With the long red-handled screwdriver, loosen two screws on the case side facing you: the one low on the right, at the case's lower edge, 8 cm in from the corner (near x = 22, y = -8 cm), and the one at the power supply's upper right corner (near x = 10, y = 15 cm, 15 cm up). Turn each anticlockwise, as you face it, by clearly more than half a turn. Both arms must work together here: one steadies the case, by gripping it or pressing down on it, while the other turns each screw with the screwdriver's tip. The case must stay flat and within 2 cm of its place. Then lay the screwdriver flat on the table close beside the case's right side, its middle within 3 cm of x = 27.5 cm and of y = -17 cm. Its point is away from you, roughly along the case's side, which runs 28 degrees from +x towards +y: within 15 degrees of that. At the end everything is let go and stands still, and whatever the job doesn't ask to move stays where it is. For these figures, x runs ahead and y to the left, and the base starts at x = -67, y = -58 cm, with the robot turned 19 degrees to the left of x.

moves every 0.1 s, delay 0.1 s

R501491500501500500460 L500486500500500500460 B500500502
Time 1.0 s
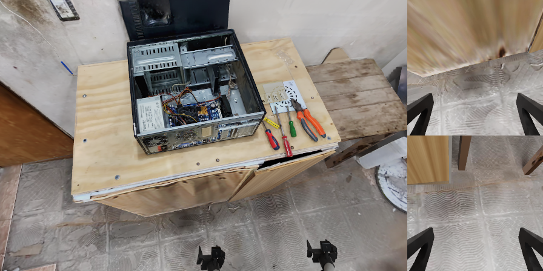C566 R658807239511564576598479503089e650756120 L513807232482564574597523503089e530755115

R500482500503499501460 L501472500500500499460
R502470501505498502468 L503454500501500499460
R505465501505498503489 L503447498500500499460
R506457500506498503500 L504442496499500498461
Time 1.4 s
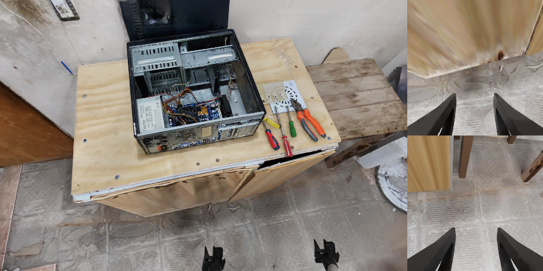C566 R658798240509560579598480503043e652756118 L515794232483565574597523502032e528755114

R504450501507498503500e505501491 L504443494499500498476
R504447501508497503500 L507439495500501498500
R504448500508497503500 L507440495499501498500
R505449500507497503500 L507440495499500497500
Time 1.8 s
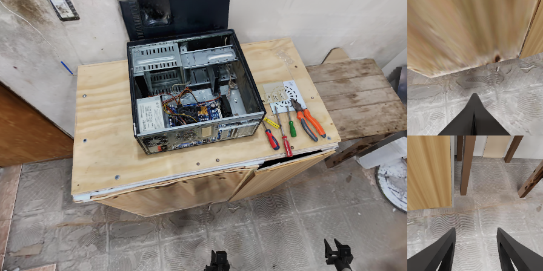C566 R661777241505551586599484504043e655756116 L517772229485567572598520502000e525752116

R504448501507497503500 L507439496499500497500
R504447501508497503500 L508439498
R504443502509497503500 L508437499500501498500
R504444502508497503500 L505437502503503498500
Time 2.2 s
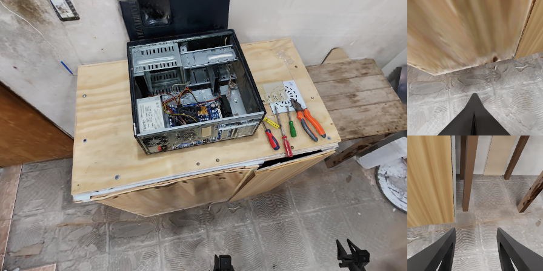C566 R663757241500542591599488506043e658754116 L520749227487569571598518501000e523747124

R501466502504498502500 L497457499499500500500e486466508
R501464501505498502500 L492456501501500501500
R500472501504498502500 L499474499499500500500
R500485499 L501483498497498500500
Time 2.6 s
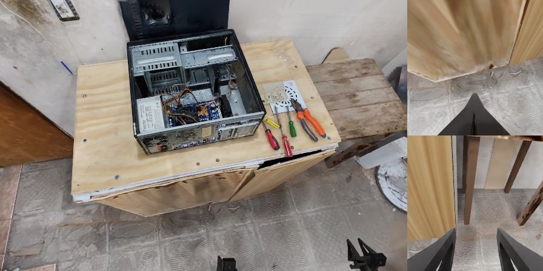C566 R665741242497534594599489507043e659748116 L520733227489568573599517499000e519736128

R500475500503498502500 L500469500500500500500
R501478499502499502500 L503474499498499499500
R502462501505498503500 L499458501501501499500
R502472501503499502500 L500468499498499499500
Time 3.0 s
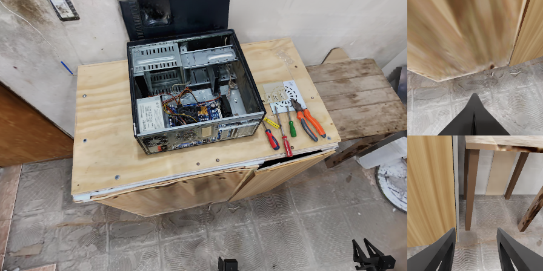C566 R665734242495531595599491508043e658739114 L520725227489568572599517500000e519726128

R503461501505498502500 L499458501501501500500
R501475500503499502500 L500469500500500500500
R500485500 L501481499497498500500
R501475500503499503500 L500470500500500499500
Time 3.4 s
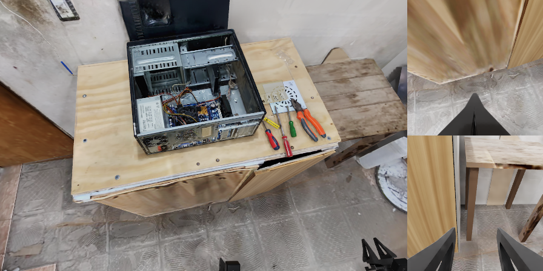C566 R667723243493525597599492509043e658730114 L520713227489568572599517499000e518715128

R502478499502499502500 L503475498497499499500
R501461501505497502500 L500459501501501499500
R502471501504498502500 L500468500500500499500
R501483500 L500479499498498500500
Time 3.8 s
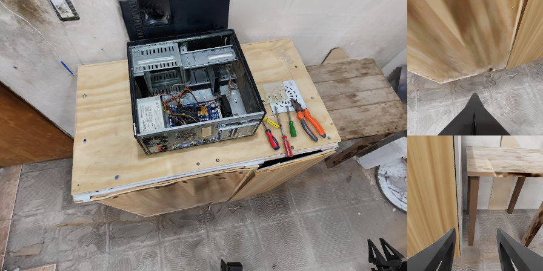C566 R668714243491521597599494511043e657721112 L521704227490569572599516499000e519706128

R500474500503499502500 L499469499500499500500
R500477499 L503474498498499499500
R500462501505498503500 L499459501501501500500
R501472501503498502500 L500468500498498500500
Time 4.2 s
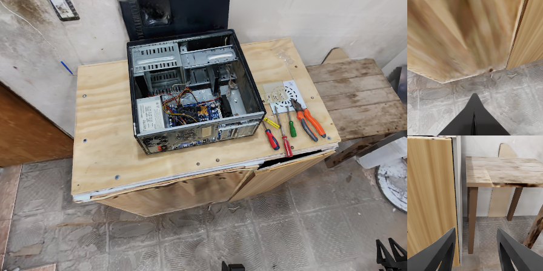C566 R669707244490517598599495511043e656711111 L521696227489569571599516499000e519696128

R503461501505498502500 L499458501502501500500
R502473501503499502500 L499469500500499500500
R501483500 L500481499497498500500
R500476501503499502500 L498468500500499500500
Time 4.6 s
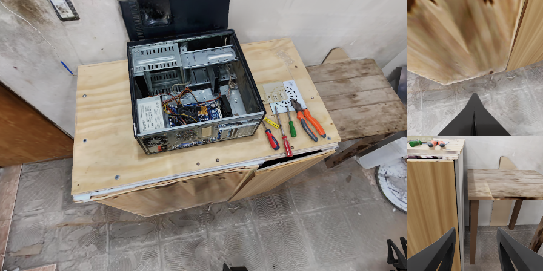C566 R670696244488511599599496512043e656701112 L520685227489569572599517499000e518686128

R500478500503498502500 L501473499498499499500
R500465501505497502500 L497459502501500499500
R500475500503498502500 L499468501499499499500
R500475500503499502500 L495465503
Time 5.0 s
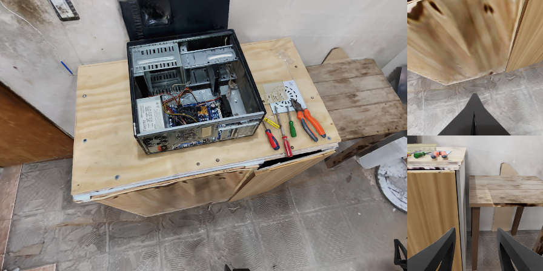C566 R670688245486507599599498515043e655692111 L520674228490569572599516499000e519676128

R501480500502499502500 L492465503500499498500
R499476501503499502500 L491458505
R499483500 L493467504
R499486500 L491471506502501498500
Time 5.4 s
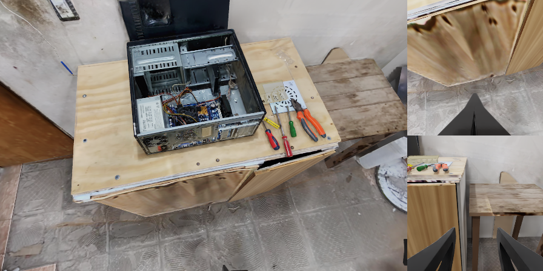C566 R671681245485503599599498515043e654683112 L517662229489568572599515500000e517665130

R499488500502499501500 L486471508502501496500
R500487500 L481466511503501496500
R499490500 L490474508503501497500
R499492500 L488478509503501497500
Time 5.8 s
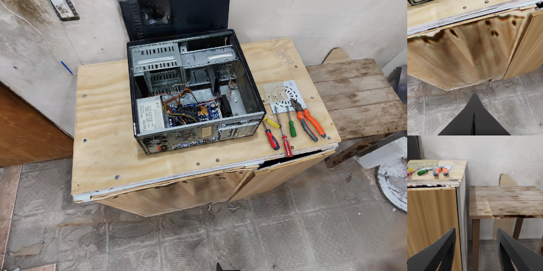C566 R672678245485501599599499515043e654681112 L512651231492567574599511500000e513656132

R499497500 L486481510502502495500
R499498499 L482478511503501496500
R499498499 L486477510504501497500
R499498500 L493487506502501497500
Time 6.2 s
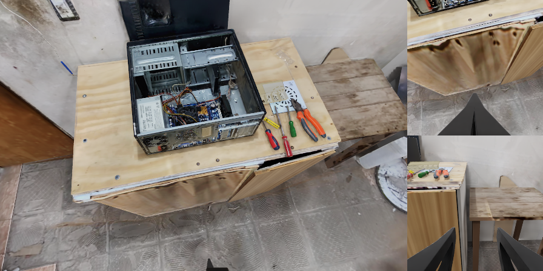C566 R672677245485501599599499515043e654681112 L506645235497565576600507498000e508650133

L493490505502501497500e498494502
L493491505502501497500
L492491505
L493491505502501498500
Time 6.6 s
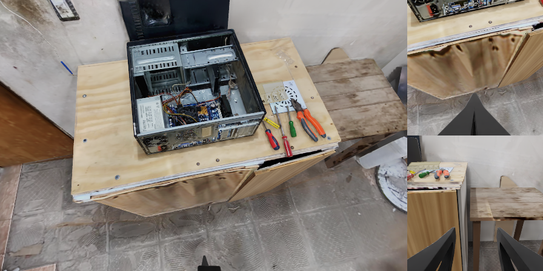C566 R671677245485501599599499515043e654681112 L504642236500564577600504497000e506648133

L494491505502501498500
L494492504
L496492504501501498500
L496492504502501498500
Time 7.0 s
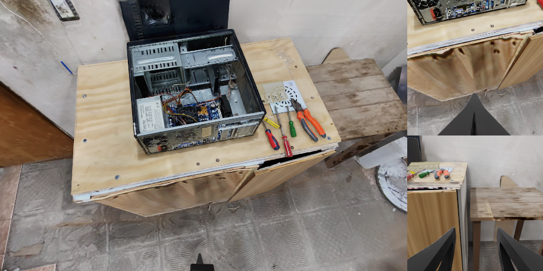C566 R671677245485501599599499515043e654681112 L501640238501563578600503497000e505645133

L498495502
L500497501
L501498501
L501497501
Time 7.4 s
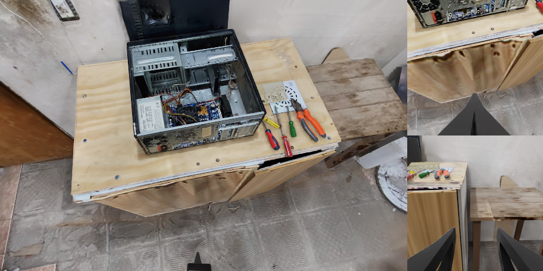C566 R671677245485501599599499515043e654681112 L500639238502562579600502496000e504644133

L500498501
L500498501
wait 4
B503504500
B505508500
B508512500
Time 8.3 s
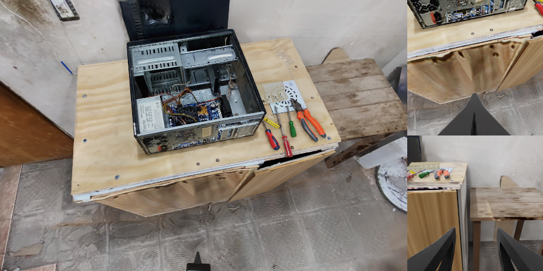C566 R671677245485501599599499515043e654681112 L500639239502561579600501496000e504644133

B510515500
B511516499
B511516499
B511516500
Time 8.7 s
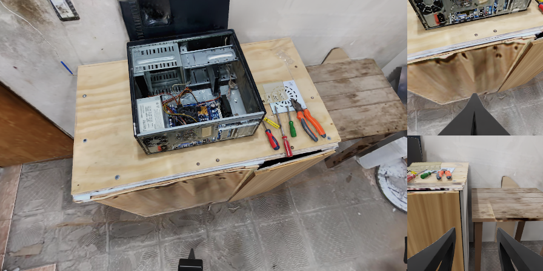C566 R668677247485501599599499515043e650681114 L496639240502561579600501496000e500644135

B511516500
B511516499
B511516499
B511516500
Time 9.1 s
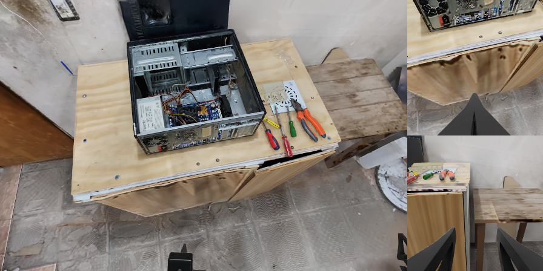C566 R663677249485501599599499515043e646681116 L492639243502561579600501496000e496644137

B511516500
B511517499
B511517499
B511517500
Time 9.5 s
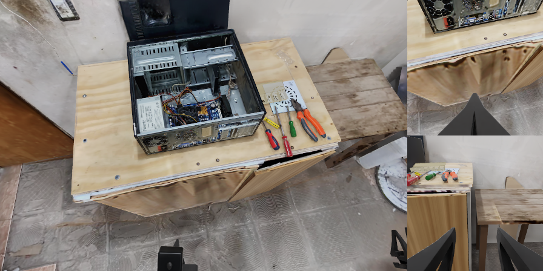C566 R659677252485501599599499515043e642681119 L488639245502561579600501496000e491644140

B511516500
B511516500
B511516499
B511516499
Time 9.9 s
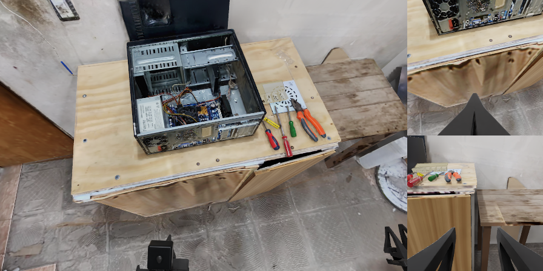C566 R655677254485501599599499515043e637681121 L483639248502561579600501496000e487644142

B511516499
B511516499
B511516500
B511516500
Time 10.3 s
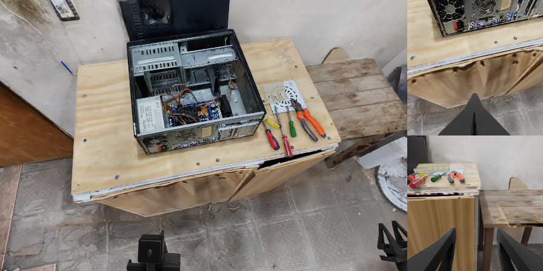C566 R650677257485501599599499515043e633681124 L479639250502561579600501496000e483644145

B511516500
B511516499
B511516499
B511516499
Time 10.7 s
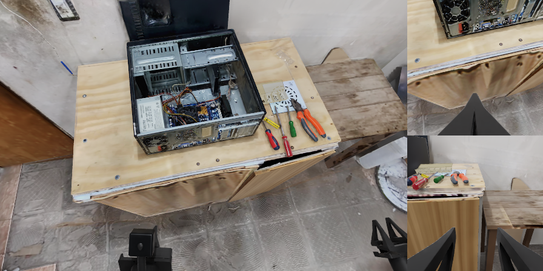C566 R646677259485501599599499515043e628681126 L474639253502561579600501496000e478644147

B511516500
B511516500
B511517499
B511517499
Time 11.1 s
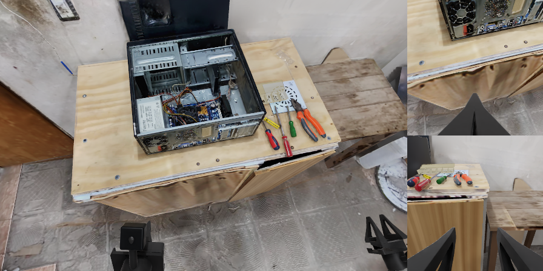C566 R642677261485501599599499515043e624681128 L470639255502561579600501496000e474644150

B511517499
B511516499
B511516499
B511516499
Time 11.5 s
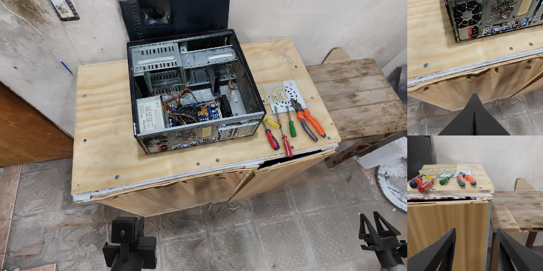C566 R638677264485501599599499515043e620681131 L466639258503561579600501496000e470644152

B511516500
B511516500
B511516499
B511516499
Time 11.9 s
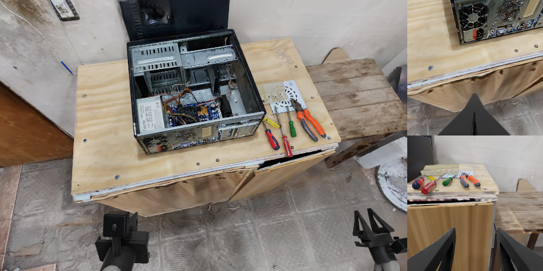C566 R633677266485501599599499515043e615681133 L462639260503561579600501496000e465644155

B511516499
B511516499
B511516500
B511516500
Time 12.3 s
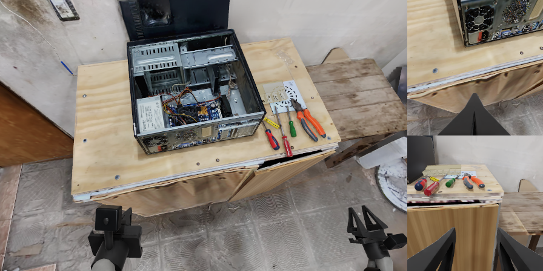C566 R629677269485501599599499515043e611681136 L458639263503561579600501495000e461644157

B511516499
B511516499
B511516499
B511517499
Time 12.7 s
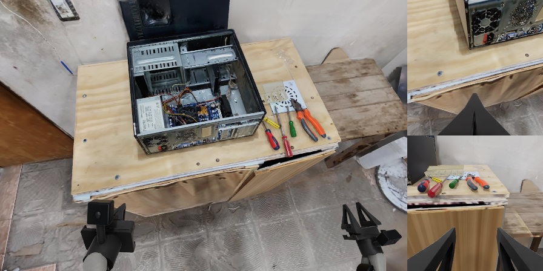C566 R625677271485501599599499515043e607681138 L454639265503561579600501495000e457644160

B511517499
B512517500
B512516500
B512516499
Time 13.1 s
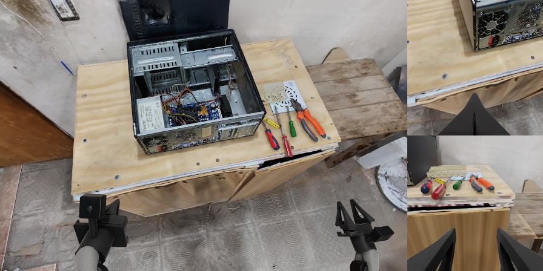C566 R621677273485501599599499515043e602681140 L449639268503561579600501495000e452644163

B511516499
B511516499
B511516499
B511516500
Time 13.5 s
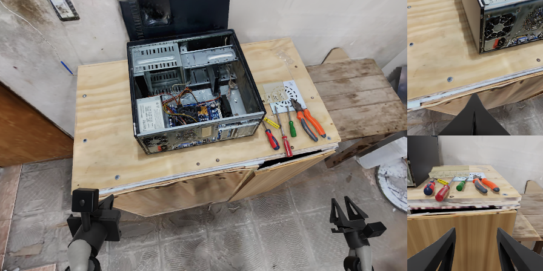C566 R617677276486501599599499514043e598681143 L445639271503561579600501495000e448644165

B511516500
B511516499
B511516499
B511516499
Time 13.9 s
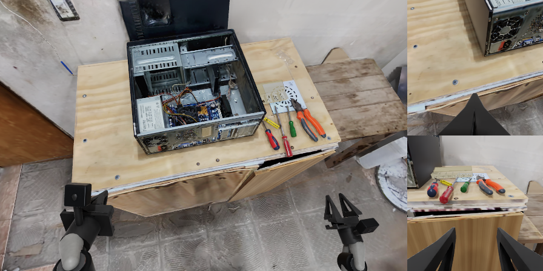C566 R613677278486501599599499514043e594681145 L441639273503561579600501495000e444644168

B511516499
B511517499
B511517500
B511517500
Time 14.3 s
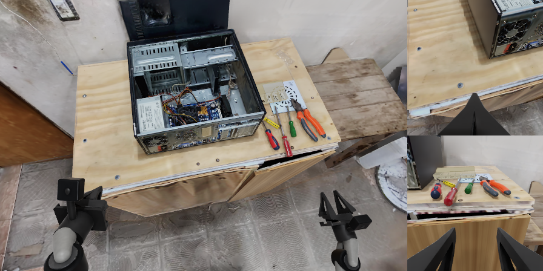C566 R609677281486501599599499514043e590681148 L437639276503561579600501495000e440644170

B511516499
B511516499
B511516499
B511516500
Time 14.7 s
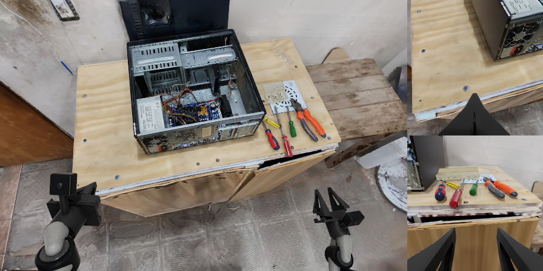C566 R604677283486501599599499514043e585681150 L433639279503561579600501495000e435644173

B511516500
B511516499
B511516499
B511516499
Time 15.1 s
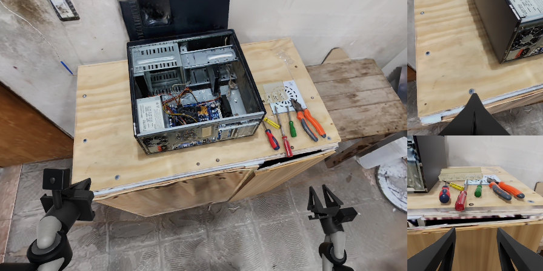C566 R600677285486501599599499514043e581681153 L429639281504561579600501495000e431644176

B511516499
B511516499
B511516500
B511516500
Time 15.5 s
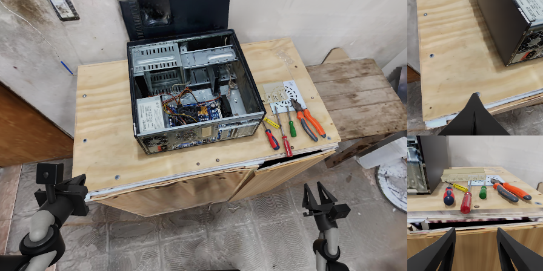C566 R596677288486501599599499514043e577681155 L425639284504561579600501494000e427644178

B511516499
B511517499
B511517499
B511517499
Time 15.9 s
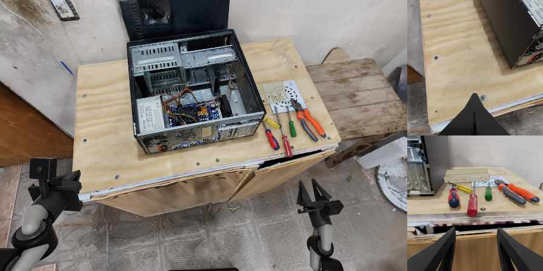C566 R592677290486501599599499514043e573681157 L421639287504561579600501494000e423644181

B511516500
B511516499
B508512499
B506508500
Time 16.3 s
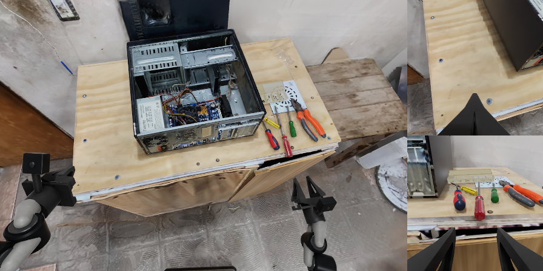C566 R588677293486501599599499514043e568681160 L416639289504561579600501494000e419644183

B504504500
hold
hold
hold
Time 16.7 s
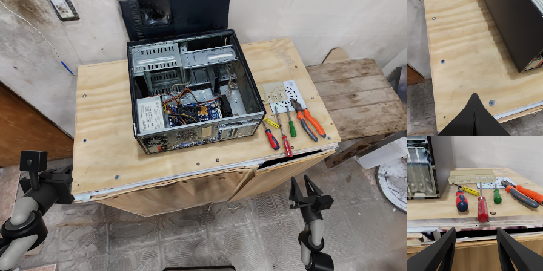C566 R587677293486501599599499514043e567681161 L415639290504561579600501494000e417644184

hold
R501503508500500500491
R503507516499500500491
R505508522499500500495
R500505523
R499503520500500500500
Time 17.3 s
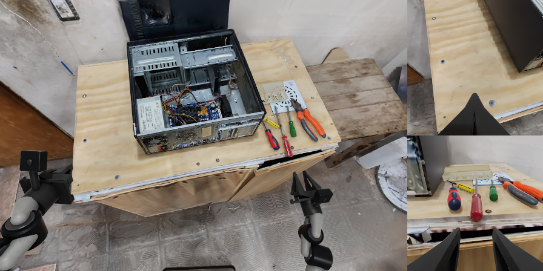C566 R589680299488503599599501512033e567679166 L415639290504561579600501494000e417644184

R499502517
R498501514499500499500
R499501512
R499500510
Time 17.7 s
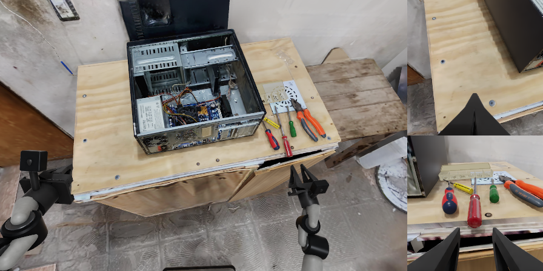C566 R589682305488504599599501512033e567676173 L415639290504561579600501494000e417644184

R499501506
R498500506
R498501507
R497501508499500499500
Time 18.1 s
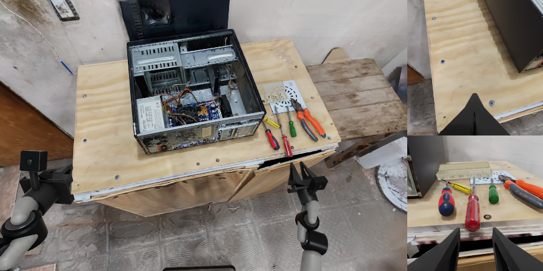C566 R590683308488504599599501512033e567674176 L415639290504561579600501494000e417644184

R497499507
R498499504
hold
hold
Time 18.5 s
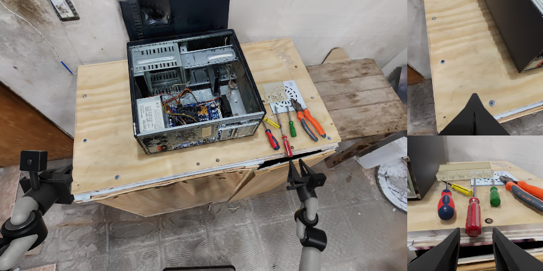C566 R589682310488505599599501512033e567673178 L415639290504561579600501494000e417644184

hold
hold
hold
hold
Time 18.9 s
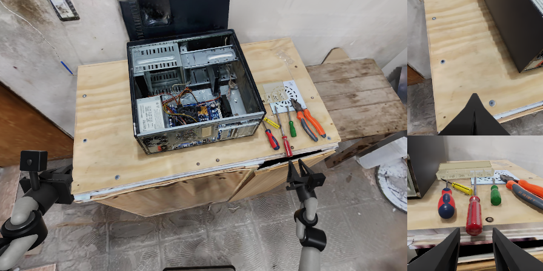C566 R589683310488505599599500512033e567673178 L415639290504561579600501494000e417644185

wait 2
R499499506 L509499505
R498499511 L518499510
R497497515 L530499516
R497494517 L532499519
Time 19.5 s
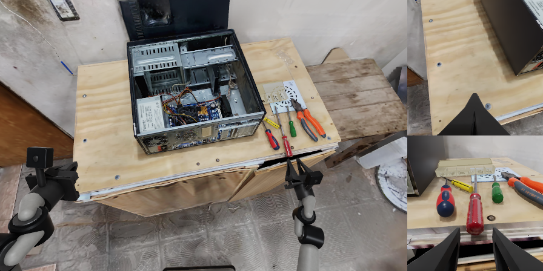C566 R588685312488506599599500512033e566672180 L420638293504561579600501494000e420644187

R498495514 L526498515
R497495512 L525497514
R498496511 L527498517
R498497512 L532499518501501499500
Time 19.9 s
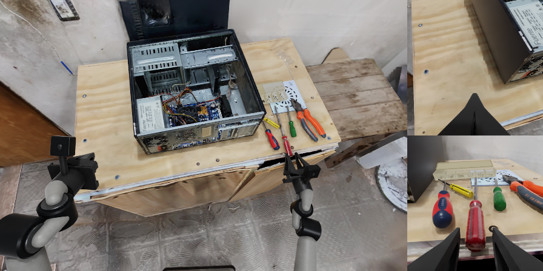C566 R587685317488506599599500512033e565668186 L430638299504561579600501494000e427643193

R498496511 L533497518
R499496510 L531498519
R499496508 L532498519501501500500
R499498507 L533497518
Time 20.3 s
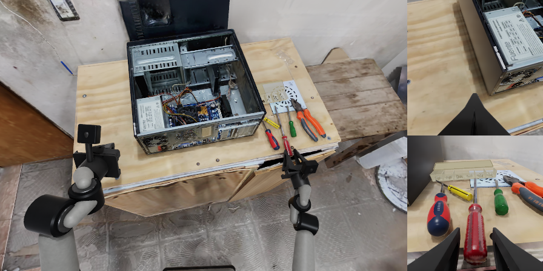C566 R587685321489506599599500511033e565663191 L442639307506561579600500493000e435642199

R499498507 L531496518502501500500e530496513
R500498505 L527497515e528499510
R500498504 L529498512501502498500
R500499503 L524498513
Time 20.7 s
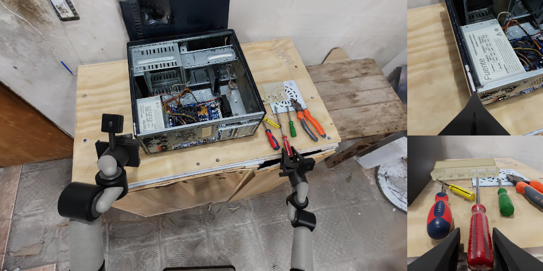C566 R585686323488506599599500512033e564660194 L453638314506559581600500492000e444640204

R500501501 L521498512502501500500
R501501501 L519497509
R502501500500500501466 L508498505
R502501499499500501466 L503500502e507500501
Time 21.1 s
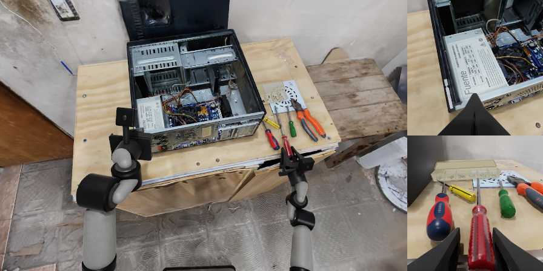C566 R585686324487505599599500513028e564658196 L460638318508558581600500490000e449638206

R503499500500500500479 Le506501501
R503500499500500500479 L503499499
R503501499499500501479 L502501499
R502495499
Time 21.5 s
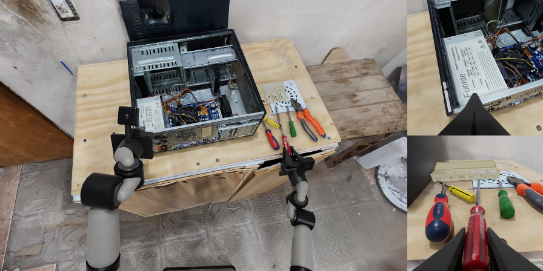C566 R585686324487505599599500513022e564657197 L460638319507557582600501491000e450638206

R502493499
R501486497
R503480495
R504479492
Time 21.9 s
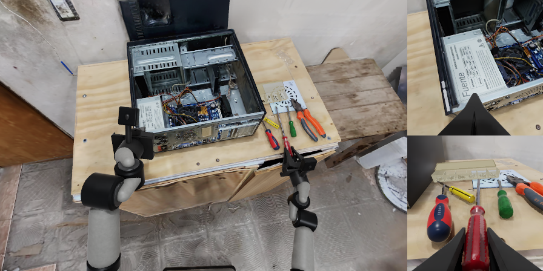C566 R586684323487506599599501513022e564661193 L460638319507557582600500491000e450639206

R503484490
R502487491 Le506502500
R502492491 Le507502500
R501494492 L502499500
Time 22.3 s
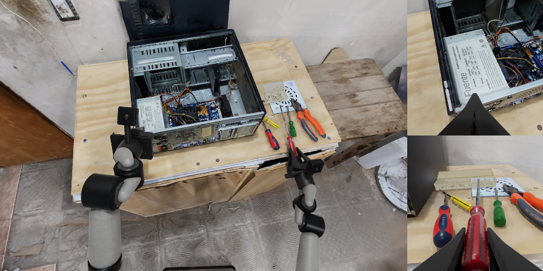C566 R587678319487505599599501513022e566666187 L460638319506557582600501491000e451639207

R501493493
R501493494
R502493494
R503492494
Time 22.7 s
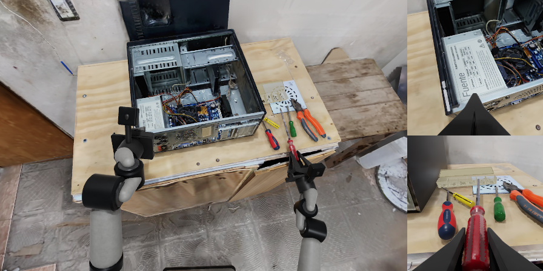C566 R587678316487506599599501513022e567669184 L460638319507557582600500491000e452639207

R503492497
R502494499
R502495501
R502494501
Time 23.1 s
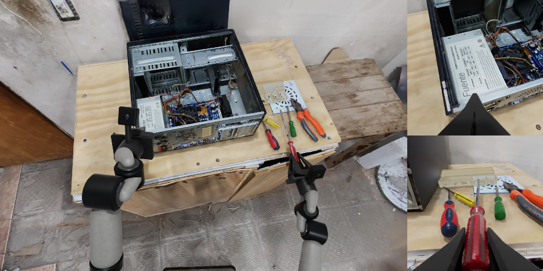C566 R587678315486506599599501514022e567670182 L460638319507557582600501491000e452639207

R502495501
R502495501
R501495501
R501496501
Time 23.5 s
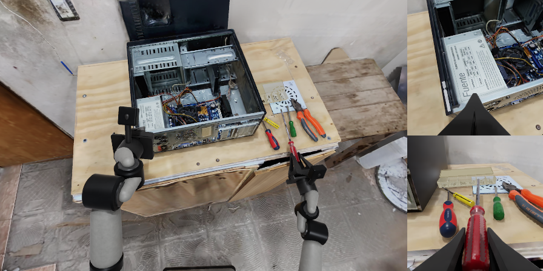C566 R587678315487506599599501513022e567670182 L460638319507557582600501491000e452639207

R501496501
R500497500
hold
hold
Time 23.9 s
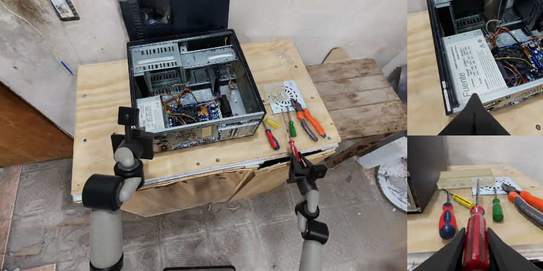C566 R587677315487505599599501513022e567670182 L460638319507557582600501491000e452639207

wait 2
R501498487 L499502510498501500500
R502496475 L497504520496502500500
R501500465499498503490 L495505519496503501500
R504506461497497507490 L497502512497503502500
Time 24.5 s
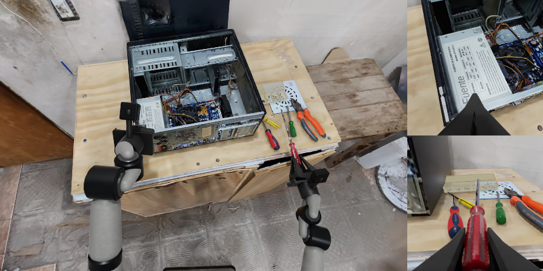C566 R586673309486504599599501514022e568673176 L460641323510561578599499488000e452634208

R501505465498496508490 L496504508497502502500
R490504468498495509490 L497505505
R484504468498495510490 L497505503
R483503469498495510490 L498506502500500501500
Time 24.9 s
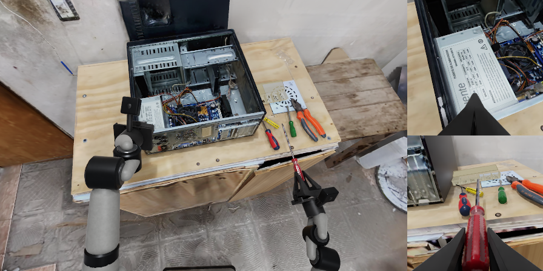C566 R586675295482505598598513518022e567680164 L460643326511564576599499486000e452627210

R479506472497494512490 L498507501
R474508474496494513490 L498507500
R475507479497495511490 L499504500
R475507483497495511490 L498504500
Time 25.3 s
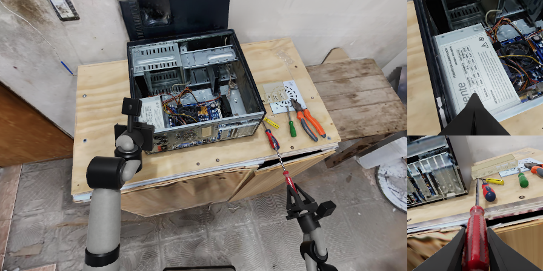C566 R577676285474506596593529524022e564683155 L460645326511564576599499486000e452628210

R472509484497495513490 L498504501
R474506488498496511490 L498503501
R473508492497497512490 L498503500
R467511494495497514490 L498504500
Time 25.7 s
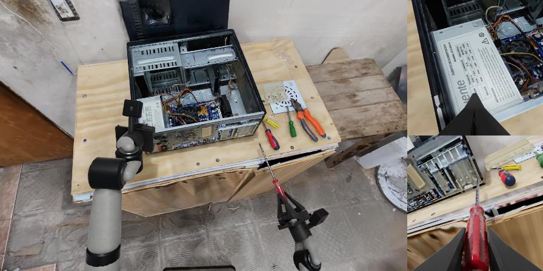C566 R569679279468505595586543527022e559686150 L460647326512564576599499486000e452629209

R473508496496498512490 L498505500
R479507499497500511490 L498507500
R481507501497501511490 L498508500
R481505501497500510490 L498508499
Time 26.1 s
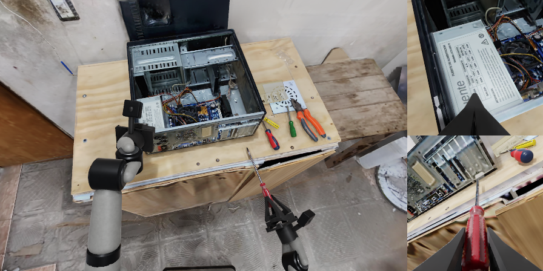C566 R559683278466505594578558525022e552687149 L460647326512564576599499485000e452629209

R488504504496500510490 L498508499
R490504507496500511490 L498510499
R491502508498500510490 L498510499
R494500507497500512490 L498512498
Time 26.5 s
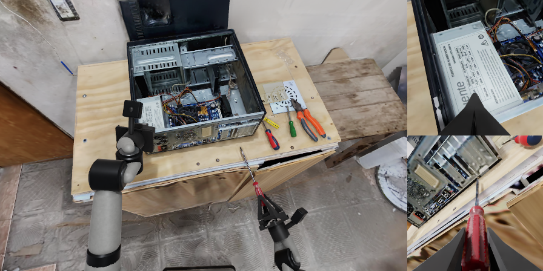C566 R554685279466505594570568522022e547687151 L460647326512563577599499485000e452630209

R496500507495500515490 L497514498
R498498508496500517490 L497515498
R502499508496501517490 L497517497
R499500508495501517490 L497519497
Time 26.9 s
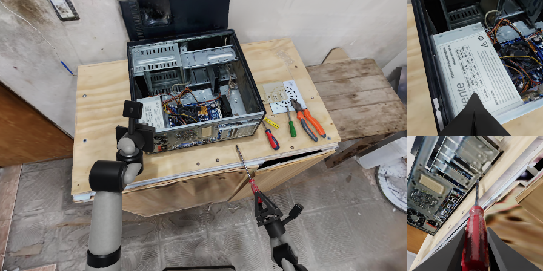C566 R551685281464503593554582518022e542687156 L460647326512561578599500485000e452631209

R498499508495501517490 L496521497497500501500
R499497505498500511490 L496521496496500501500
R499499502500500504490 L496521496496499501500
R500500501 L496521496496499501500
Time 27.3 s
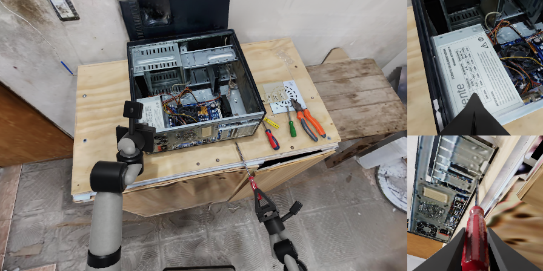C566 R551685284464502593539591513022e537685161 L460647326512561579599500485000e451632209

R500501501 L496521496496499501500
L496521496496499500500
L496521496496500500500
L496520496496500500500
L496520496496499501500
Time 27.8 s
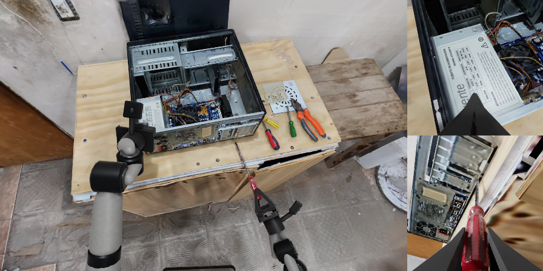C566 R551685284464503593539591512022e537685162 L460647326512560579599500485000e451632209

L496520496496499501500
L496521496496499501500
R500500502499500504490 L496521495496499500500
R500502504497500507490 L496521495496499500500
R499502505496500508490 L496521496495499501500
R498502505497500508490 L496521496495499501500
R498501505497500508490 L496521495495499501500
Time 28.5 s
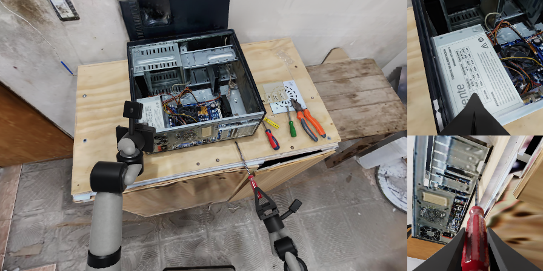C566 R551686285465502594531595509022e535684165 L460647327512560579599500485000e451632209

R499503505496500508490 L496521495496499501500
R499500505497500507490 L497520495496500500500
R498498504498500506490 L497520495495500500500
R498499503498500505490 L496520495495499501500
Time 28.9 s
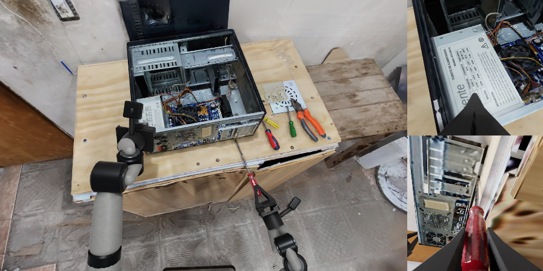C566 R551687287465502594521598506022e533682168 L460647327512560579599500485000e451632209

R498500502498500504490 L496520495495499501500
R498500503 L496520495495499500500
R497499504 L496520495495500500500
R497498503 L496520495495500500500
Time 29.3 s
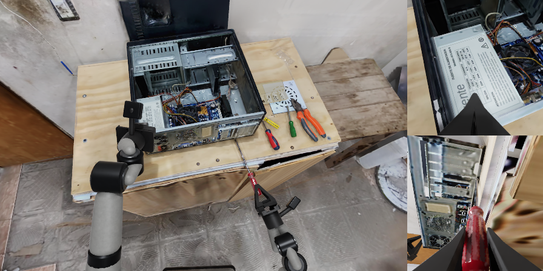C566 R552687288465502594517598504022e532682170 L460647327512560579599500485000e451632209

R498498502 L496520495495499501500
R498499502 L496520495495499501500
R498499502 L497520495495499500500
R498498502 L497520495495500500500
R498498502 L497520495495500500500
R498498502 L497520496495499501500
R498498502 L497520496495499501500
R498499501 L497520495496499500500
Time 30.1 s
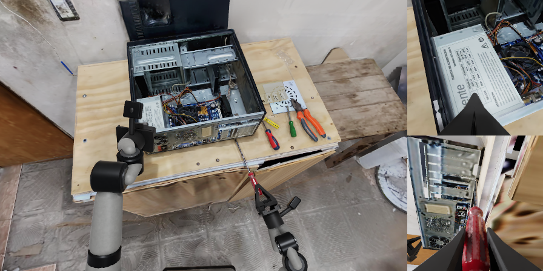C566 R552687288466502594517599504022e532681170 L460647327512560579599500485000e451632209

R498498501 L497520495496500500500
R498499501 L498520495496500500500
R499499501 L497520495495500500500
R498498501 L497520495495500500500
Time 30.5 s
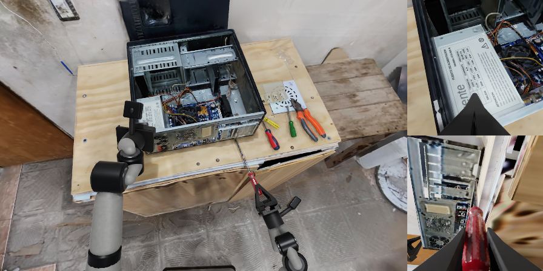C566 R552687288466502594517599504022e532682170 L460647327512560579599501485000e451632209

R498499502502499492490 L497520495495500500500
R498498502505500484490 L497520495495500500500
R497499502506499480490 L498520495495500500500
R498500501506499481490 L500520495495500500500
R499499501506500480490 L500520496495500500500
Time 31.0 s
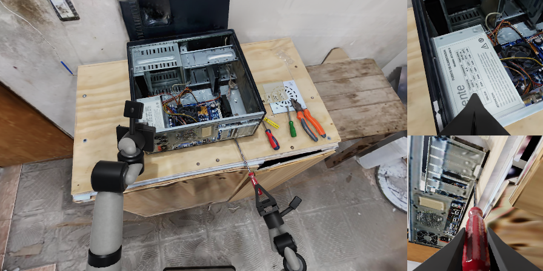C566 R553687288466503594535593510022e537684166 L460647327511560579599501485000e451632209

R499499501506500479490 L499520496495500500500
R498500501506500480490 L499520495496500500500
R499498501506500480490 L500520495496500500500
R499499501506500480490 L500519495496500500500
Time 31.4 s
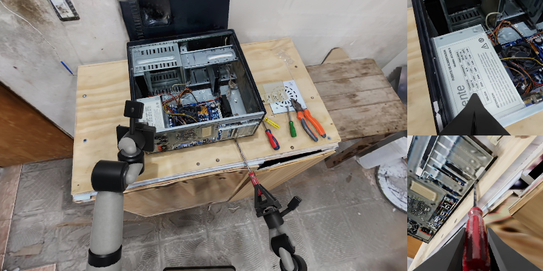C566 R553687288466503594559579519022e544685161 L460647327511560579599501485000e452632209

R499499501506500479490 L500520495495500500500
R499499501506500479490 L500520495495500500500
R499499501505500480490 L500520495495500500500
R499499501505500480490 L500520495495500500500
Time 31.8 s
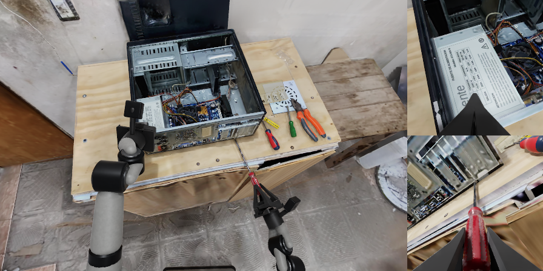C566 R552687288466503594577558526022e549686157 L460647327511560579599502485000e452632209

R499500501506500479490 L500520495495500500500
R499500501506500479490 L499520495495500500500
R499500501506500480490 L499520495495500500500
R500501501506500481490 L500520495495500500500
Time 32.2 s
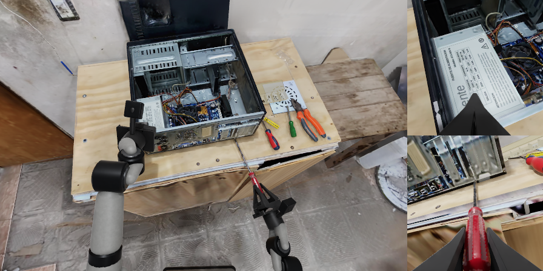C566 R552686288467504594590532530022e555686155 L460647327511560579599502485000e452632209

R500501501506500481490 L500520495495500500500
R500500501505500480490 L500520495495500500500
R500500501505500480490 L499520495495500500500
R500500501506501480490 L500520495495500500500
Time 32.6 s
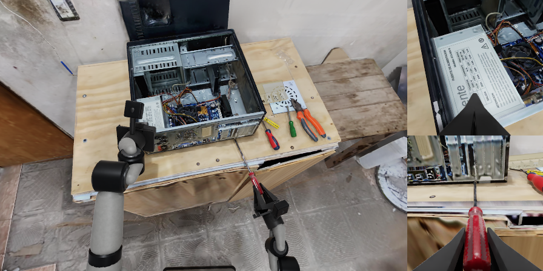C566 R552686288467504594594504533022e560685154 L460647327511560579599502485000e452632209

R500501501506501480490 L500520495495500500500
R500501501506501481490 L499520495495500500500
R501500502506500481490 L499520495495500500500
R501500502506500480490 L500520495495500500500
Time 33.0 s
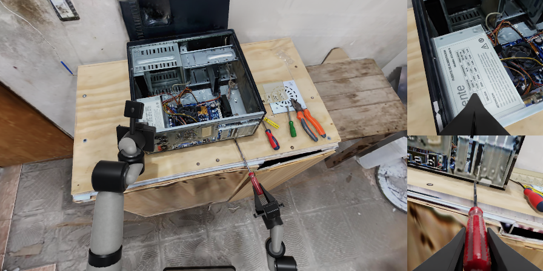C566 R552686288467504594591476532022e564684154 L460647327511560579599502485000e452632209

R501499502506501480490 L500520495495500500500
R500499502506501481490 L499520495495500500500
R501498502507500481490 L499520495495500500500
R501496502507500481490 L500520495495500500500
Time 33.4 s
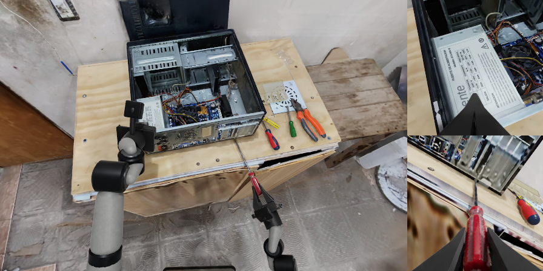C566 R552688288468505595581449530022e569682154 L460647327511560579599502485000e452632209

R500496502507500481490 L500519495495500500500
R500495502507500481490 L500520495495500500500
R500496502507500481490 L500520495495500500500
R500495502508500481490 L499520495495500500500
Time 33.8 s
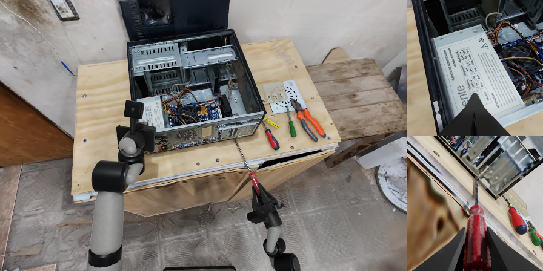C566 R552688288469505595564427525022e573680155 L460647327511560579599502485000e452632209

R500495502508500481490 L499520495495500500500
R500495502507500481490 L500520495495500500500
R499495502507499481490 L500520495495500500500
R498495501507499481490 L500520495495500500500
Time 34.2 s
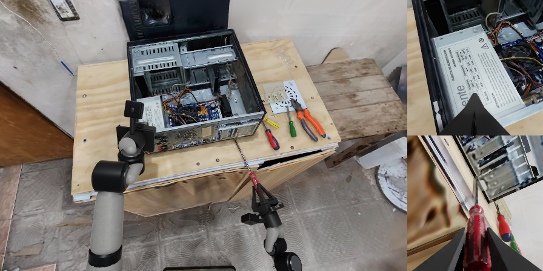C566 R552688288470504595542411517022e576677157 L460647327511560579599502485000e452632209

R499495502507499481490 L499520495495500500500
R498495501507499481490 L499520495495500500500
R497495501507499481490 L500520495495500500500
R497496501507499481490 L500520495495500500500
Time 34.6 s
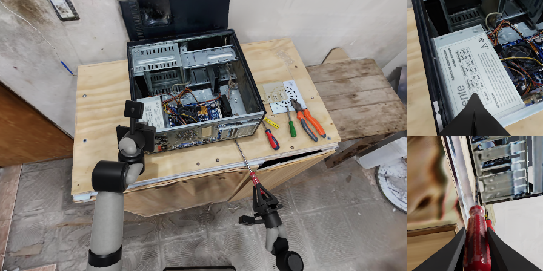C566 R552688288470503595516402509022e580675158 L460647327511560579599502485000e452632209

R497496502507499481490 L500520495495500500500
R497497502507499481490e501498503 L500520495495500500500
R497497501507499481490e500499502 L499520495495500500500
R498496502507499482490 L499520495495500500500
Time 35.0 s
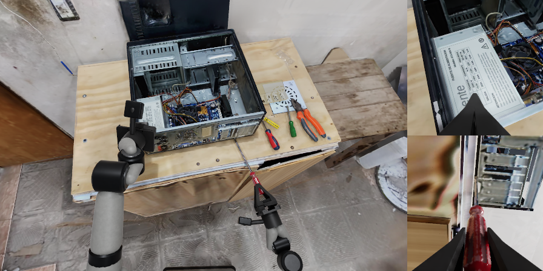C566 R552688288470502595488401498022e582673159 L460647327511560579599502485000e452632209

R498496501506499482490 L500520495495500500500
R497497501506499481490 L500520495495500500500
R498497502506499481490 L500520495495500500500
R498497502506499481490 L500520495495500500500
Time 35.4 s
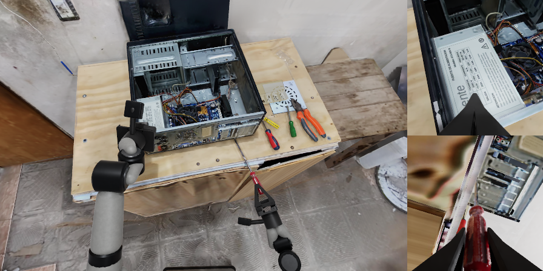C566 R552688288470501595463408489022e583672160 L460647327511560579599502485000e452632209

R498498501506499481490 L500520495495500500500
R497498501506500481490e502497503 L500520495495500500500
R498499502506500481490e502496503 L500520495495500500500
R498499502506500481490 L500520495495500500500
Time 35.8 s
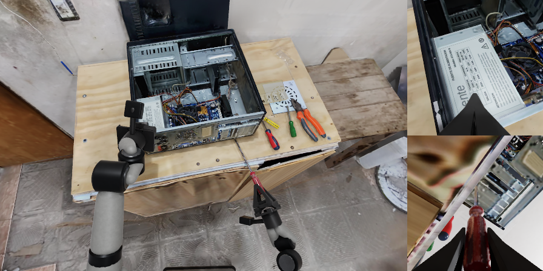C566 R552687288469500595440422481022e585670161 L460647327511560579599502485000e452632209

R499499502506499481490 L500520495495500500500
R499499502506499481490 L500520495495500500500
R499499502505500481490 L500520495495500500500
R499499502505500481490 L500520495495500500500
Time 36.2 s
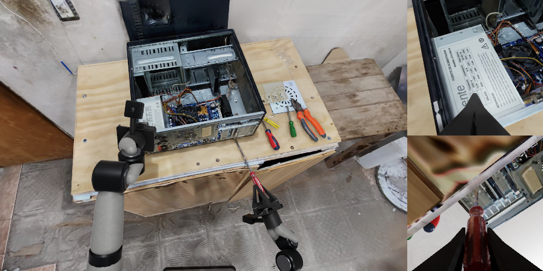C566 R552687288469499595422443474022e587668162 L460647327511560579599502485000e452632209

R500499502506500480490e513483509 L500520495495500500500
R501498503506500480490e515479512 L500520495495500500500
R501498503505500480490 L500520495495500500500
R501497503503501489490 L500520495495500500500
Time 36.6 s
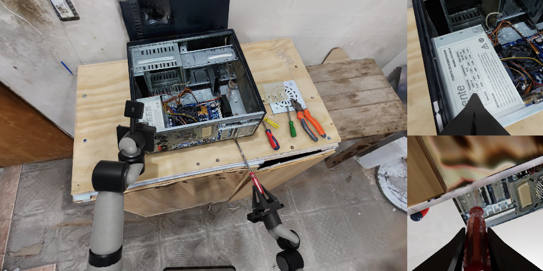C566 R552688288468499595410469469022e590664164 L460647327511560579599502485000e452632209

R501497503501501497490e503493505 L500520495495500499500
R501498503e503494504 L500520495495500500500
R501497503 L500520495495500500500
R501497503 L500520495495500500500
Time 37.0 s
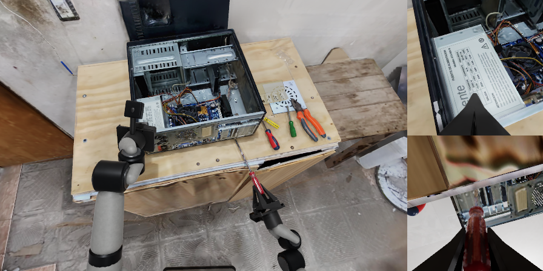C566 R552688288467499595408476468022e592661165 L460647327511560579599502485000e452632209

R501497503 L500520495495500499500
R501497503 L500520495495500500500
R501497503 L500520495495500500500
R502497497 L500520495495500500500
R502497491 L500520495495500500500
R503498486497502507490 L500520495495500500500
R502498483495502514490e513486492 L500520495495500500500
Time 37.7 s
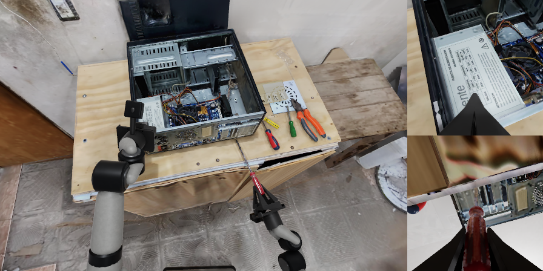C566 R552687287468500595409474469022e593660164 L460647327511560579599502485000e452632209

R501500483494502518490e512487493 L499520495495500500500
R501496487494501517490 L499520495495500500500
R498494490495501519490 L500520495495500500500
R498494491495501519490 L500520495495500500500
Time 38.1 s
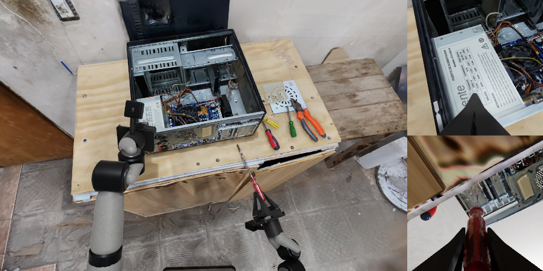C566 R552686282471501596417450475022e597657161 L460647327511560579599502485000e452632209

R497497491495501519490 L499520495495500500500
R495496492495500519490 L499520495495500500500
R493495495495500519490 L500520495495500500500
R491494496496500519490 L500520495495500499500
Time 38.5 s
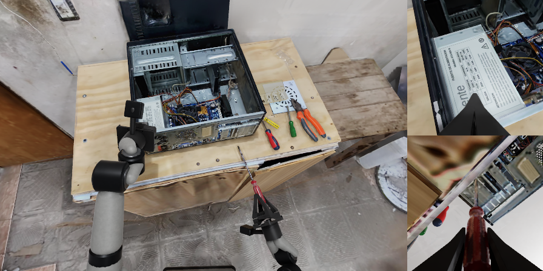C566 R552685279473502596433428483022e597659159 L460647327511560579599502485000e452632209

R489494496496499519490 L500520495495500500500
R487493496496499520490 L499520495495500500500
R487492496496499520490 L499520495495500500500
R486491496496499520490 L499520495495500500500
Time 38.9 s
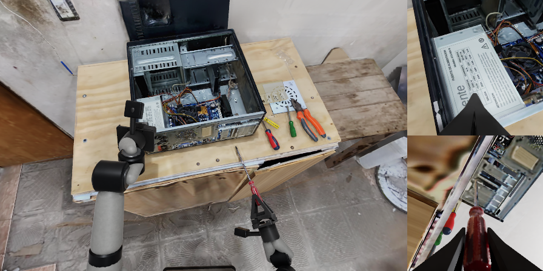C566 R548684279474502597455412490022e595661157 L460647327511560579599502485000e452632209

R485491496496498520490e489514491 L500520495495500500500
R484491496497498520490e487516490 L500520495495500500500
R484492495496499521490 L500520495495500500500
R482493494495499521490 L499520495495500500500
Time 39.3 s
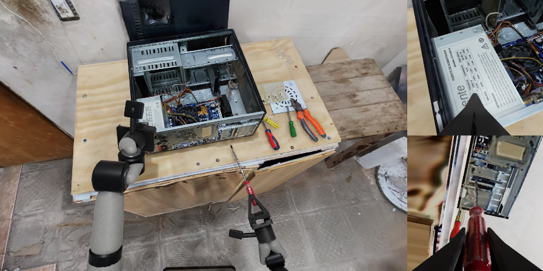C566 R543681278473500596481402495022e592666155 L460647327511560579599502485000e452632209

R482490495496499520490 L499520495495500500500
R482490496495499520490 L500520495495500500500
R481490496495498520490 L500520495495500500500
R481489496496498520490e481516492 L500520495495500500500
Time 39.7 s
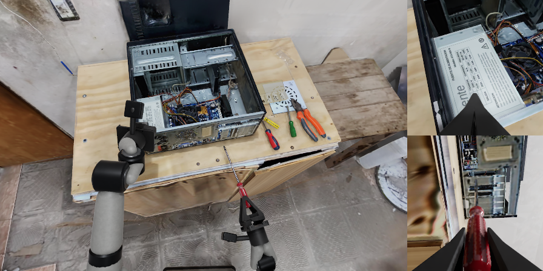C566 R537678276472500596509400502022e587671153 L460647327511560579599502485000e452632209

R481490495496499520490e478517491 L499520495495500500500
R480491494495499520490 L499520495495500500500
R479490495495498520490 L499520495495500500500
R480489496495498520490 L500520495495500499500
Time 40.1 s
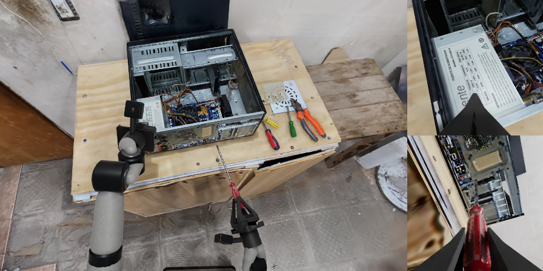C566 R530674275471498596535407508022e580676150 L460647327511560579599502485000e452632209

R478490494495498521490 L500520495495500500500
R479491494495498521490 L499520495495500500500
R479492494494498520490 L499520495495500500500
R479490495494499520490 L500520495495500500500
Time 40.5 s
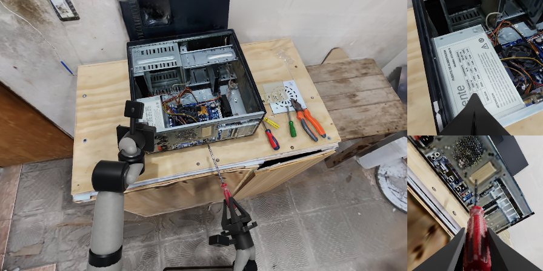C566 R523671274470496595559420515022e573680150 L460647327511560579599502485000e452632209

R478489495495498521490 L500520495495500500500
R479490495495498521490 L499520495495500500500
R480490495495498520490 L499520495495500500500
R479489494495498520490 L500520495495500500500
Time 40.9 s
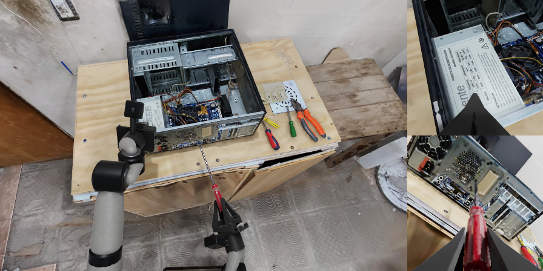C566 R515667272469495595578441522022e564684149 L460647327511560579599502485000e452632209

R480490495495498520490 L500520495495500499500
R481490495494498521490 L500520495495500500500
R483490495494498521490 L499520495495500500500
R483489495495498520490 L499520495495500500500
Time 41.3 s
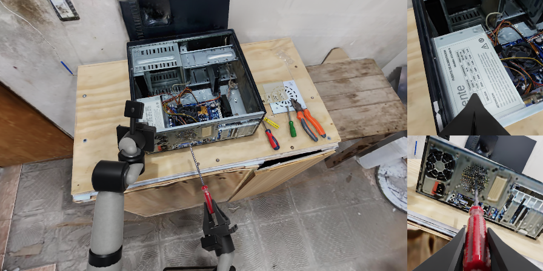C566 R507664271468494594590466528022e555686147 L460647327511560579599502485000e452632209

R483491496495498520490 L499520495495500500500
R484492496495498520490 L500520495495500500500
R486493496494498520490 L500520495495500499500
R492496497496499513490e489500498 L500520495495500500500e500503499
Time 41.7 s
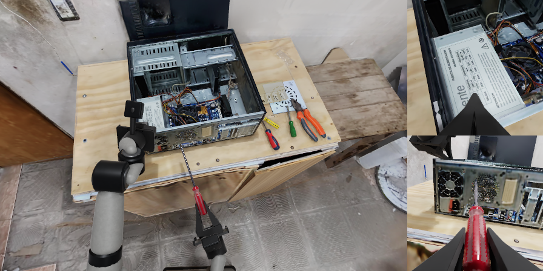C566 R501660269466492594594493533022e546687146 L460647327511560579599502485000e452632209

R492497497496499513490 L499520495495500500500
R495498498497500508490e496499500 L499520495495500500500e499503499
R496497498499500504490e505499503 L499520495495500499500e499503499
R495499498497500508490 L499520495495500500500
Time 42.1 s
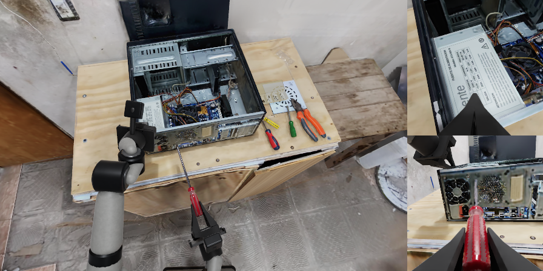C566 R498659269466491594594508534022e542687146 L460647327511560579599502485000e452632209

R494499498497499508490e499499500 L500520495495500500500e500503499
R496499498499499504490e505499502 L500520495495500499500e500503499
R495499498497499508490 L500520495495500500500
R495500498497499508490e497499499 L499520495495500500500e499503499
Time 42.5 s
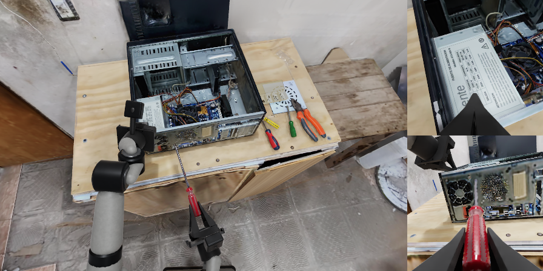C566 R497659269466491594592517535022e542687147 L460647327511560579599502485000e452632209

R498498498499500505490e504499502 L499520495495500500500e499503499
R496500498497500508490 L499520495495500500500
R495498498498499507490e497499499 L500520495495500500500e500503499
R496497498499499505490e503499502 L500520495495500500500e500503499
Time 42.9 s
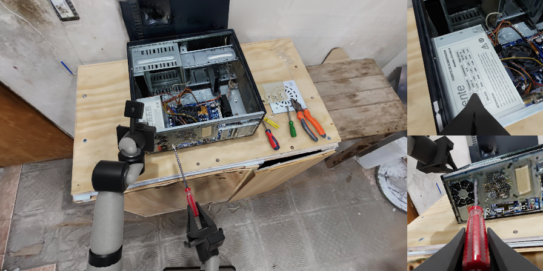C566 R495659268466491594590527535022e542687147 L460647327511560579599502485000e452632209

R496498498497499509490 L499520495495500500500
R496499498498499508490e501499501 L499520495495500499500e499503499
R495498498497499512490 L500520495495500499500
R497500498497499508490e499499500 L499520495495500500500e499503499
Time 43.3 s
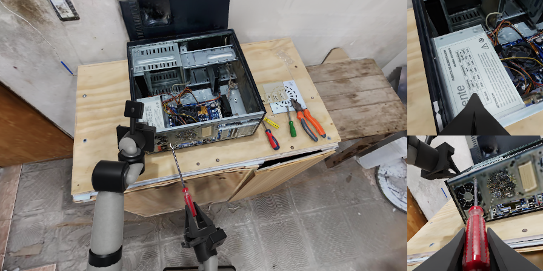C566 R494658268465490593586537536022e542687148 L460647327511560579599502485000e452632209

R498498498498500504490e507499504 L499520495495500500500e499503499
R497499498497500509490 L500520495495500500500
R496498498498499508490e502499501 L500520495495500499500e500503499
R496498499496498512490 L499520495495500500500
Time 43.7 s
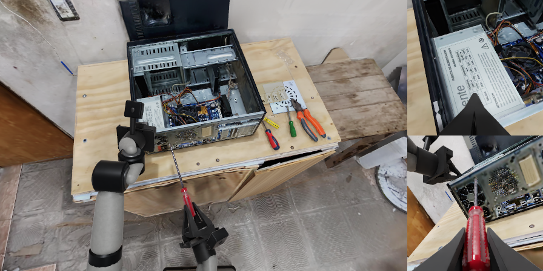C566 R493657268465490593581547535022e542687148 L460647327511560579599502485000e452632209

R498500499497499508490e501499500 L499520495495500500500e499503499
R498499500496499512490 L499520495495500500500
R499501500497500508490e500499500 L500520495495500500500e500503499
R500500502497499510490 L500520495495500500500
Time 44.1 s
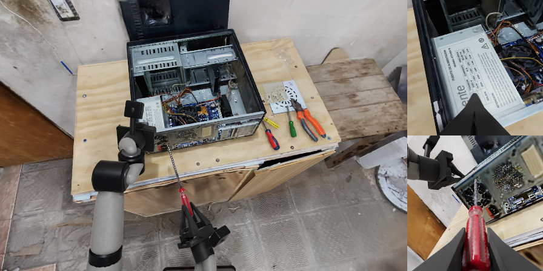C566 R492657268465489593573559535022e541687149 L460647327511560579599502485000e452632209

R500501502497499507490e502499502 L500520495495500499500e499503499
R499501503496499510490 L499520495495500499500
R500500502498500507490e502499503 L499520495495500500500e499503499
R502500504496500510490 L500520495495500500500
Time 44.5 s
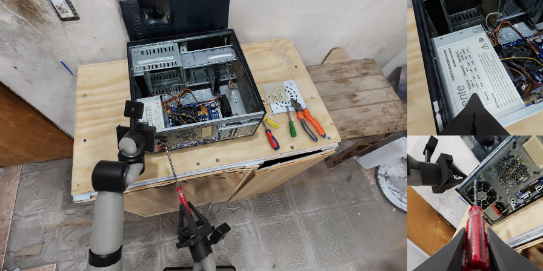C566 R490657269463489592564569534022e540687149 L460647327511560579599502485000e452632209

R501501502497500507490e503499503 L500520495495500500500e500503499
R501501503496499510490 L500520495495500500500
R501501502497499507490e503499503 L499520495495500500500e499503499
R501502504496499509490 L499520495495500500500
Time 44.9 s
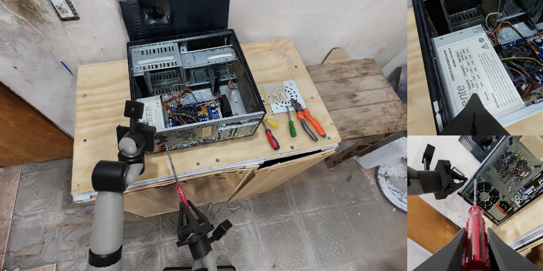C566 R490657270463488592555577532022e540686151 L460647327511560579599502485000e452632209

R501502503497500506490e503499503 L499520495495500500500e499503499
R501502504496500509490 L499520495495500500500
R501500502498500507490 L500520495495500500500
R502501501499500503490 L500520495495500500500
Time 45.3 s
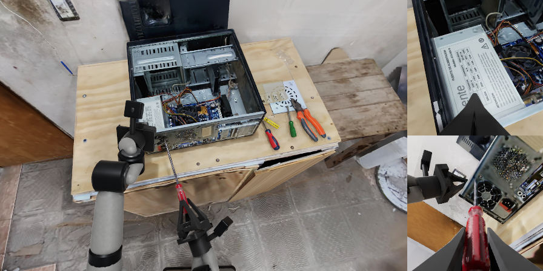C566 R490657271463488592546584529022e540686152 L460647327511560579599502485000e452632209

R503501500 L499520495495500500500
L499520495495500500500
L500520495495500500500
L500519495495500500500
L499520495495500500500
L499520495495500500500
L499520495495500500500
L500520495495500500500
Re505499502 L500520495495500500500e500503499
R500500503498500504490 L500520495495500500500
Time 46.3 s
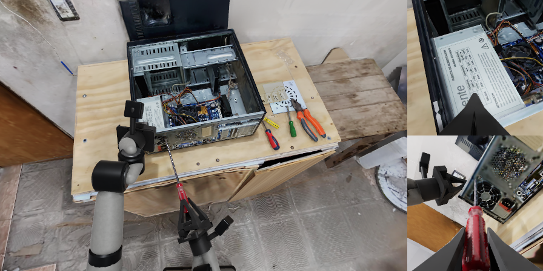C566 R490657271464488592545585528022e539686152 L460647327511560579599502485000e452632209

R499500502498500503490e501499503 L499520495495500500500e499503499
R499499505498500505490 L499520495495500500500
R500499504499500503490e500499504 L499520495495500500500e499503499
R501500505498500505490 L499520495495500500500
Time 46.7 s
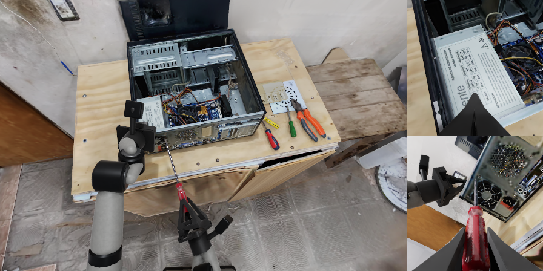C566 R490658272463488592540588527022e539686152 L460647327511560579599502485000e452632209

R502498504499500504490e501499504 L499520495495500500500e500503499
R501500505498500505490 L500520495495500500500
R500499504499500503490e500498504 L500520495495500499500e499503499
R500500505498500504490 L499520495495500499500
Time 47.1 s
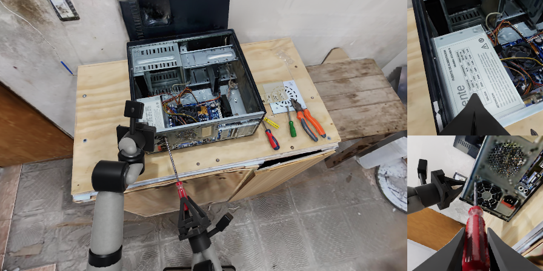C566 R490658273463488592535590525022e539686153 L460647327511560579599502485000e452632209

R500498504499500504490e500498504 L499520495495500500500e499503499
R500498506498500505490 L500520495495500500500
R500498504499500503490e501498504 L500520495495500500500e500503499
R500498503499500503490 L499520495495500500500
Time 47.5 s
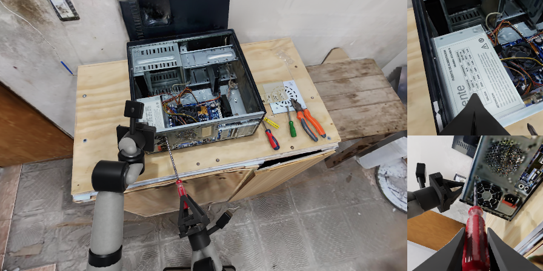C566 R490658274463488592529593523022e538686154 L460647327511560579599502485000e452632209

R501499503499500503490 L499519495495500500500
R500500504498500503490 L499520495495500500500
R500499503e501499504 L500520495495500500500e499503499
R499498503499500502490 L500520495495500500500
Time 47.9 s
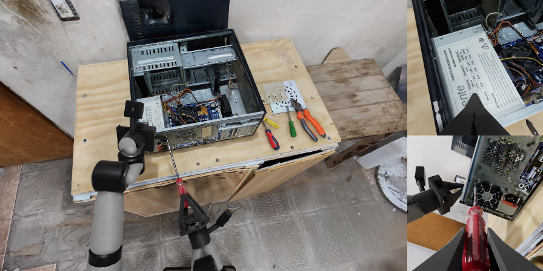C566 R490658275464488592525594522022e538686155 L460647327511560579599502485000e452632209

R499498503 L500520495495500500500
R498499503 L500520495495500500500
R498499503 L500519495495500500500
R498499503 L500520495495500500500
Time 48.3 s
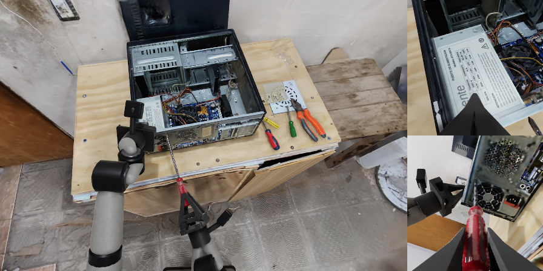C566 R490658276464488592524595522022e538686155 L460647327511560579599502485000e452632209

R498499503 L500520495495500500500
R498499503 L500520495496500500500
R498499503 L500520495496500500500
R498499502 L500520495495500499500
R498499503 L500520495495500499500
R498499503 L500520495495500499500
R498499502502500493490 L500520495495500500500
R498499502505502485490 L500520495495500500500
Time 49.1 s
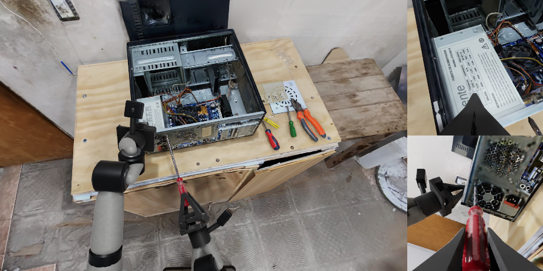C566 R490658276464488592525594522022e539686156 L460647327511560579599502485000e452632209

R498499502506503480490 L500520495495500499500
R498499503506503480490e500498504 L500520495495500499500
R498499503506503480490e496499502 L500520495495500500500
R499498503506503481490 L500520495495500500500
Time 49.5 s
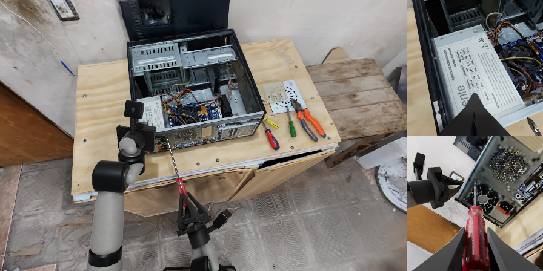C566 R490658276464488593549582529022e542685157 L460647327511560579599502485000e452632209

R501498503506503480490 L500520495495500500500
R500497503506503479490e498499503 L499520495495500500500
R499497503506503480490e492499500 L500520495495500500500
R500497503506504482490 L500520495495500500500
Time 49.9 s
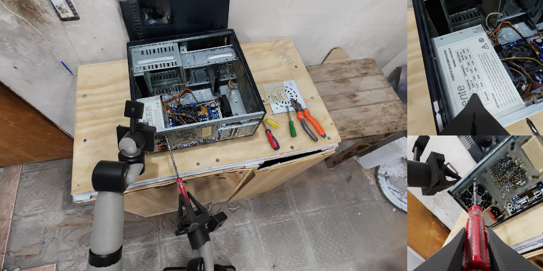C566 R489659276464489593570563534022e543685158 L460647327511560579599502485000e452632209

R500497503506504481490 L500520495495500499500
R500496503507503480490e500498504 L500520495495500500500
R500496503507503479490e496499501 L500520495495500500500
R501496503506503481490 L500520495495500500500
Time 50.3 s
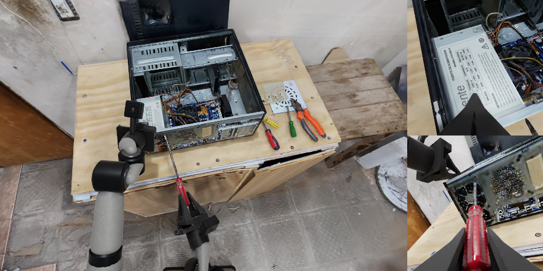C566 R489659276465490593585538536022e543685158 L460647327511560579599502485000e452632209

R501495503506504481490 L500520495495500500500
R500495503507503480490e501498505 L500520495495500500500
R500495503507504480490e496499502 L499520495495500500500
R500495503506504481490 L499520495495500500500
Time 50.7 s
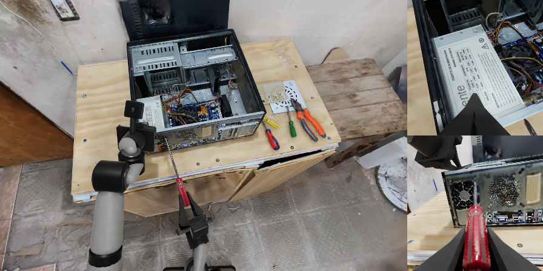C566 R489659276466490594593510535022e545685159 L460647327511560579599502485000e452632209

R501494503506504481490 L500520495495500499500
R500494503507503480490e502498505 L500520495495500499500
R500494503508503480490e498499502 L500520495495500500500
R501494503507503482490 L500520495495500500500
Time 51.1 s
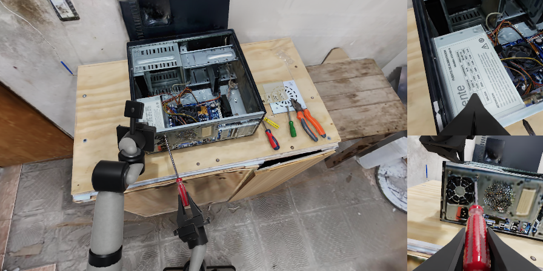C566 R489659276467491594593481531022e547684160 L460647327511560579599502485000e452632209

R500493503507503481490 L500520495495500500500
R500493503508504480490e504497507 L500520495495500500500
R499494503508504480490e500498505 L500520495495500500500
R500493503507503481490 L499520495495500500500
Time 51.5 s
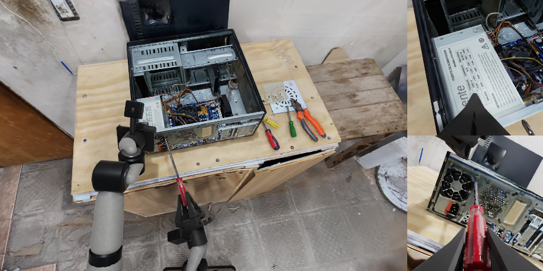C566 R489660276468491594585454524022e549683161 L460647327511560579599502485000e452632209

R500493503507503481490 L499520495495500500500
R500493504508503480490e507495509 L500520495495500499500
R499493503508503480490e505496508 L500520495495500499500
R499492503507503481490 L500520495495500500500
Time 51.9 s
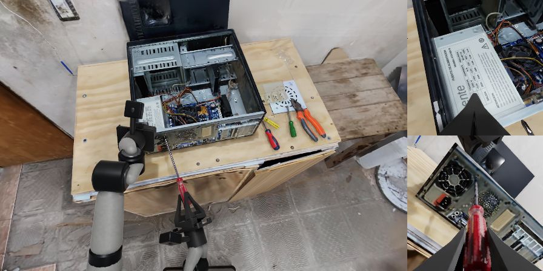C566 R489660276470490595570430515022e552682163 L460647327511560579599502485000e452632209

R499492503507503481490 L500520495495500500500
R499493504508502480490 L500520495495500500500
R499493504508502480490 L500520495495500500500
R499493504507502480490e508492511 L499520495495500500500
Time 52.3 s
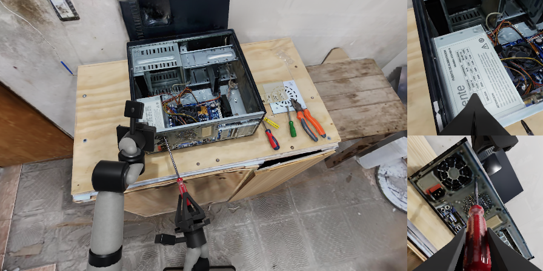C566 R489660276470489595550413505022e556680166 L460647327511560579599502485000e452632209

R498492504507503480490e507492510 L499520495495500500500
R499493504507503480490 L500519495495500499500
R498493504507502480490 L500520495495500499500
R500493504507502480490 L500520495495500499500
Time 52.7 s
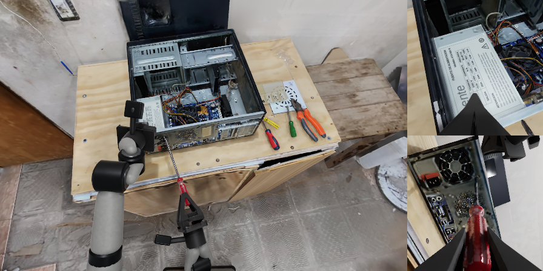C566 R489660276471488595524403495022e560677170 L460647327511560579599502485000e452632209

R499493504507503480490 L500520495495500500500
R499494505507503480490 L500520495495500500500
R499494505507502480490 L500520495495500500500
R499493505507502480490 L500520495495500500500
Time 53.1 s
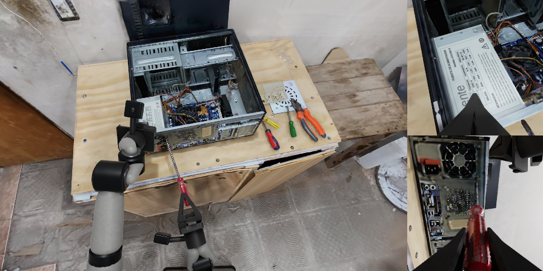C566 R489660276471487595497401485022e565673174 L460647327510560579599502485000e452632209

R499493505507503480490 L500520495495500500500
R499493505507503480490 L500520495495500499500
R499494505507503480490 L500520495495500500500
R499493505507503480490 L499520495495500500500
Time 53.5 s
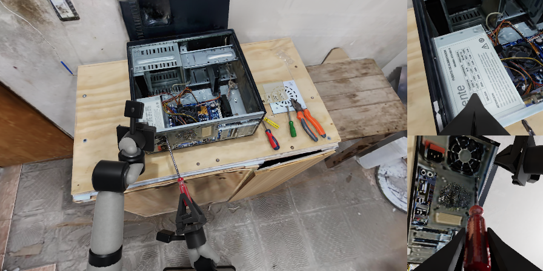C566 R489660276471486595469408477022e569668178 L460647327510560579599502486000e452632209

R500493505507503480490 L499520495495500500500
R500493505507502480490 L500520495495501500500
R500493506507503480490 L501520495495501499500
R499493506507503480490 L501519495495501499500
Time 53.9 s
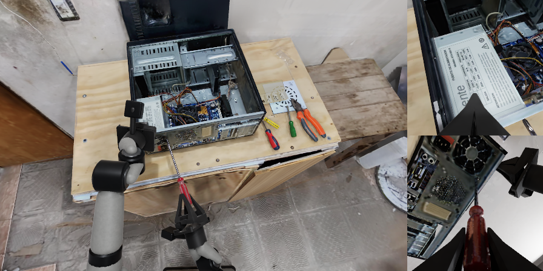C566 R489660276471485594445422470022e573662182 L460647327510560579599502485000e452632209

R499493506507503480490e508472519 L501520495495500499500
R500493506507502480490e508467522 L501520495495500499500
R502491507508503480490 L501520495495500499500
R503490507509503480490 L499520495495500500500
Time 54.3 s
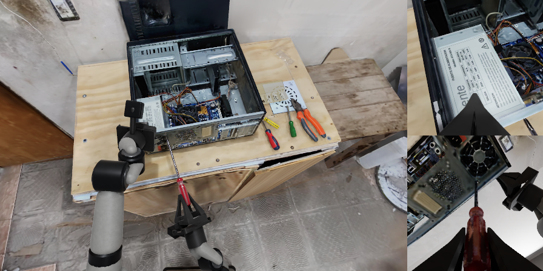C566 R489661276469485594425442466022e576653188 L460647327511560579599502485000e452632209

R502490507508504480490e504467518 L500520495495500500500
R502490507508503480490e500451526 L500520495495500499500
R502488507506502488490 L500520495495500499500
R501488507504501496490 L499520495495500500500
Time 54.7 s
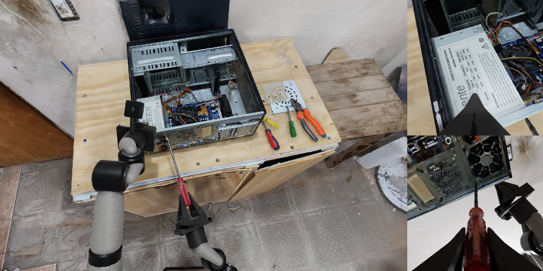C566 R489661276468485594412467465022e577643193 L460647327511560579599502485000e452631209

R500488506 L500520495495500500500
R500489506 L500520495495500499500
R500489506 L500520495495500499500
R500489506 L500520495495500500500
R500489506 L500520495495500500500
R500489506 L500520495495500499500
R501489501 L499520495495500499500
R502489495 L499520495495500500500
R505490490500500504490e502484504 L500520495495500500500
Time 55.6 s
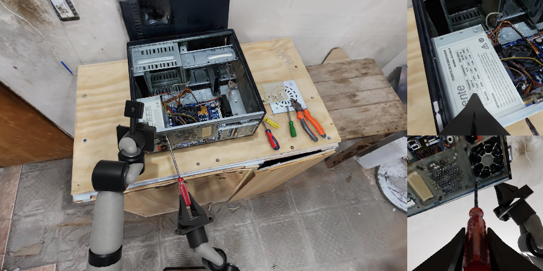C566 R490661276469485594411469465022e578640194 L460647327511560579599502485000e452631209

R505490485499498508490 L500520495495500500500
R507495488496498513490 L499516495495500500500
R510496494494497518490 L499512495495500500500
R513499497493496519490e505496497 L500506494496500499500
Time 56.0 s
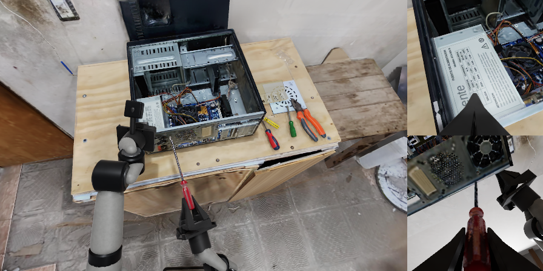C566 R492658272470485594417456466022e579637194 L460647327511561579599502485000e452631209

R519496501494497519490e507494497 L500500494496500499500
R522491504495498518490 L500492493497500499500
R524496502494497519490 L499484492
R531498503494498519490 L497475489
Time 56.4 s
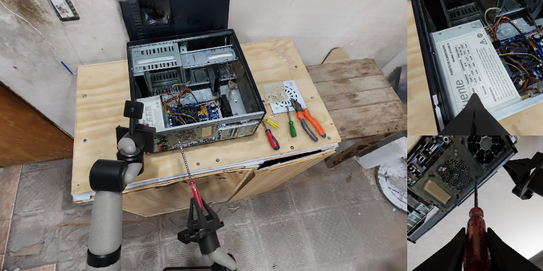C566 R499658273470488595433432470022e582637192 L460646325511564576599500485000e451631209

R534501503494499518490 L495469486
R535504503493499518490 L492465483
R535505503494499518490 L491469479
R522503501497499510490 L493482487
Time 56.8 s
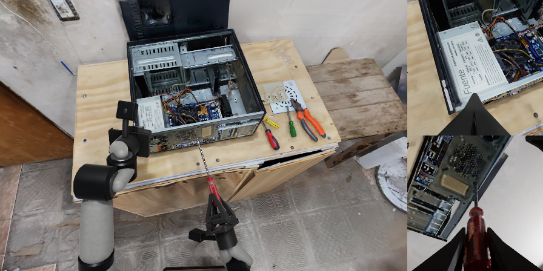C566 R513658276472490596455414477022e590640185 L459637318512565575599499485000e449632208

R522504501497499510490 L494488490
R526502503495499515490 L496487487
R524499503498500511490 L495487490
R525505501497500510490e510509481 L496486492
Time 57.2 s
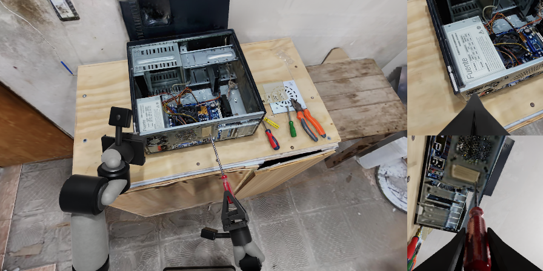C566 R523660278474492596470406484022e594642179 L458635312512565575599499485000e447635207

R527504502496499515490e510513478 L496488490e493500498
R525503501497500512490 L496489492e493499498
R525508500496499511490 L495490494
R528504502496499515490 L496490494
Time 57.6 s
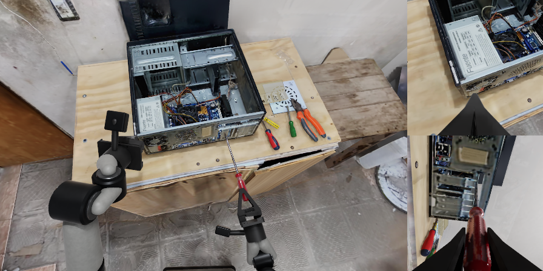C566 R534663280475494597486401491022e598645172 L457633309512565575599499485000e445637206

R526500503498501511490e505512482 L497490495
R525502503497500512490e503516480 L497491498
R525510501494499516490 L498493500
R521510500495500512490 L498493501
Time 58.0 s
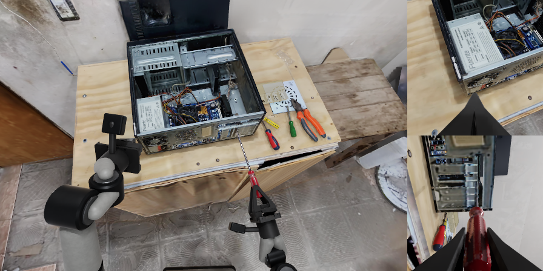C566 R544664282476495597506400496022e600649167 L456633307512565575599499485000e445638205

R524506502497501511490e500511486 L499492501
R531503506497501516490e498516484 L499491501
R521507503497501511490 L499491501
R516513501495500512490 L499492501
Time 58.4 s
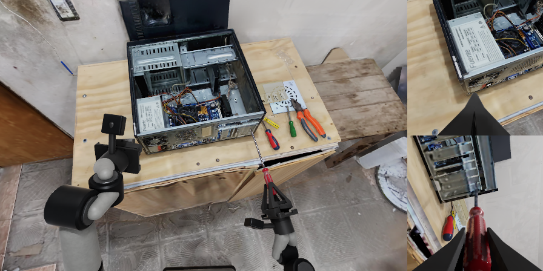C566 R556664284479495598524403500022e600652162 L456633307512565575599499485000e445638205

R522511503495499517490e493517488 L500493501
R530508507495501519490e488523487 L500496501
R526511507495502520490 L500498500
R516513508495500520490
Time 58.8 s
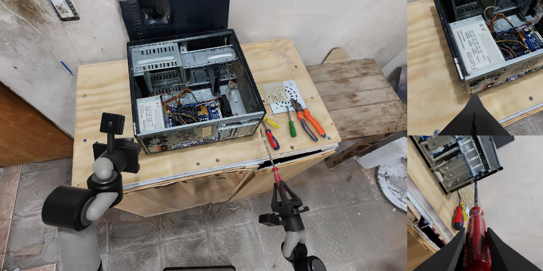C566 R565668286480497598545411507022e598658158 L456631307511564576599500486000e445637206

R516512512495500520490
R513507516496501520490e478522506
R507501519497500520490e475522509
R499504519497500521490
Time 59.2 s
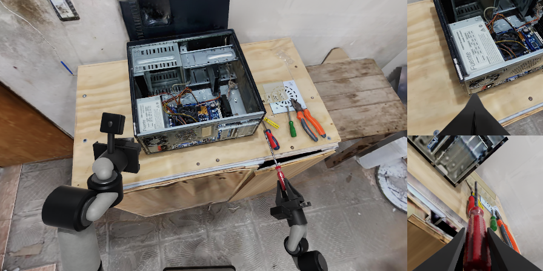C566 R571675291480501598568428514022e592664159 L456631307511564576599500485000e445637206

R497507521497500520490
R495502523498500520490
R492500524498499520490
R491501524497498520490
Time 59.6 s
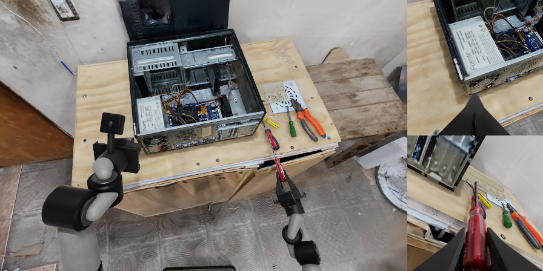C566 R572678299481501598585451517022e584669165 L456631307511564576599500485000e445637206

R491501524497499520490
R492500524497499520490
R492500524497499521490
R493502522497499520490
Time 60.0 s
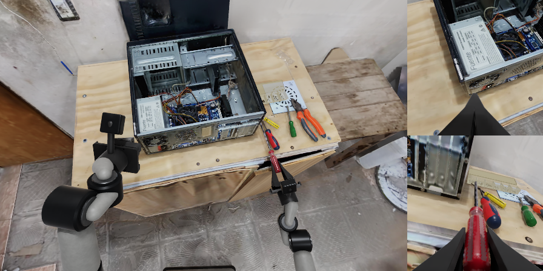C566 R569681308479501598595478521022e577670174 L456631307511564576599500485000e445637206

R495503520497500520490
R497503519499500513490
R496504518500500505490
R496503513
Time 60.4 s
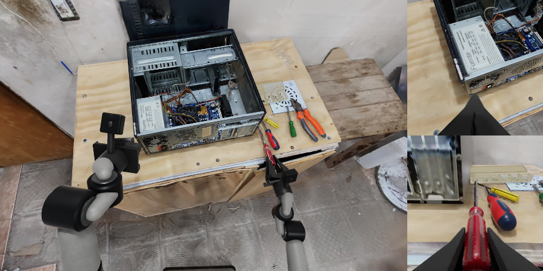C566 R567685315479502598598500521022e570669181 L456631307511564576599500485000e445637206

R498501509
R499502504
R500503502
R499503501500500500529
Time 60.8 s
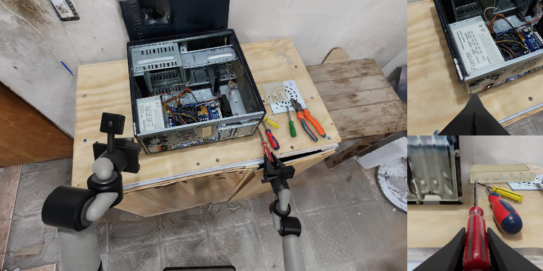C566 R566686318479500598598500521022e567667185 L456631307511564576599500485000e445637206

R499503500499500500529
R499501500499500500525
R500500500500500499506
hold
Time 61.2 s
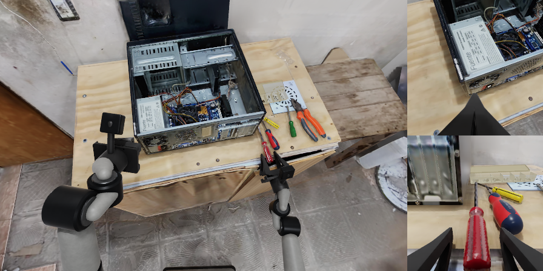C566 R566686318479500598598500521049e567667186 L456631307511564576599500485000e445637206

hold
hold
R500498498
R501496496
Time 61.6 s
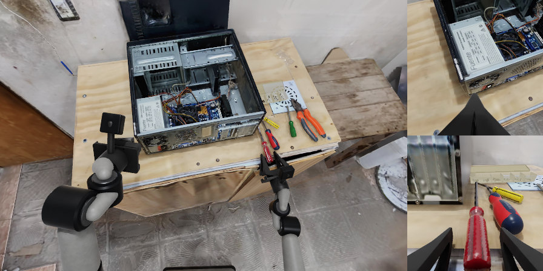C566 R566686318479500598598500521049e567667185 L456631307511564576599500485000e445637206

R501493493
R503492491
R505489486
R506488483
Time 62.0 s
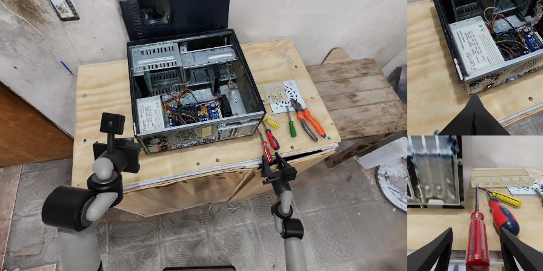C566 R566683315478499598598499522049e570669181 L456631307511564576599500485000e445637206

R507488478
R507490474
R508493473
R509496476
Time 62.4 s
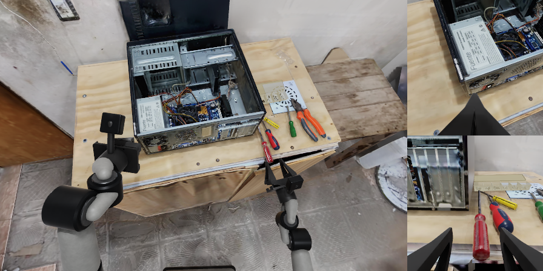C566 R567677307477499597597499523049e575672172 L456631307511564576599500485000e445637206

R507498481
R506497486
R505497489
R504497490
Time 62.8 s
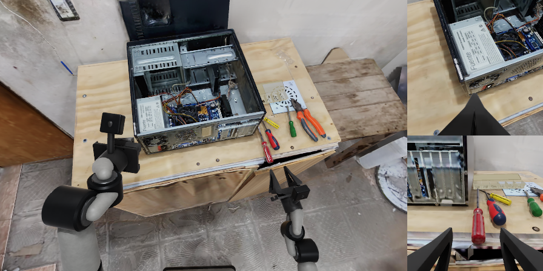C566 R569676300477499597597499523049e578674165 L456631307511564576599500485000e445637206

R504498491
R504499492
R504498493
R504497493
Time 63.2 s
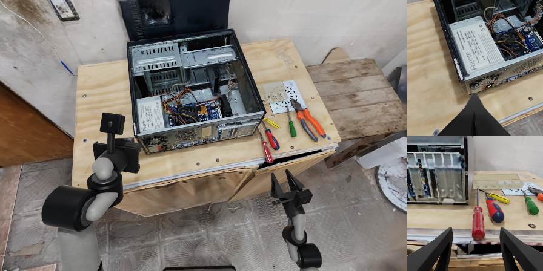C566 R570675297477499597597499523049e579674162 L456631307511564576599500485000e445637206

R504498494
R503499497
R502500499
R502499499
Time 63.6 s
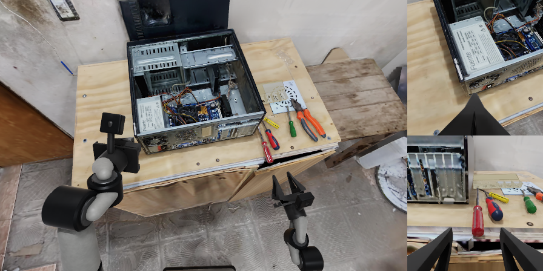C566 R570675295477499597597499523049e580674160 L456631307511564576599500485000e445637206

R502499499
R502499500
hold
hold
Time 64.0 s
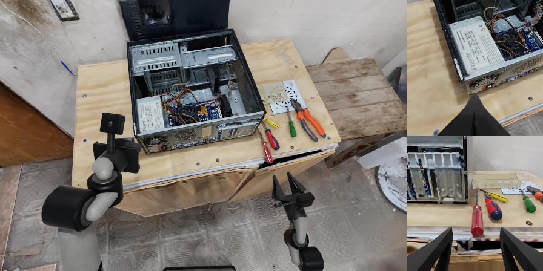C566 R571675295478500598598500522049e580674160 L456631307511564576599500485000e445637206

hold
hold
hold
hold
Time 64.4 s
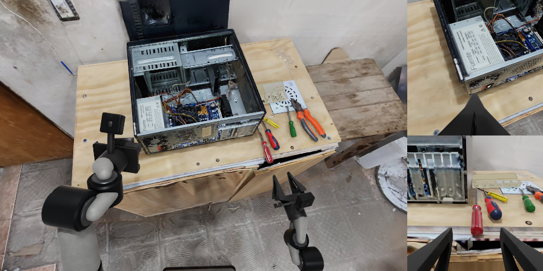C566 R571675295478500598598500522049e580674160 L456631307511564576599500485000e445637206

hold
hold
hold
hold
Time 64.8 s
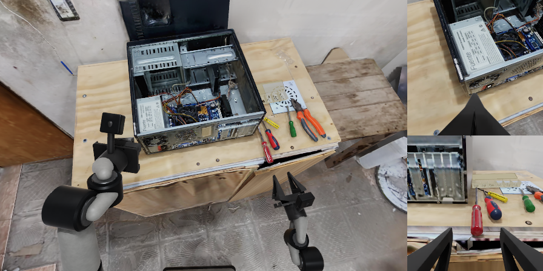C566 R571675295478500598598500522049e580674160 L456631307511564576599500485000e445637206

hold
hold
hold
hold
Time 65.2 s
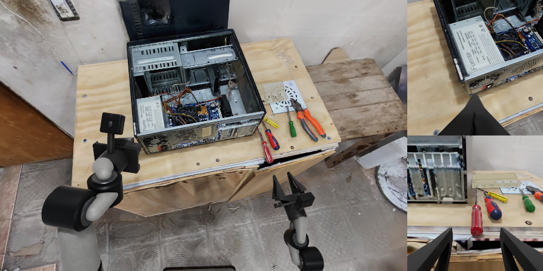C566 R571675295478500598598500522049e580674160 L456631307511564576599500485000e445637206

done
